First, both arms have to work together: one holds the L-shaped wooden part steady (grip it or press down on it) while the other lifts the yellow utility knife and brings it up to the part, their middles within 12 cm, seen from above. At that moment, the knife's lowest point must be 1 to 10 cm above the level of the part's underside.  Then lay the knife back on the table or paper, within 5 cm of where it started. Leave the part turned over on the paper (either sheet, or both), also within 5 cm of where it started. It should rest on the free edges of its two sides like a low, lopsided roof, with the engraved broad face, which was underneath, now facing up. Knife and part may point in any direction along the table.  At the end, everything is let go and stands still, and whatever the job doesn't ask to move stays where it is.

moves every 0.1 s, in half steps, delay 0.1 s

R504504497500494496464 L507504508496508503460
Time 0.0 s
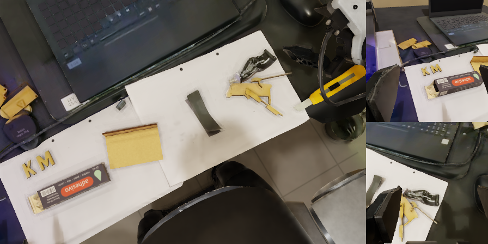C579 R544637315438563547564506576080e582628261 L432637236491524597599493512080e477645186

R510508494499488488464 L511508517494516506460
R515514490500476482477 L520514531489528512464
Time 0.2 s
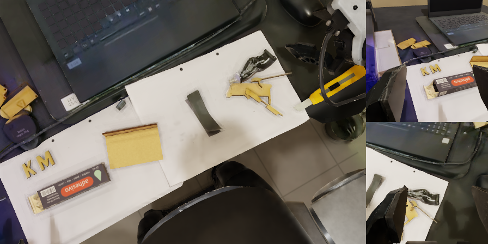C579 R545638315438564545563506578058e583627260 L432637237492524597599493510056e476644186

R519514490501470476495 L527518539487536516484e475478478
R523516490502466474500 L531520544484540517494e468472474
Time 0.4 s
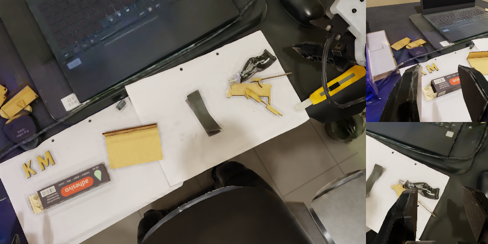C579 R546639314439568540557503582045e585625259 L434638239499528596600497501033e475644185

R522516489503466472500 L535520546487542516500
R523518490503466472500 L534518547487542516500
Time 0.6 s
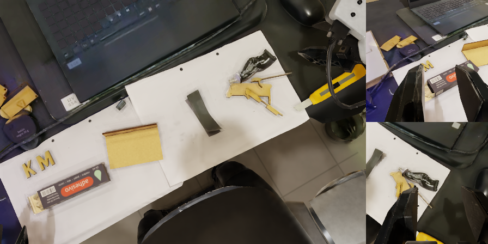C579 R548641312440573534549499587044e587621258 L437640243510533594599502489030e472641183

R523518490503466472500 L531522544486540518500
R525518491503466472500 L529522543484542517500e447474501
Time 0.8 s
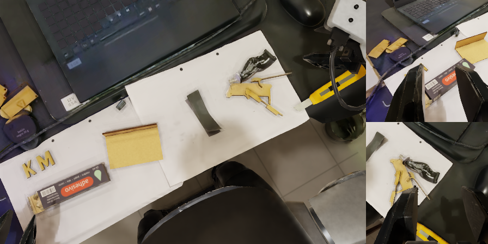C579 R550643311443578528539496592044e588619257 L440642247520537591597506477030e468640183

R524518488503466472500 L530524541485542515500e446470503
R526516489502466471500e512456499 L532522542485542515500
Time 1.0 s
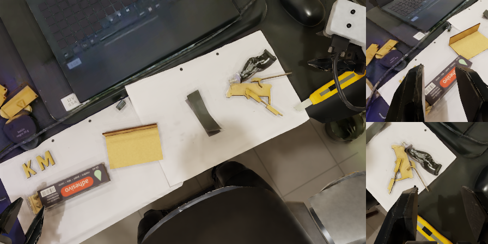C579 R552645310447582522529493595044e589616257 L442644251529544585593510464030e464638184

R526516489502466471500e512454499 L533520545488540514500
R523514490502466474500 L529520543486540518500
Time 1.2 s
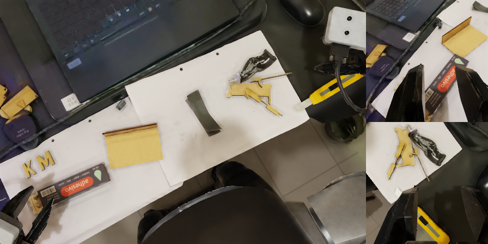C579 R555647308454587517518491598044e590613257 L445645255538548579587512451030e458636185

R519514490502466479500 L526522541484538517500
R523516490502466474500 L527524539484538517500e443466540
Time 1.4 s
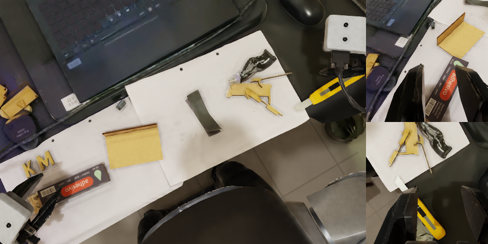C579 R557648307458590512508490599044e590610257 L448647259544553572579514441030e453634188

R526518489502466471500e502464505 L528526537483540516500e444464545
R526518489502466471500e502460505 L530524538484540514500
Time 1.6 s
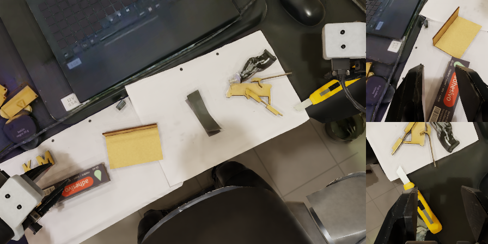C579 R559650306464593508496490599044e590607257 L450649262549560563571515431030e448632192

R525516491502466474500 L530522541486540513500
R523516492503466477500 L528526537483540516500
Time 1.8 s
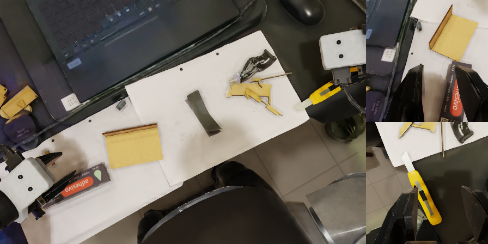C579 R561652304472596504485492598044e591604258 L453650267554564554561515422030e444629198

R527516492503466472500 L526528536482540517500
R525516491502468474500e496470507 L522526532483536516500e478478572
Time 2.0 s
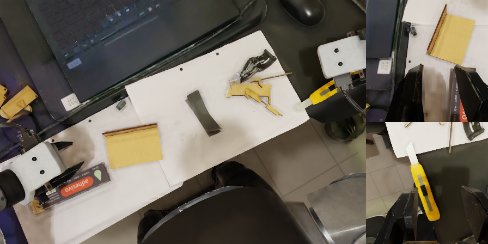C579 R563653303479598502474493596044e590602258 L456652270557569544549514414030e441628205

R522514493502474479500e496470507 L519524528485530515500e483478561
R515510497502478483500 L514520521487526511500
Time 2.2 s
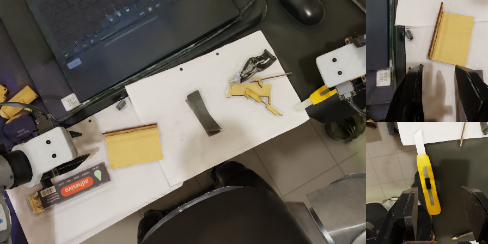C579 R566655301487599499464496593044e590600259 L458654273558574534539512409030e440627211

R507504504505488491500 L510510515493516505500
R509504500502490492500 L504506514494512506500
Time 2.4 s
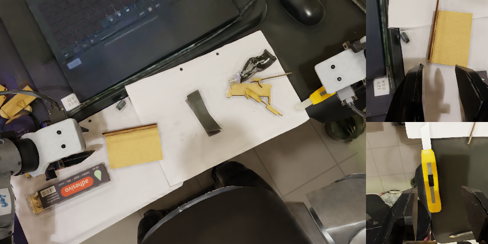C579 R567656301491600499459497591044e590598260 L460656275559576527532509406030e439626215

R510504498502490492500 L501498516499510506500e493480526
R510504498500490491500 L502496522501512507500e492476528
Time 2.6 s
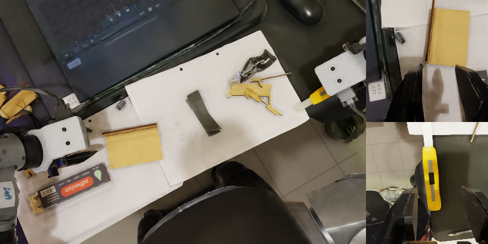C579 R567656301494600499456498590044e590598260 L461658275558578523528507404030e439625217

R508502502502490492500 L503496515500510504500
R506502501501492494500 L505496516499508502500
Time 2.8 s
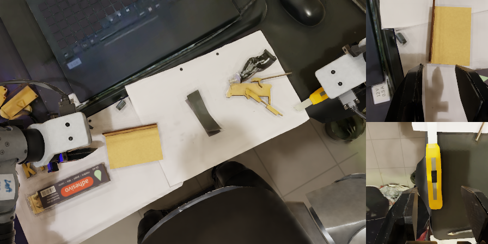C579 R568657300496600499454499589044e590598260 L461658276557580520524506403030e438624220

R506502501501492494500 L504492518501508503500
R506502501501494494500e498486504 L501492519503508504500
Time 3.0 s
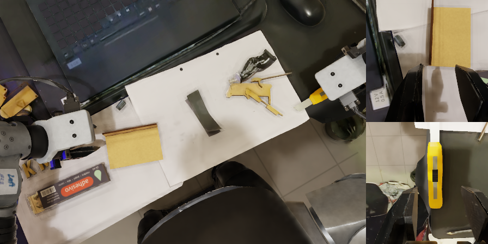C579 R569657300498600499451500587044e590597260 L462659277558580517522505403030e438623221

R506502501503494495500 L500492518502508505500e496478520
R504500502504496497500 L499490515504504505500e495478513
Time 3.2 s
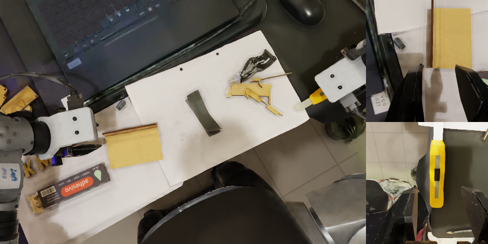C579 R570658300501600498450502586044e589597261 L463659278557581515519504402030e438623223

R496496507 L499490511
R499496506 L500490509
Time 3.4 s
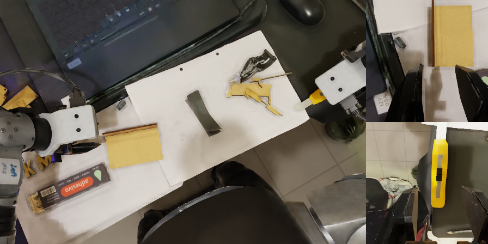C579 R570658299501600498449502586044e589596261 L462660278556582513517504402030e438621224

R499496506 L497484510
R501496507 L497484510
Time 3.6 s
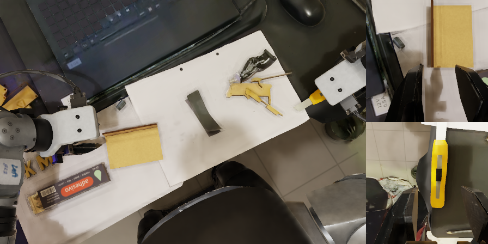C579 R570658299501600498448502586044e589596261 L463660278556582513517504402030e438621224

R502496505 L497484510
R500496504 L499486511
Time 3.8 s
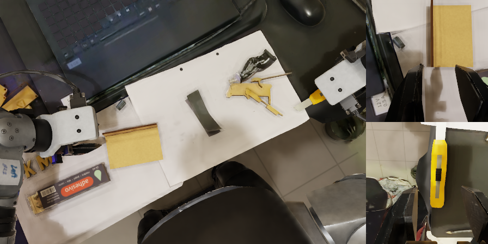C579 R570658300501600499448502586044e589596261 L463660278556581513518504402030e438621224

L497488510
L499492506
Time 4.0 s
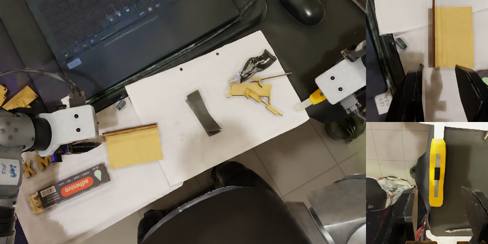C579 R570658300501600500448501586044e589596260 L462659279556581514518505402030e438621224

L498496504
hold
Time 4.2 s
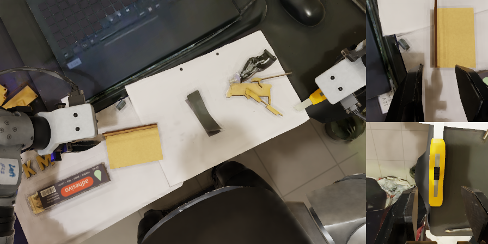C579 R570658300501600500448501586044e589596260 L462658279556581515517506402030e438621224

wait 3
R506524506 L508516502
R512548511 L516532504
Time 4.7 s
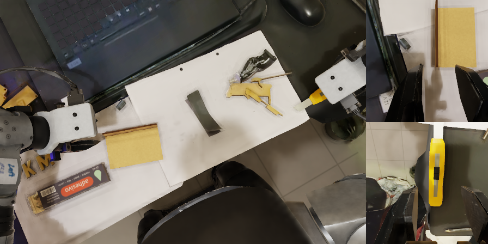C579 R569658300501600500448500586044e589596261 L462658279556581516518507402030e438621224

R515544506 L515532501
R516546499495504497500 L513532498
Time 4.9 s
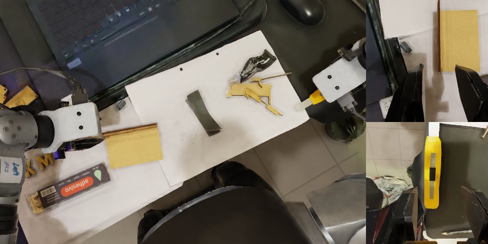C579 R570661302501600502447499585044e588595263 L464660280557580516518507402030e438622225

R513546500496504500500 L512530499
R513546500496504500500 L516532499
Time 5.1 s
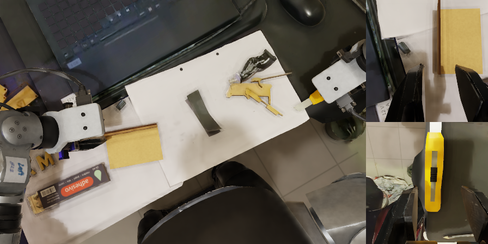C579 R571664303501600502447499585044e587595265 L465662280557581516518507402030e439623225

R518544491494506499500 L512528499e501500503
R517538489494504499500 L508524498e499498502
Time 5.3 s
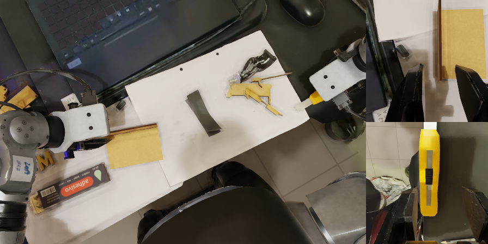C579 R571668304500600502448498585044e586596267 L466664281557581517518507402030e439624225

R515532490495504497500 L511522497
R515526490495502497500 L513520498
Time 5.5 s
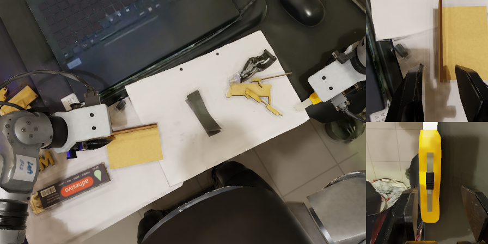C579 R571671304499600501449499586044e586597268 L466666281556581516518507402030e439624226

R511520492 L513518498
R510516494 L509518496
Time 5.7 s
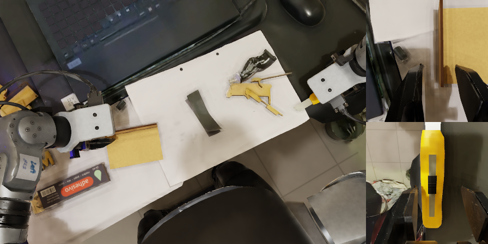C579 R571673304499600501449499586044e587599268 L467666281557581516518507402030e439624226

R507514495 L508518498
R507512495 L508518498
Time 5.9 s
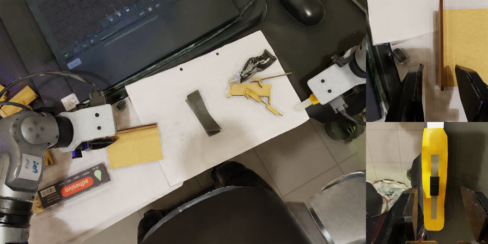C579 R572674304499600500450499586044e587600268 L468667281557581516518507402030e440624226

R506512497 L508518498
R505510496 L505516496
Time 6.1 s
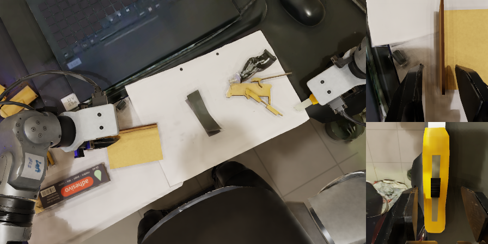C579 R572675303500600500450500586044e587601268 L469668282557581517518508402030e440625227

R504508497 L503514495
R506504497 L501510494
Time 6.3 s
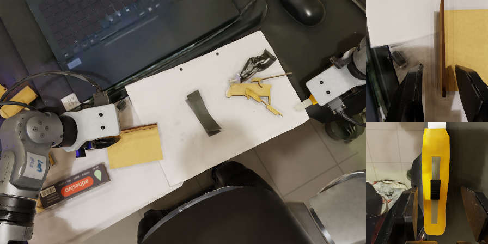C579 R572675303500600500449500586044e587602268 L469669282557581517518507402030e440625227

R506504497499500497460 L503510495497500501470
R505504496499500497460 L503508495497500501469
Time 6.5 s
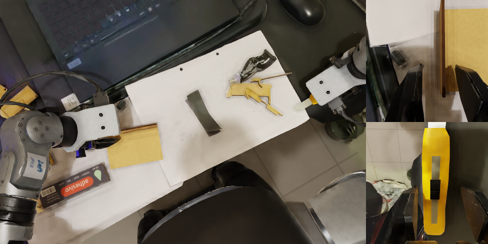C579 R572675304500600501449499586037e587602268 L469669282557581517518507402023e440625227

R506504494497500496470 L503508495497500501484
R507504495497500496476 L502508496
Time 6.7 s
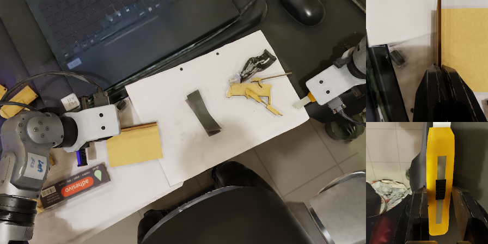C579 R572675304500600501449499586025e587602268 L469669282557581516518507402003e440625227

R507504495496502498476 L502506496
R506504494496500498476 L502506496
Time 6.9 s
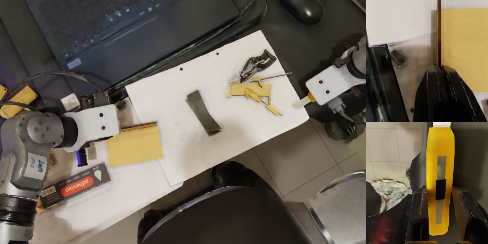C579 R572675304500600501449499586025e587602268 L469669282557581516518507402003e440625227

R504504493 L502506496
R504504493 L502506496
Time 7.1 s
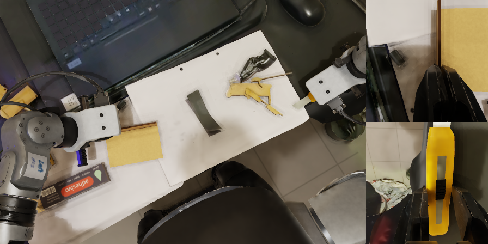C579 R572675304500600501449499586025e587602268 L469669282556581516518507402003e440625227

R504502493 L502506496
R504502493 L502506496
R503502495 L502506496
R503502495 L502506496
R503502495 L502504496
R503502495 L502506496
R503502495 L502504496
R502502496 L502504496
R502502496 L502506496
R503502495 L502506496
R503502495 L502504496
R502502496 L502504496
R500476500 L502504496
R499452502 L502504496
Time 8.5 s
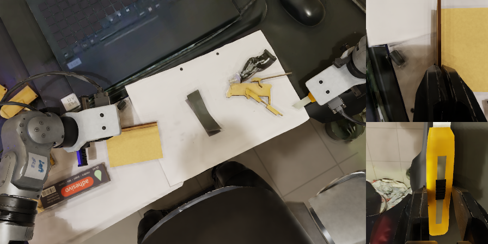C579 R573675303501600500449501586025e587601268 L469669282556581516518507402003e440625227

R456432527502496508490 L502506496
R405420568515486519490 L502504496
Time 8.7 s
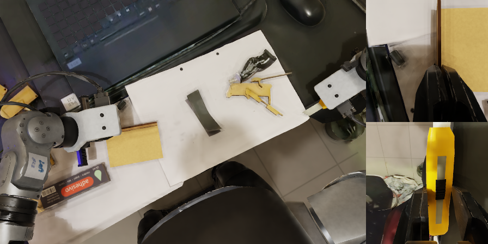C579 R576672301506600495450507586025e586598268 L469669282556581516518507402003e440625227

R396438565512484520490 L502504496
R413458545506486514490 L502506496
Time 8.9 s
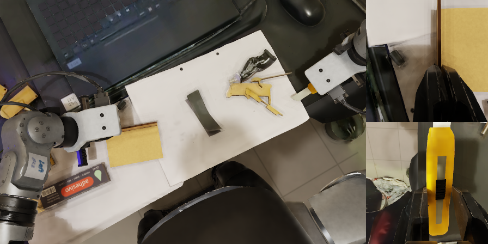C579 R567665308500600500446500584025e585597270 L469669282556581516518507402003e440625227

R424472532503486511490 L502504496
R456482520503490504490 L502504496
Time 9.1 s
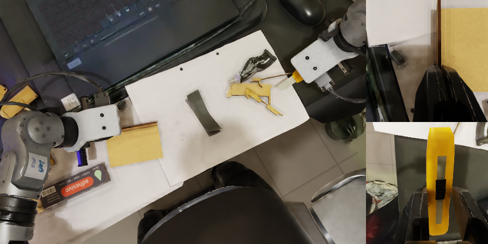C579 R559662311494600501443496582025e584599272 L469669282556581516518507402003e440625227

R451484512504490505490 L502504496
R434482510507486508490 L502504496
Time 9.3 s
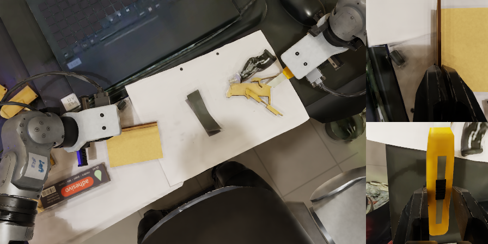C579 R555661312494600500441497581025e583602274 L469669282556581516518507402003e440625227

R417476512509484514490 L502506496
R418480502510484512490 L502504496
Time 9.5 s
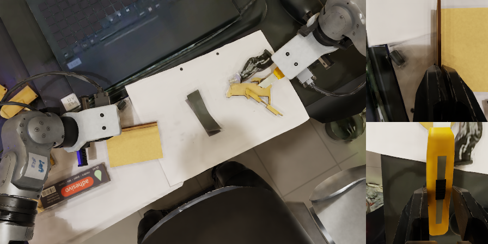C579 R549661312491600500438494578025e582604276 L469669282556581516518507402003e440625227

R417484490510484512490 L502504496
R411484485511482513490 L502504496
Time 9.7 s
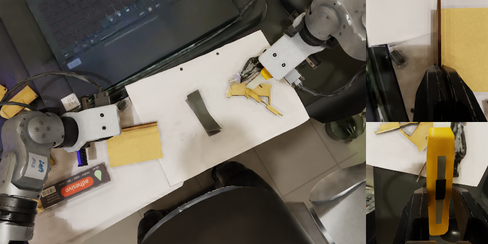C579 R543660311488599500435492576025e580607277 L469669282556581516518507402003e440625227

R438484492509488509490e487498516 L502504496
R438486492509488509490e483498518 L502504496
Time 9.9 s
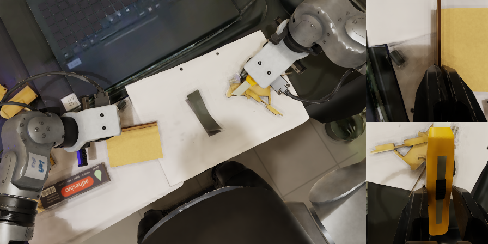C579 R536660309486599501432490573025e579608279 L469669282556581516518507402003e440625227

R431486486508486511490 L502504496
R409488475509482518490 L502504496
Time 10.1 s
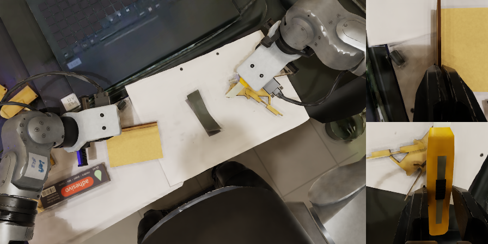C579 R532660308485599501430488571025e578608280 L469669282556581516518507402003e440625227

R437488487510488512490 L502504496
R439486488511488510490 L502504496
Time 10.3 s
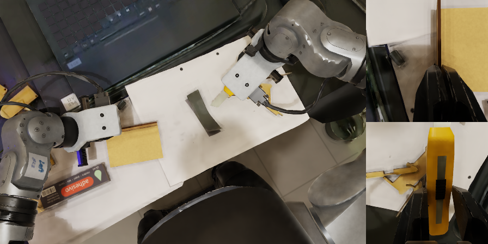C579 R526660305481598500428486567025e575611282 L469669282556581516518507402003e440625227

R425484488511486513490 L502504496
R409484479510482515490 L502504496
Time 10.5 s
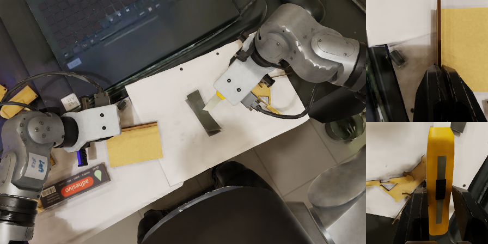C579 R521660303479598501426484566025e573613283 L469669282556581516518507402003e440625227

R436486489511488510490e467502523 L502504496
R439486488511488510490e467498523 L502504496
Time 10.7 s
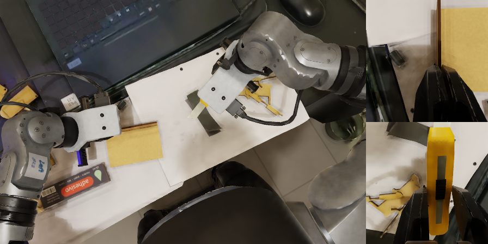C579 R514660301476597501424480562025e570615285 L469669282556581516518507402003e440625227

R431488484510488512490 L502504496
R415488473508484515490 L502504496
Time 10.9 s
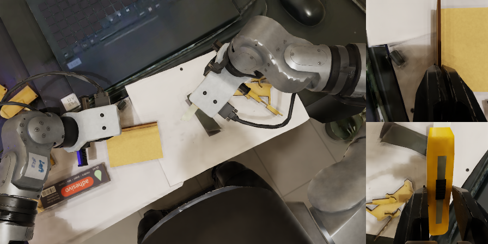C579 R510660300475597502423479560025e567615287 L469669282556581516518507402003e440625227

R436486489510488512490 L502504496
R445484493510490512490 L502504496
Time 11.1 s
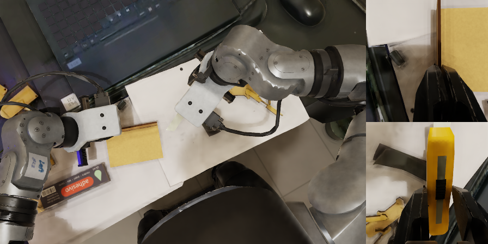C579 R504660297472596501421477556025e562617289 L469669282556581516518507402003e440625227

R450482496510490512490 L502504496
R448482495510490512490e467492514 L502504496
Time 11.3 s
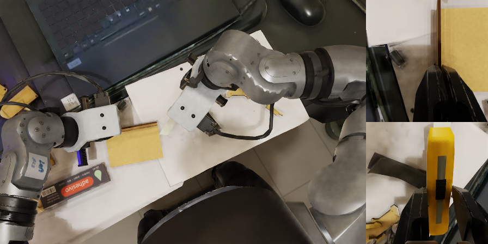C579 R500660295471596500420475554025e560618290 L469669282556581516518507402003e440625227

R455482499511492510490e472488515 L502504496
R461484497509494509490 L502504496
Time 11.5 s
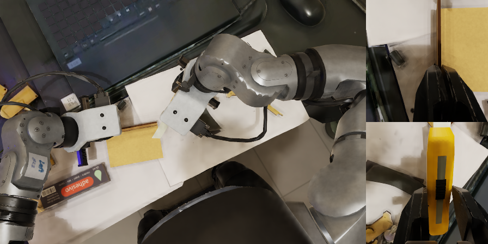C579 R497660295469595502419473552025e557619291 L469669282556581516518507402003e440625227

R466486496504494509490 L502504496
R469482499506494510490 L502504496
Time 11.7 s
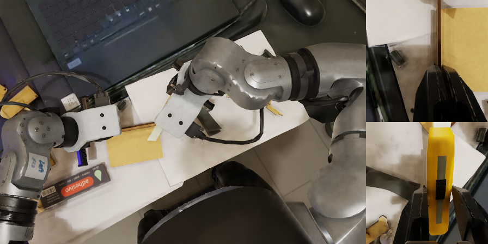C579 R495660293469595501419473551025e556618291 L469669282556581516518507402003e440625227

R467480503508494511490 L500504496
R465480502508494511490 L500504496
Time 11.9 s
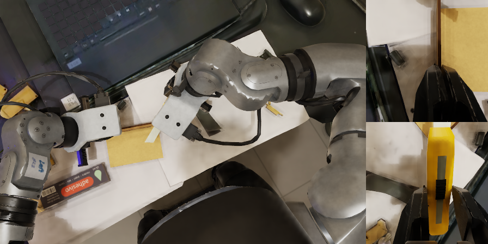C579 R494660293468595500418472551025e554619291 L469669282556581516518507402003e440625227

R466478505508494511490 L502504496
R472478506509496509490 L502504496
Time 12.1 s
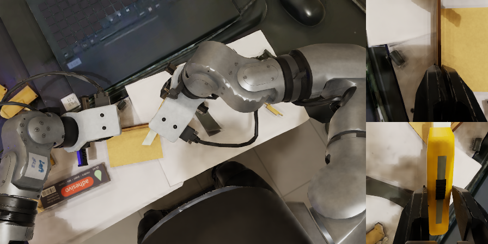C579 R493660292467595500418472550025e553619292 L469669282556581516518507402003e440625227

R478478507509496509490 L502504496
R482480509509496509490 L502504496
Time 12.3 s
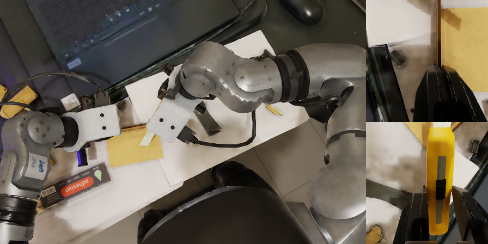C579 R492660292467594500418471549025e553619292 L469669282556581516518507402003e440625227

R482478509507496508490 L502504496
R482478509507496508490 L502504496
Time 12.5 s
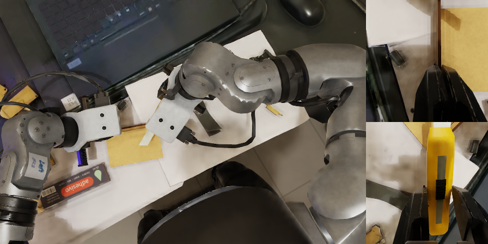C579 R492660292467594500418471549025e552619292 L469669282556581516518507402003e440625227

R483478507507498508490 L502504496
R486484504505498507490 L502504496
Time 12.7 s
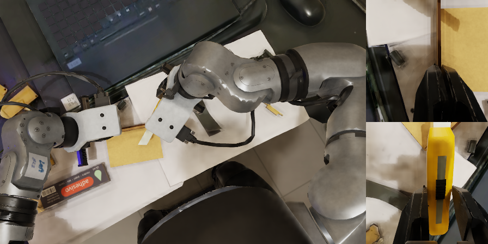C579 R491660292466594501418470549025e552619292 L469669282556581516518507402003e440625227

R489488503503498506490 L502504496
R492492502 L501504498
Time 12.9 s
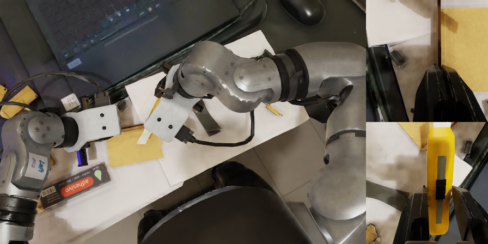C579 R490659293465594502418468548025e552619292 L469669282556581516518507402003e440625227

R495494502 L502504496
L502504496
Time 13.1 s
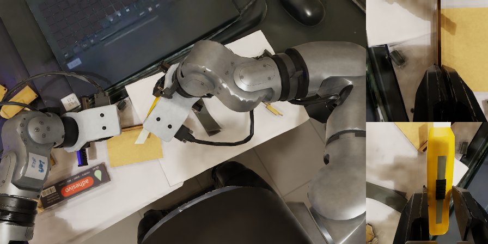C579 R490658293464593502418467547025e552619292 L469669282556581516518507402003e440625227

L500504496
L502504496
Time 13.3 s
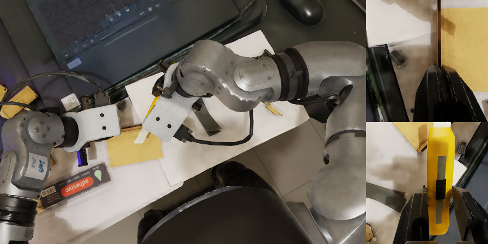C579 R489658293463593503418467547025e552618292 L469669282556581516518507402003e440625227

L502504496
R523502508499504497490 L502504496
R546502515498508495490 L501504498
R569502523496512491490 L502504496
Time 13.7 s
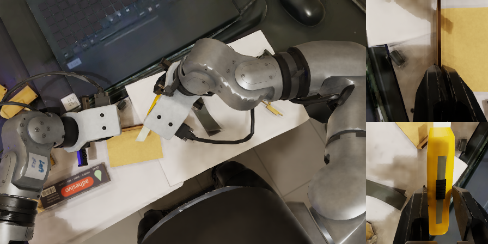C579 R491658295464593504419467548025e554618292 L469669282556581516518507402003e440625227

R574500523494512490490 L500504496
R574498523494512490490 L502504496
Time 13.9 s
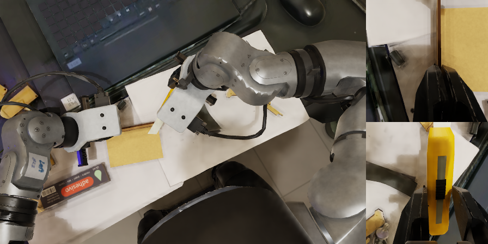C579 R498658297468594505420470552025e559616291 L469669282556581516518507402003e440625227

R572498522496512491490 L502504496
R575500521496512491490 L502504496
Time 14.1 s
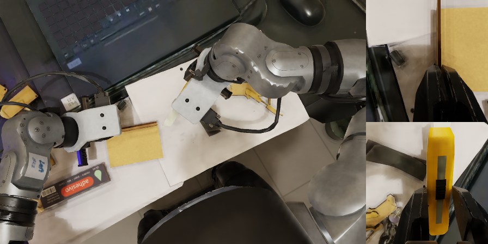C579 R505658300471596505422473556025e564614289 L469669282556581516518507402003e440625227

R572500522495514493490 L502504496
R571498524495514493490 L501504498
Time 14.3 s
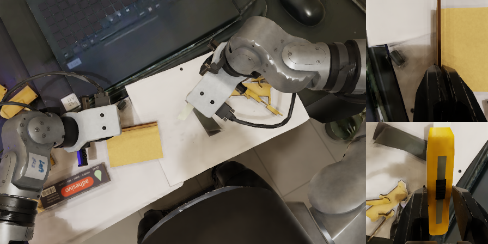C579 R512658302474596505423476559025e568612287 L469669282556581516518507402003e440625227

R574498528493514492490 L500504496
R575500529494514490490 L502504496
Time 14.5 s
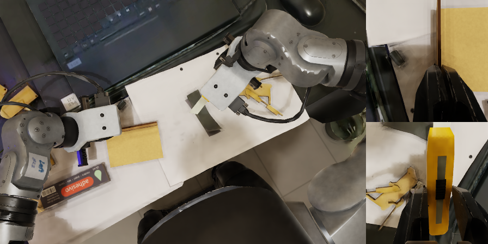C579 R518658304477597505425479563025e572609285 L469669282556581516518507402003e440625227

R575500529493514492490 L502504496
R576500527496516491490 L502504496
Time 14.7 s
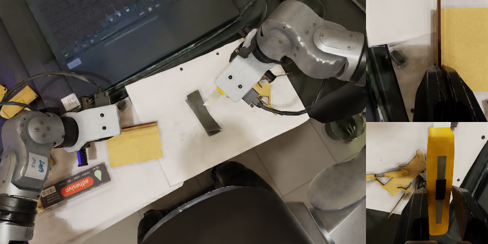C579 R525658307480598504427482566025e575606283 L469669282556581516518507402003e440625227

R576500527496516491490 L502504496
R576500527496516491490 L502504496
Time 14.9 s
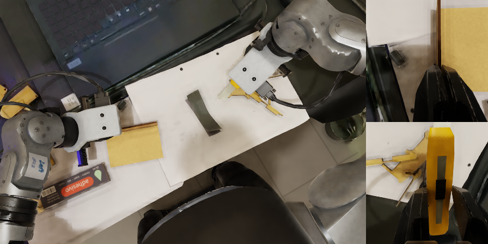C579 R531658309483599504429485569025e577603281 L469669282556581516518507402003e440625227

R581502527493516492490 L500504496
R579502526496516491490 L502504496
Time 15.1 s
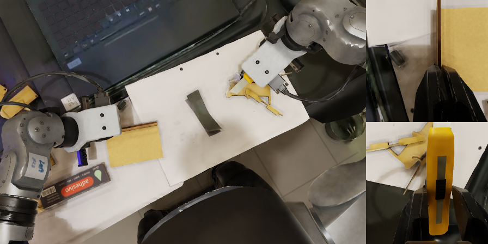C579 R538658311486599504432488572025e579601279 L469669282556581516518507402003e440625227

R580506515496516491490 L502504496
R584510504496518491490 L501504498
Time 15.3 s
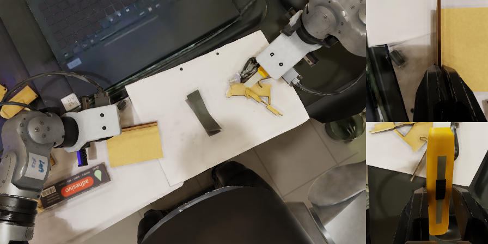C579 R544659313489599503435490575025e580599278 L469669282556581516518507402003e440625227

R578510498496516491490 L502504496
R572514488496516491490 L500504496
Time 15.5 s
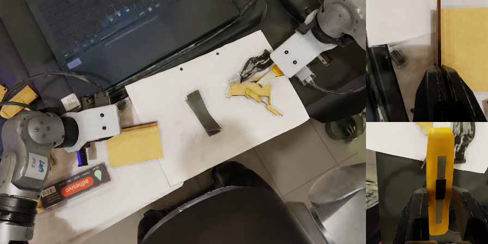C579 R551660313492600503438493578025e581596277 L469669282556581516518507402003e440625227

R574520476494516490490 L502504496
R579524470494518490490 L502504496
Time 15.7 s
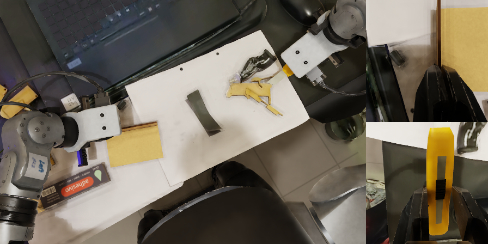C579 R557661313495600502441495580025e581594275 L469669282556581516518507402003e440625227

R567532472495516493490 L502504496
R553536476497514494490 L502504496
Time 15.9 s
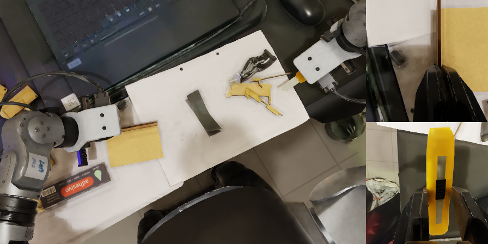C579 R563663310497600501444498583025e581591274 L469669282556581516518507402003e440625227

R546538477497512494490 L502504496
R543532478496510491490 L499504497
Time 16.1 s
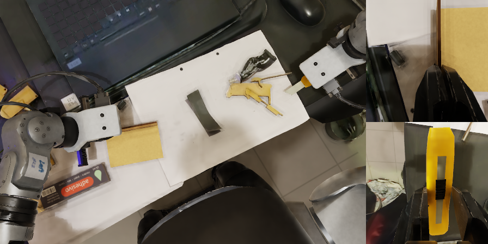C579 R566666308498600501446498584025e581591274 L469669282556581516518507402003e440625227

R538522484498508492490 L502504496
R530522491498506492490 L502504496
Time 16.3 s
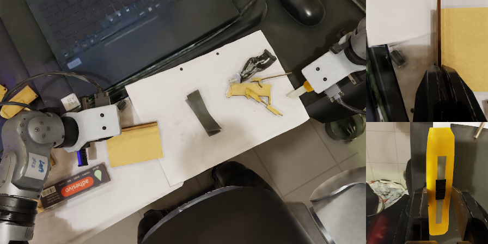C579 R568668307498600500448499585025e582592273 L469669282556581516518507402003e440625227

R524524493497504494490 L500504496
R523522494497504494490 L500504496
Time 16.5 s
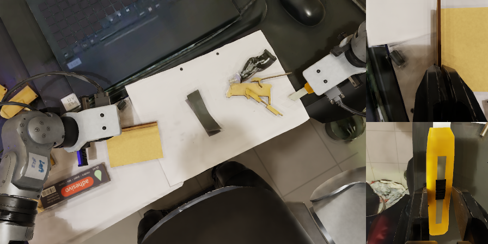C579 R568670307498600500448499585025e582593274 L469669282556581516518507402003e440625227

R523520494498504492490 L500504496
R522518493499504493490 L500504496
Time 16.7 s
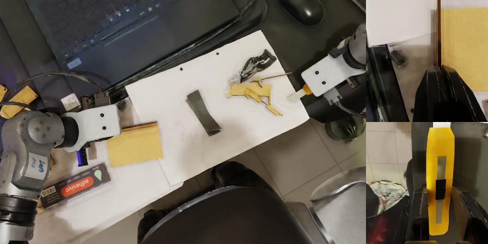C579 R568672307498600500448499585025e582594274 L469669282556581516518507402003e440625227

R522520493499504493490 L502504496
R522518493498504495490 L502504496
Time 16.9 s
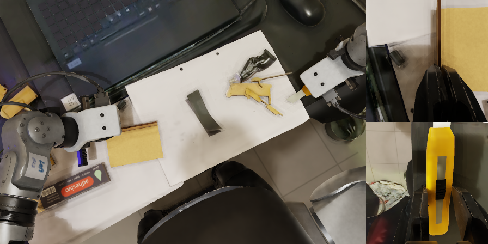C579 R568673307498600501448499585025e582596274 L469669282556581516518507402003e440625227

R521516491497504494490 L502504496
R522506493497504494490 L500504496
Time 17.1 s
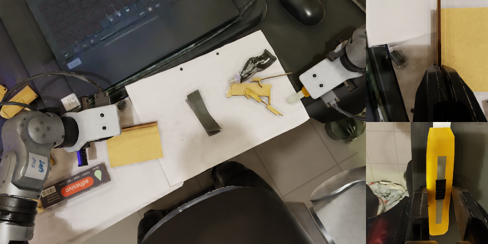C579 R568675306498600500448499586025e583597274 L469669282556581516518507402003e440625227

R519504494497502494490 L500504496
R519504494497502494490 L502504496
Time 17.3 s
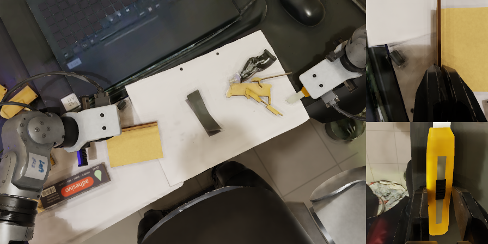C579 R569675307498600501448499586025e583597274 L469669282556581516518507402003e440625227

R519504494497502494490 L500504496
R520502492497504494490 L502504496
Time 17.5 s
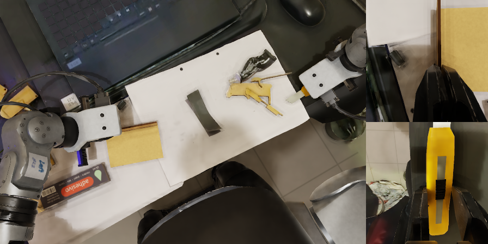C579 R569675307499600501448499586025e583597274 L469669282556581516518507402003e440625227

R515502492 L502504496
R510502494 L500504496
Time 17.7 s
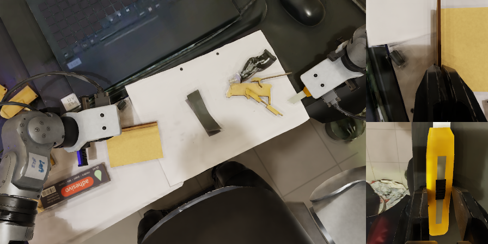C579 R570675307500600500449500586025e583597274 L469669282556581516518507402003e440625227

R506502497 L500504496
R506502497 L502504496
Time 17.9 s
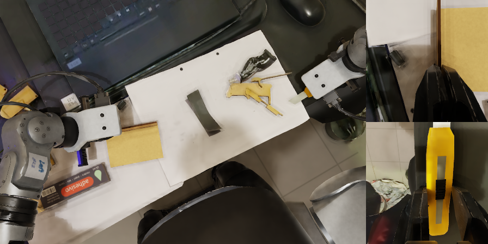C579 R570675306500600500449500586025e583597274 L469669282556581516518507402003e440625227

R505502496 L502504496
R505502496 L500504496
R504502497 L500504496
L502504496
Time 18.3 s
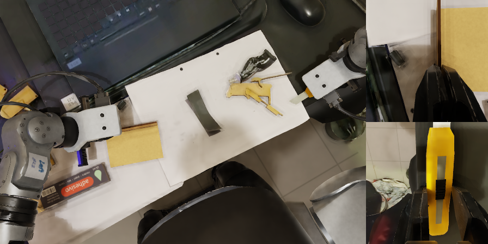C579 R571675306501600500449501586025e583597274 L469669282556581516518507402003e440625227

L500504496
L500504496
R499500497500500500517 L502490496
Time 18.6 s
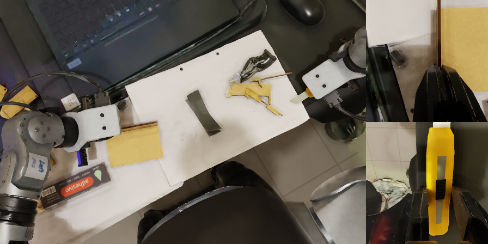C579 R571675306501600500449501586025e583597274 L469669282556581516518507402003e440625227

R499500497500500500517 L502476496
R498500499499500502514 L500456496499498497498
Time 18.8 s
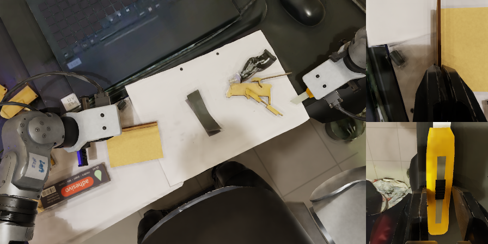C579 R571675306502600499449502586032e583597274 L469669281556581516518507402003e440625227

R493502505 L500436500501498494498
R493476505 L497430505507496483498
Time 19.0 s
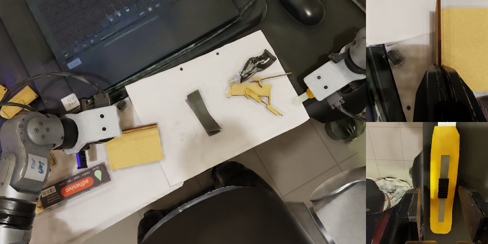C579 R572675305503600498449503586039e583596274 L469667280556582515519505402003e439624226

R493450505 L497436505510494476498
R475428500497498510540 L494444503511490470498
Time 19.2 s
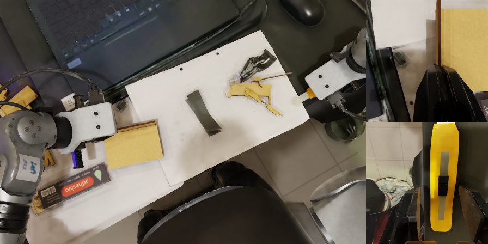C579 R573673305503600498450503587040e582595274 L469662280559579517521505402003e438622225

R449424498494498520540 L494450503512490468498
R449444498494498520526 L495458504511492474498
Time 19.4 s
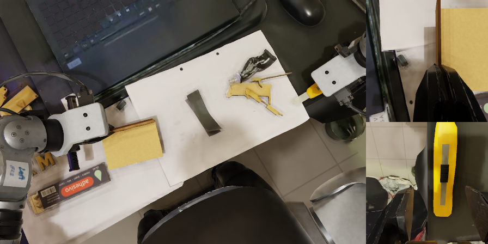C579 R572667304502600496451505587063e581589273 L469659280565573520524505403003e438622223

R438454494490500524507 L494460503513492475498
R422460488482500529500 L492456502512490473498
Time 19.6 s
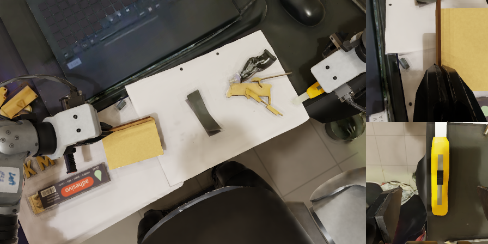C579 R569663303497600493451505587079e580586273 L468656280570568523527505404003e438623221

R431464493486500527500 L492460502513492475498
R430464492485502528500 L493458505513492475498
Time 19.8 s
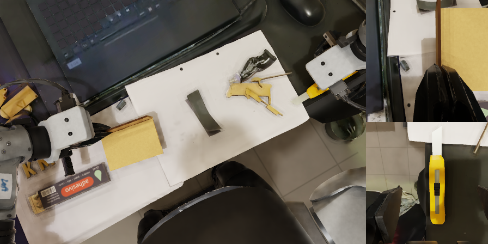C579 R563660302490599486451507587079e580586273 L468654279574562527530505405003e438623219

R424460489481502531500 L491456504512492473498
R431464493487502529500 L491462504510492476498
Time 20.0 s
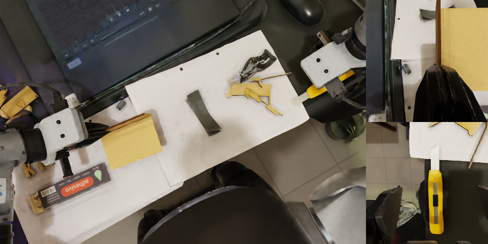C579 R558658300483597480452509587079e580587273 L468652279577556530533505406003e438624218

R433462494486502527500 L490460502513492475498
R428458491482502529500 L490456502515490472498
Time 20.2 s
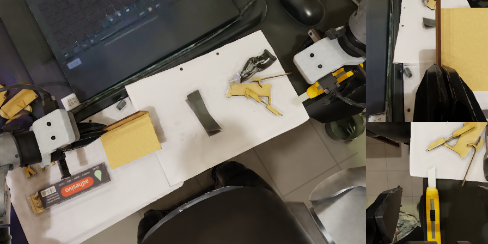C579 R553656298476594475452511587079e581588274 L467650279580550533536504407003e438624217

R433462494486502527500 L490460502513492475498
R433460490486502527500 L490456502513492475498e498494487
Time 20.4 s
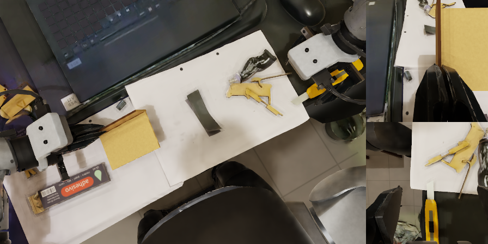C579 R548653297469590469452513587079e581590274 L467648279583542536539503408003e438625215

R426456486484502530500 L488456501512490473498e499494486
R433460490488502527500 L491462500510492476498
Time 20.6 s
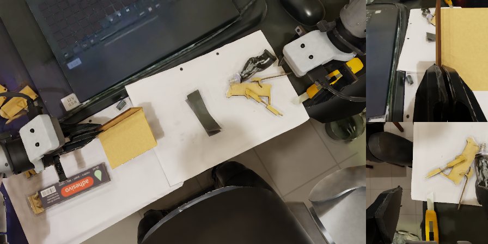C579 R543651296463586465453515587079e581591275 L466646278585536539541503409003e439625214

R431458489485502528500 L493462501511492474498
R425454488482502529500 L488456501514490473498
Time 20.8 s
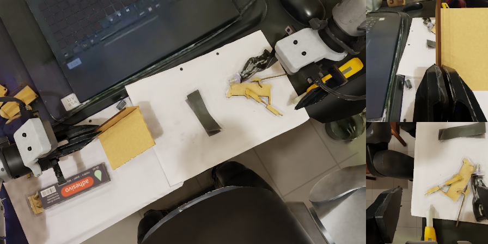C579 R538648294456581461453517587079e581593275 L466644278586529541543500410003e439625213

R433458490485502528500 L488460501513490475498
R436458489486502527500 L488458501513490475498
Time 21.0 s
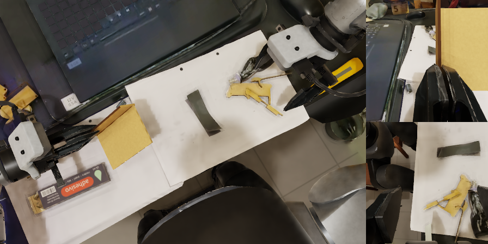C579 R532645293450574456453519586079e581595276 L465642278587522545546499411003e439626212

R429452485484502530500 L488456501514490473498
R434456488488500527500 L488460501514492478498
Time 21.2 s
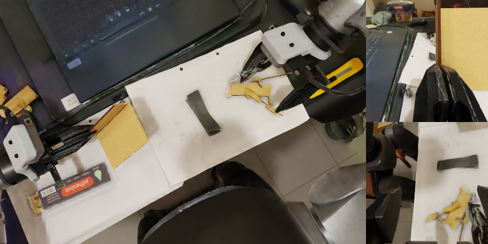C579 R528643292444568453453521586079e580597277 L465640277587515547548497412003e439627211

R435456486485502528500 L488458501515492476498
R429452485483502532500 L487456500515490472498
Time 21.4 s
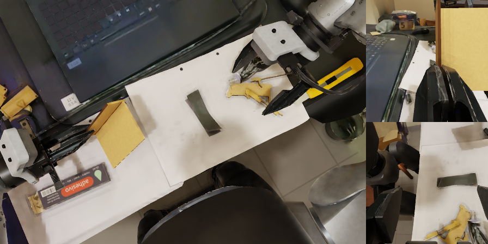C579 R523640290440561449452523585079e579599278 L464638277586508550550496414003e440627210

R437456487485502528500 L489460499513492475498
R437454487486502527500 L488458498513490475498
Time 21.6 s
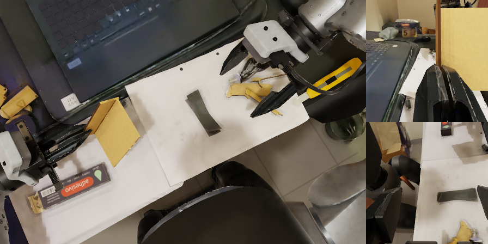C579 R517638288434553446451524584079e579602280 L464636277585500552552494415003e441628209

R431450486484504530500 L488456498514490473498
R438454485488502527500 L489460499512492477498
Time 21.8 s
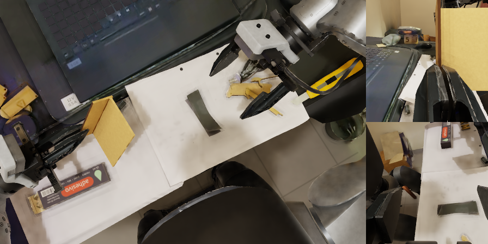C579 R513635287431546444451526583079e578604281 L463634277583493555554491416003e441629208

R438454485485502528500 L489458499515492476498
R431448484484502530500 L488458496514490473498
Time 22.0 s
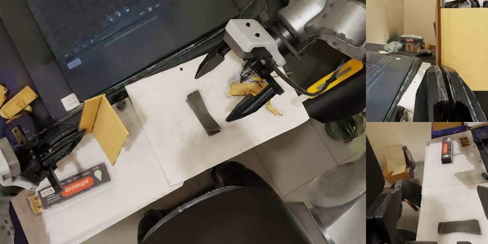C579 R508633286427537443450528582079e576607282 L463632277581486556555489417003e442630207

R439452483485502528500 L488462496512490477498
R441454483486502527500 L488458496512490477498
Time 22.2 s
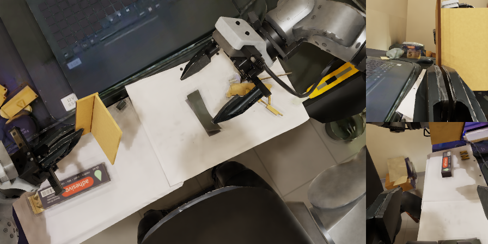C579 R502630284424528441448529581079e574610283 L462630276578478558557486419003e443631206

R433450481482504529500 L487456495514490473498
R441454483485502528500 L489462494514492478498
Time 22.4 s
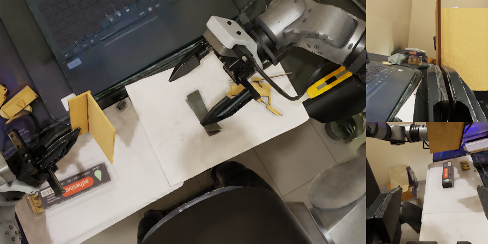C579 R497627283421520441448530580079e572612284 L461628276575472560558484420003e443632205

R443452483485502528500 L487460495515490476498
R437448482483502532500 L487458495514490473498
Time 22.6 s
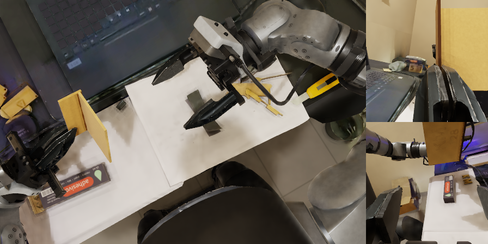C579 R492625282420510441447531578079e569616285 L461626276571465562559482422003e444633204

R444450486488502527500 L489462494512492477498
R446452487486504527500 L489462494511492479498
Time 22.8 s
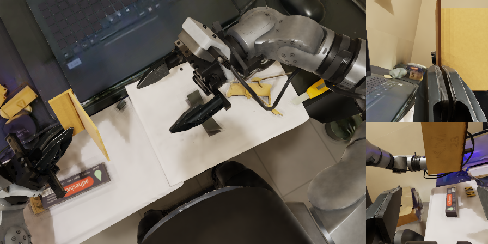C579 R487622280419500441444532577079e566619286 L460624276566458563560479423003e445634203

R447452488486504527500e456540502 L489464494511490479498
R445450484485504528500e451544499 L489464494512490477498
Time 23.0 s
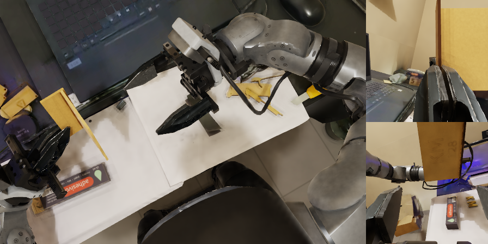C579 R483620278419493442443533575079e563622286 L459622276562454564560476424003e446635202

R467460494494504520500 L491472495512494486498
R474468498499504515500 L492474494510496489498
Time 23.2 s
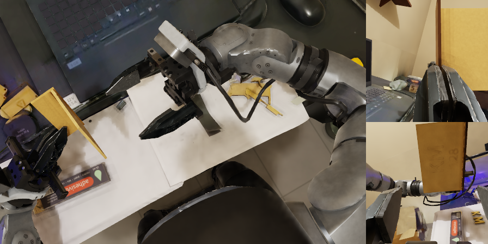C579 R478617277419484444442534574079e559626286 L459620275557448564561474425003e447635201

R475466496498504517500 L492478494507496490498
R472464494497502519500 L492476494508496489498
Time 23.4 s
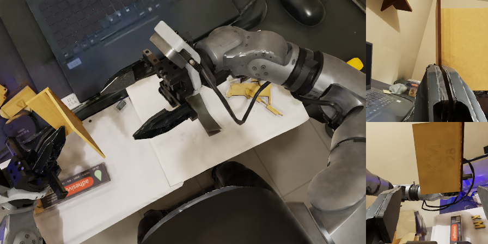C579 R476617277419481445442535574079e558628285 L458619275555446564561473425003e448636201

R476468494499502515500 L493478496507496490498
R480472494500502513500 L493480496506496492498
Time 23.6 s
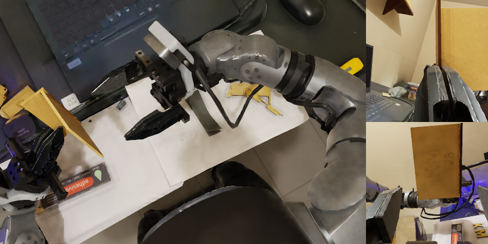C579 R474615276419476446441534573079e555629285 L458618275552444564561472426003e448636200

R485472494502502513500 L494482494506496494498
R488472493502502513500 L496484495507498495498
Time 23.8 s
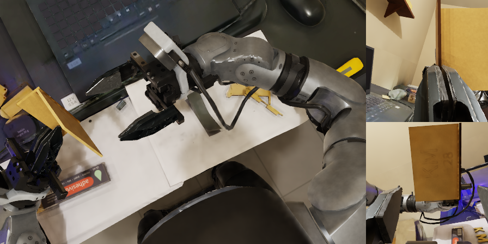C579 R472615276419474447441535573079e554630285 L458617275550442564561471426003e448637200

R488472493503500511500 L496484495507498495498
R488472493502500513500 L496486495506498497498
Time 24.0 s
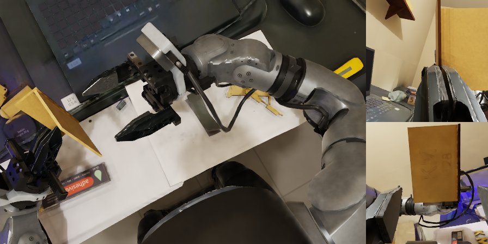C579 R471614276419473448441534573079e553631285 L458617275549441564561470426003e449637200

R488474493501500512500 L496484495506498497498
R491474495502500510500 L496486495506498497498
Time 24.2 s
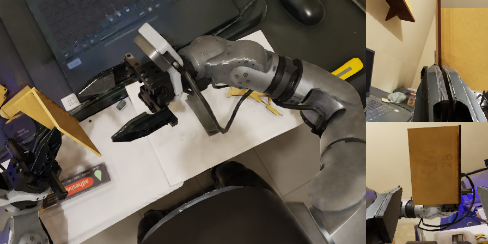C579 R470613276420471448440534573079e552631285 L457616275548440564561470426003e449637200

R496476495504500509500 L496488495
R497478496505500507500 L496490495
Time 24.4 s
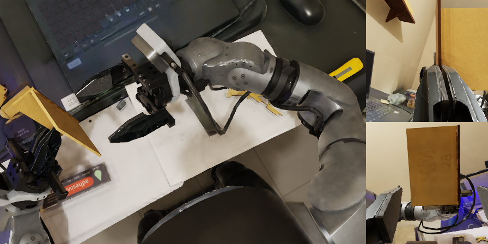C579 R470613276420470448440534573079e551632284 L457616275547439564560470426003e449637200

R497478496505500507500 L497490496
R497478496505500507500 L497492496
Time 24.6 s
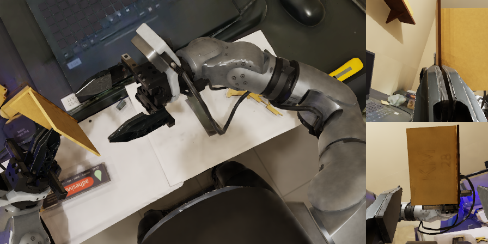C579 R470613276420470448440534573079e551632284 L457616275547439564561470426003e449637200

R498478495505500507500 L499494497
R500482496503500506500
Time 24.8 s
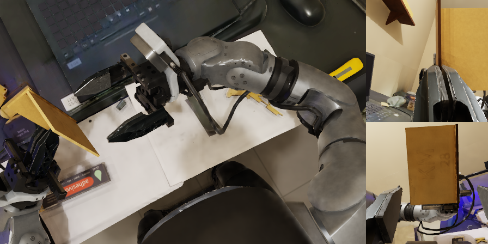C579 R469613275420470448440534573079e551632285 L457615274547438563561471426003e449637200

R501486498502500505500
R500490500
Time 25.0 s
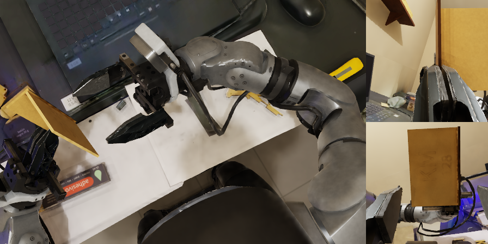C579 R469611275420469448440532573079e551631285 L457615274547438563561471426003e449637200

R500494500
hold
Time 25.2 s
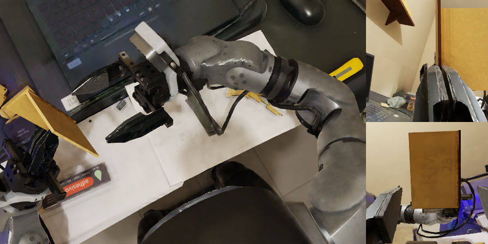C579 R469611275421468448440531573079e551631285 L457615274547438563561471426003e449637200

hold
hold
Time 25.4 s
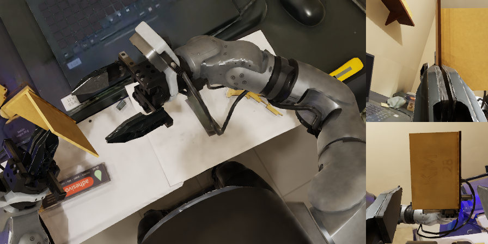C579 R469611275421468448440531573079e551631285 L457615274547438563561471426003e449637200

hold
R489490494
R481480490501498503500
R483482489
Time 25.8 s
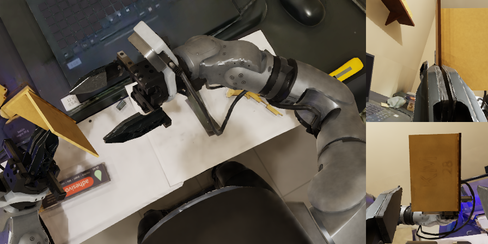C579 R468609275421468448439530574079e550631285 L457615274547438563561471426003e449637200

R483490489
R482496491
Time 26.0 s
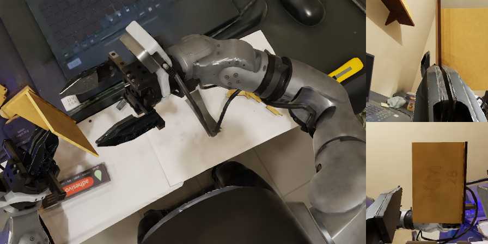C579 R467607274422467447438529573079e548631286 L457615274547438563561471426003e449637200

R481496488
R487500491
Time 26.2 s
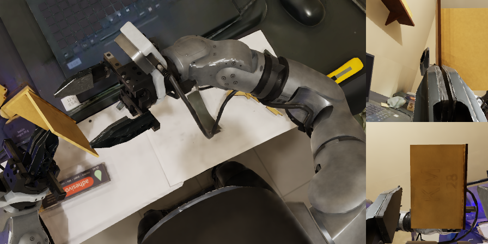C579 R465606273422467447439529574079e546631286 L457615274547438563561471426003e449637200

R489500492
R489502492
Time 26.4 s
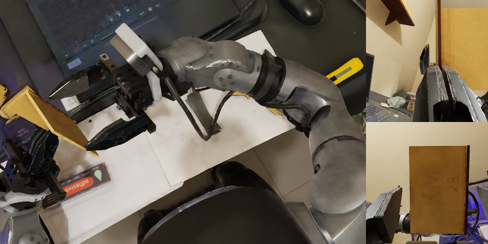C579 R464606272422467447439529573079e545631286 L457615274547438563561471426003e449637200

R489502492
R489502492
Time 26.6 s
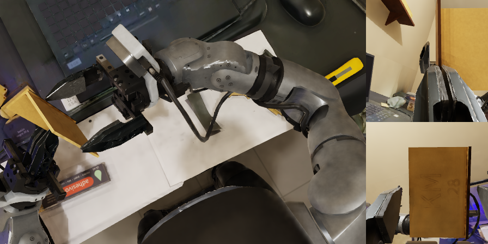C579 R463605272422467447438529573079e545631286 L457615274547438563561471426003e449637200

R490502493
R489504494
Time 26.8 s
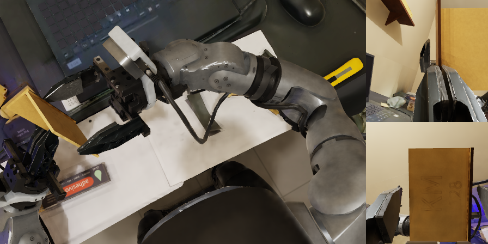C579 R463605271422467447438529573079e544631286 L457615274547438563561471426003e449637200

R493504496
R495506497
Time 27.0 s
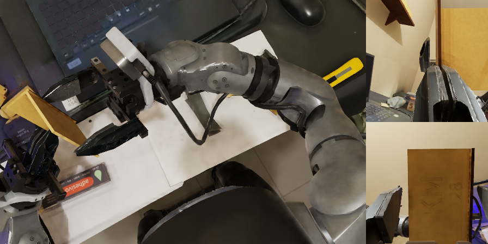C579 R462604271422467447438529573079e543631286 L457615274547438563561471426003e449637200

R496508498
R496508498499500497460
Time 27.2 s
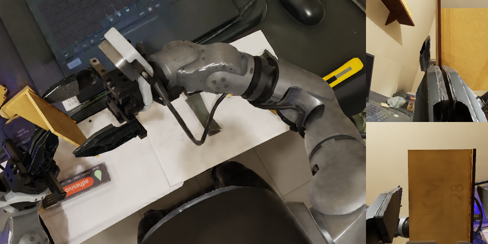C579 R462604270422467447438529573079e543631286 L457615274547438563561471426003e449637200

R498506499499498497460
R498506499499498497460
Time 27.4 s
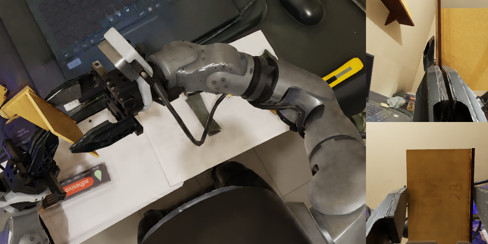C579 R462604271422467448439529573066e543631286 L457615274547438563561471426003e449637200

R498506499499498497460
R499506497499500497460
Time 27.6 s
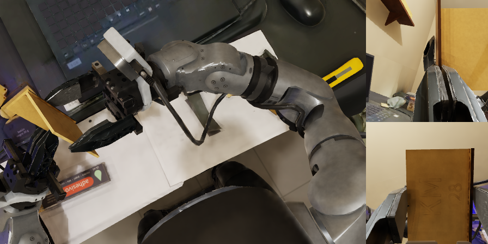C579 R462604271422467447438529573065e543631286 L457615274547438563561471426003e449637200

R499504497501500498460
R501504498 L500500500500500500528
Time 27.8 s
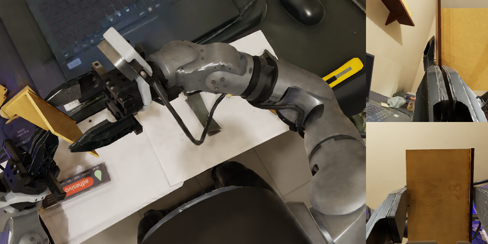C579 R462604271422467447438529573065e543631286 L457615274547438563561471426003e449637200

R501504498 L500500500500500500528
L500500500500500500519
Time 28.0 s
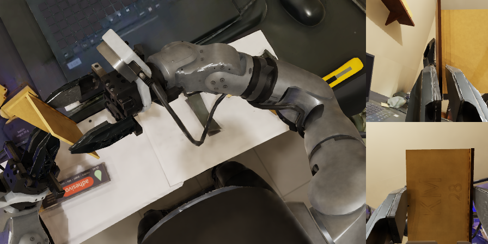C579 R461605270422468447438530573065e543631286 L457615274547438563561471426018e449637200

R501496503
R501496503
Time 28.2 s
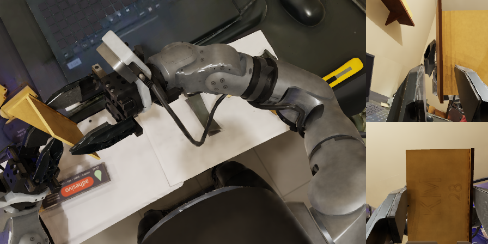C579 R461606270422468447438530573065e543631286 L457615274547438563561471426029e449637200

R500496504
R501496503
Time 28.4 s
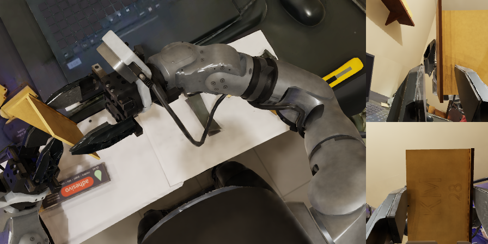C579 R461605270422468447438530573065e543631286 L457615274547438563561471426029e449637200

hold
hold
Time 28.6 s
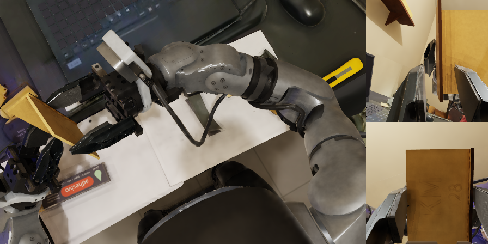C579 R462605270422468447438530573065e543631286 L457615274547438563561471426029e449637200

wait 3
R514498512 L492500494
R530496525 L484500487
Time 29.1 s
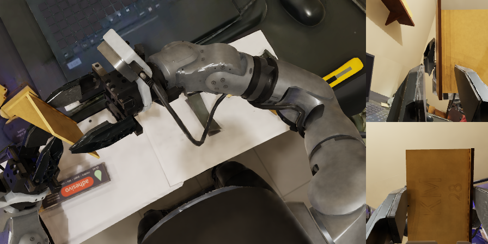C579 R462605271421468447439529573065e544630286 L457615274547438563561471426029e449637200

R542504531505498496490 L470502475
R545510531508496493490 L460502470
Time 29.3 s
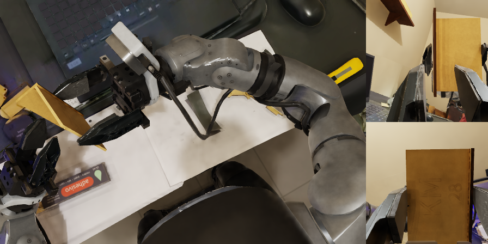C579 R465605273421469447440529574065e546629287 L455615273547438563561471426029e449636199

R530530516519496485490 L471500478
R516544504527496478490 L485500490
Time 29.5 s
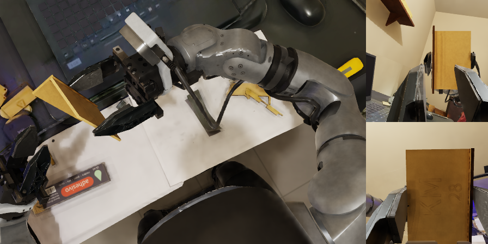C579 R468607276420473445440527575065e549628288 L452615270547438563561471426029e448635198

R506560497536498474490 L495500497
R504564493537498472490 L496502498
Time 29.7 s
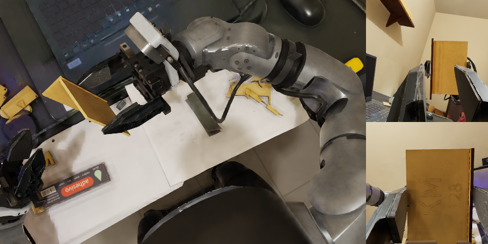C579 R470610276419483443441524577065e551626289 L452614270547438563561471426029e448635197

R503566490539496473490
R503566490538496470490
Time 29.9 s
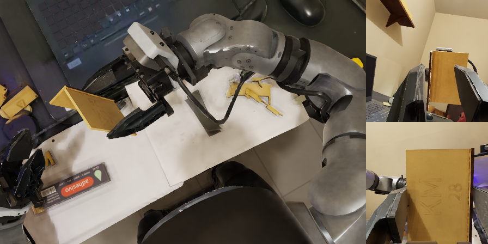C579 R470616276419496442442520579065e552624290 L451614270547438563561471426029e448635197

R504566493538498470490
R506568494538498470490
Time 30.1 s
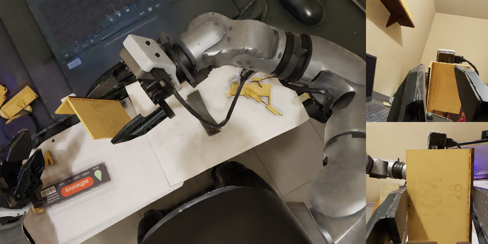C579 R471621275420510441443515580065e553621291 L451615269547438563561471426029e448635197

R505568496540498471490 Le507510499
R506568497540500471490 Le509510500
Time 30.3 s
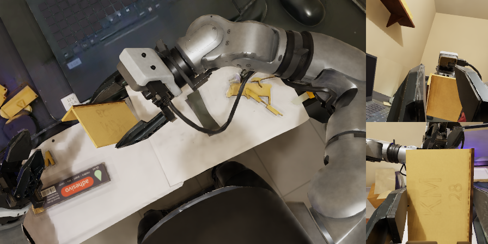C579 R471626274422523442443510581065e553619292 L451615269546437563561471426029e448635197

R505566498539500473490e491492504
R507568499538500470490e488494505
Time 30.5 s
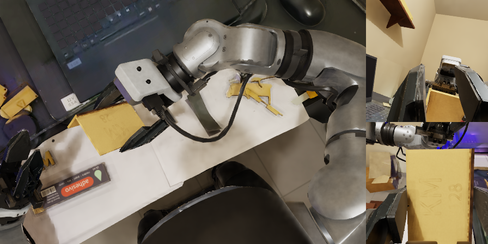C579 R472632274425536445443505582065e552618292 L451614269546437563561471426029e449636197

R506566501540500471490
R506566501540500471490
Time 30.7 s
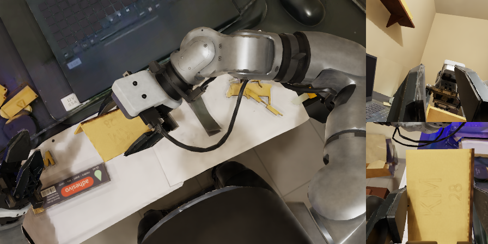C579 R472637273428548449442500582065e551618293 L451615269547438563561471426029e449636197

R507568499540500471490
R509568500540500471490
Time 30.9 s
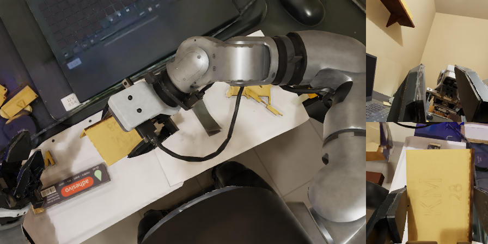C579 R473642273433559455441495581065e549616293 L451615269547438563561471426029e449636197

R510568503540502471490
R510568503540502471490
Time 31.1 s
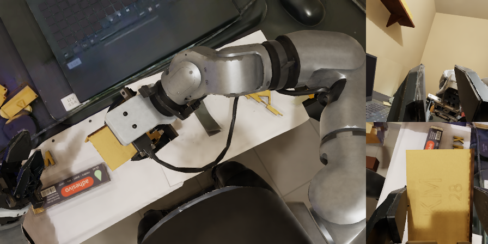C579 R473647272438569462440490579065e546615294 L451615269547438563561471426029e449636197

R509568505540502471490
R511568506540502471490
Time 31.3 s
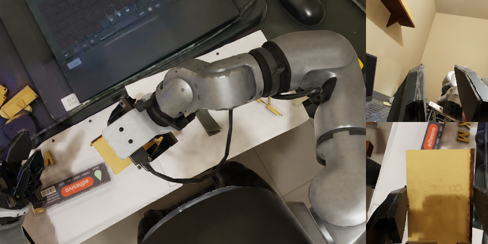C579 R474653271444577470438485577065e543615294 L451615269547438563561471426029e449636197

R511566510532502478490
R510560512522502484490
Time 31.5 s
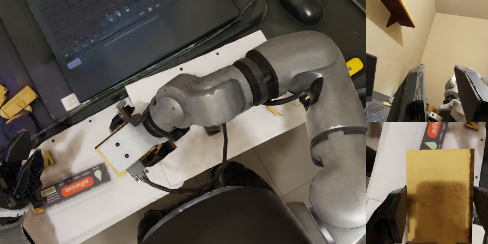C579 R474658271450584478437482575065e538615294 L451615269547438563561471426029e449636197

R506548514516504491490
R502540510510504494490
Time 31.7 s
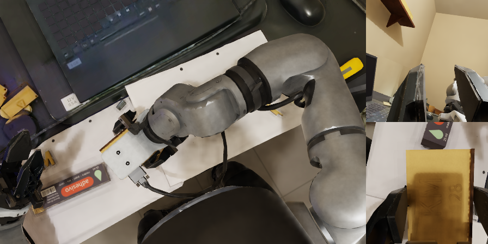C579 R475662271453587483436480574065e536616294 L451615269547438563561471426029e449636197

R502534510506504497490
R501528512
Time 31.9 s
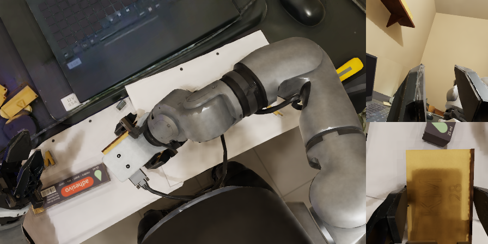C579 R475665271455588485436479574065e536617293 L451615269547438563561471426029e449636197

R500522509
R499518506
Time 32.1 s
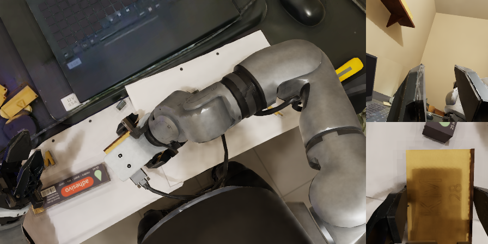C579 R475667272455588486436479574065e536618293 L451615269547438563561471426029e449636197

R499516506
R499516506
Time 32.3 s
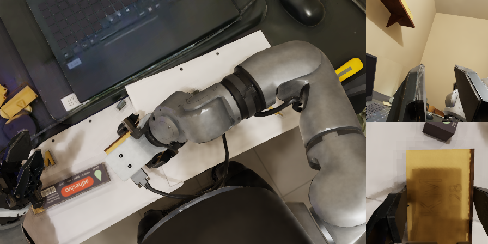C579 R475669272455588486436479574065e536619293 L451615269547438563561471426029e449636197

R499516506
R499516506
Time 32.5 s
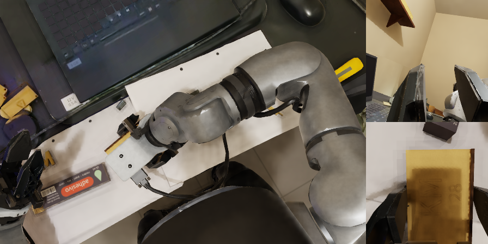C579 R475670272455588486436479574065e536619292 L451615269547438563561471426029e449636197

R499510506
R499508506
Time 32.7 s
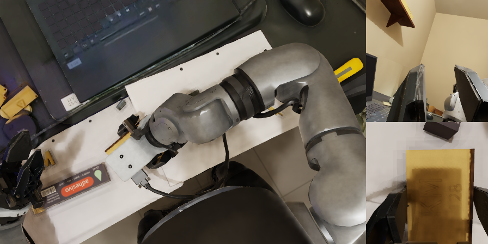C579 R475670272455588486436479574065e536620292 L451615269547438563561471426029e449636197

R500504504
R500504504
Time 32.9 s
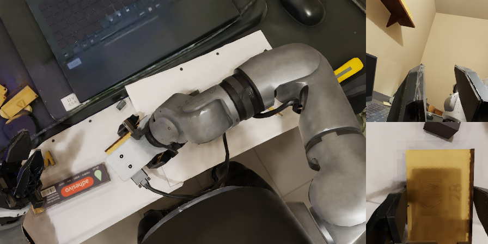C579 R475671272454588486436479574065e536620292 L451615269547438563561471426029e449636197

R502504505
R502504505
R500504504
R500504504
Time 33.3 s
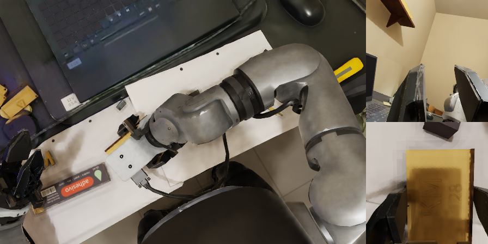C579 R475671272454588486436478574065e536620292 L451615269547438563561471426029e449636197

hold
hold
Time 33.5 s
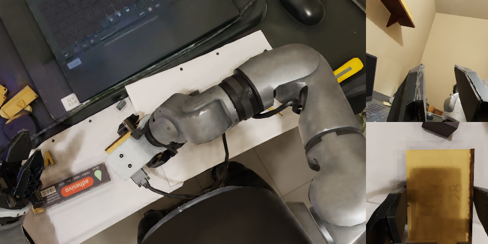C579 R475671272455588487436478574065e536620292 L451615269547438563561471426029e449636197

hold
hold
R500500500500500500516
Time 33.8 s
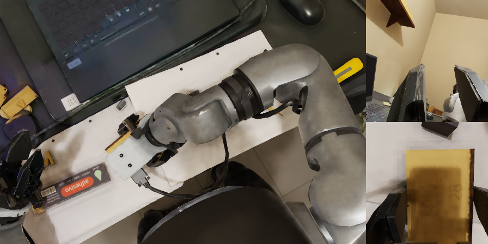C579 R475671272455588487437478574065e536620292 L451615269547438563561471426029e449636197

R500500500500500500516
R500500500500500500514
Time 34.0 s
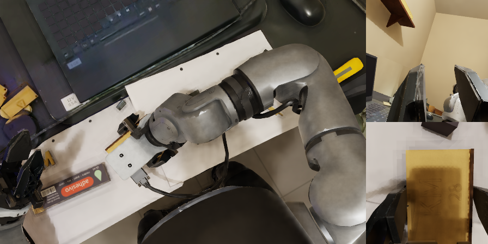C579 R475671272455588487437478574072e536620292 L451615269547438563561471426029e449636197

hold
hold
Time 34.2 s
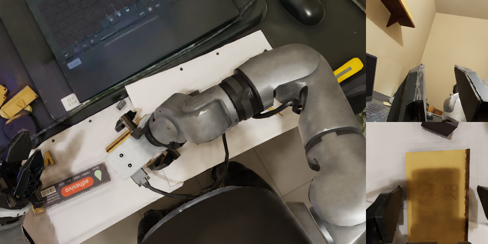C579 R475671272455588487437478574079e536620292 L451615269547438563561471426029e449636197

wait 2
R500478500
R500454500
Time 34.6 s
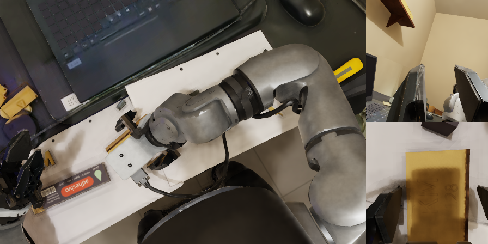C579 R475671273455588487437478574079e536619292 L451615269547438563561471426029e449636197

R508420506
R516402513
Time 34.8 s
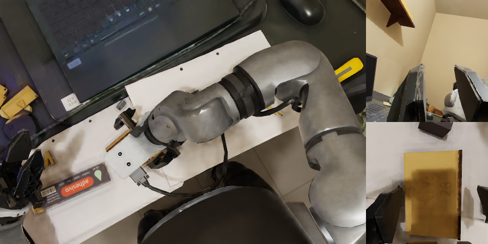C579 R475667273455588488437478574079e536617293 L451615269547438563561471426029e449636197

R530396525
R535396528
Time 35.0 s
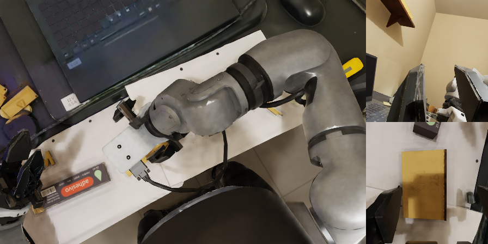C579 R477658276455588489437477574079e537612295 L451615269547438563561471426029e449636197

R525432518
R508466502
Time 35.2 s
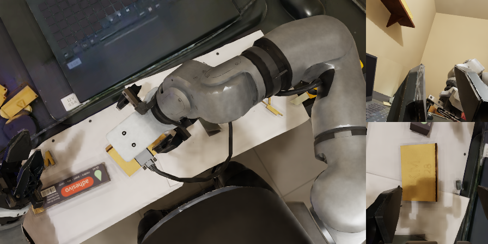C579 R480650279455589489437477575079e540607296 L451615269547438563561471426029e449636197

R499492493
R499494497
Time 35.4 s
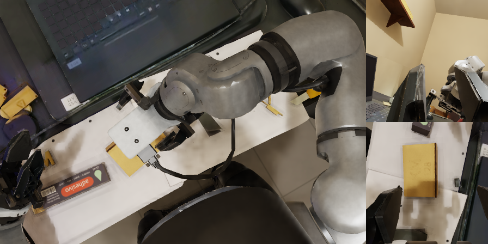C579 R481648279455589488437478574079e541605296 L451615269547438563561471426029e449636197

R498494499
R498494499
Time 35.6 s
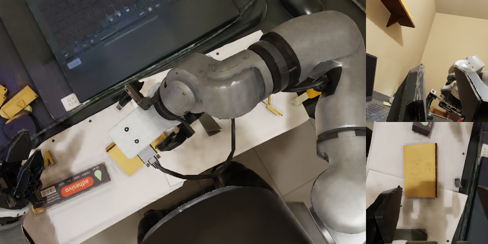C579 R481648278455588487437479574079e541605296 L451615269547438563561471426029e449636197

R498494499
hold
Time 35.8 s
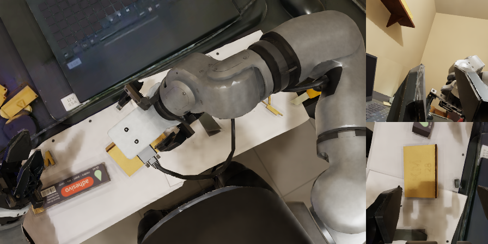C579 R481648278455588487436478574079e541605296 L451615269547438563561471426029e449636197

hold
hold
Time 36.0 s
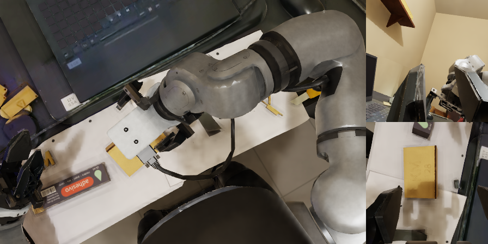C579 R480647278455588487436478574079e541605296 L451615269547438563561471426029e449636197

hold
hold
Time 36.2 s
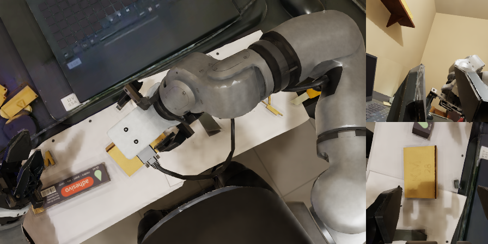C579 R480647278455588487436478574079e541605296 L451615269547438563561471426029e449636197

hold
hold
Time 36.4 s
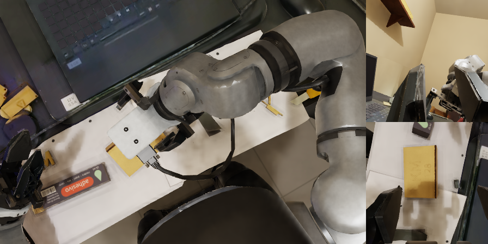C579 R481647278455588487437478574079e541605296 L451615269547438563561471426029e449636197

hold
hold
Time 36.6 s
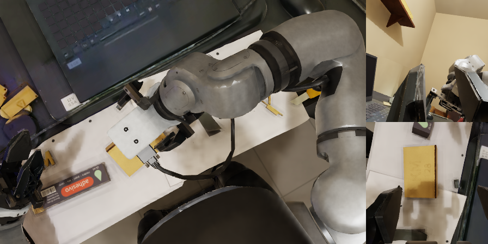C579 R481647278455588487437478574079e541605296 L451615269547438563561471426029e449636197

hold
hold
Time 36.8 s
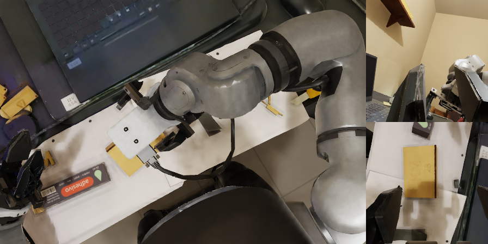C579 R481647278455588487437478574079e541605296 L451615269547438563561471426029e449636197

hold
hold
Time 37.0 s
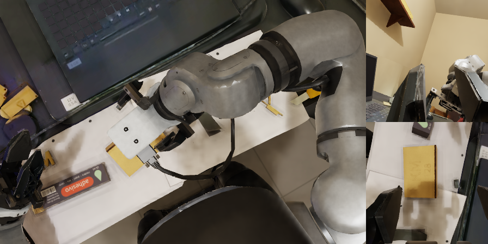C579 R481647278455588487437478574079e541605296 L451615269547438563561471426029e449636197

hold
hold
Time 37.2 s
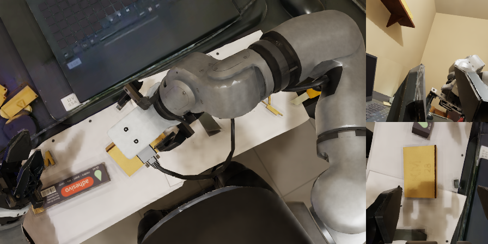C579 R481647278455588487437478574079e541605296 L451615269547438563561471426029e449636197

done
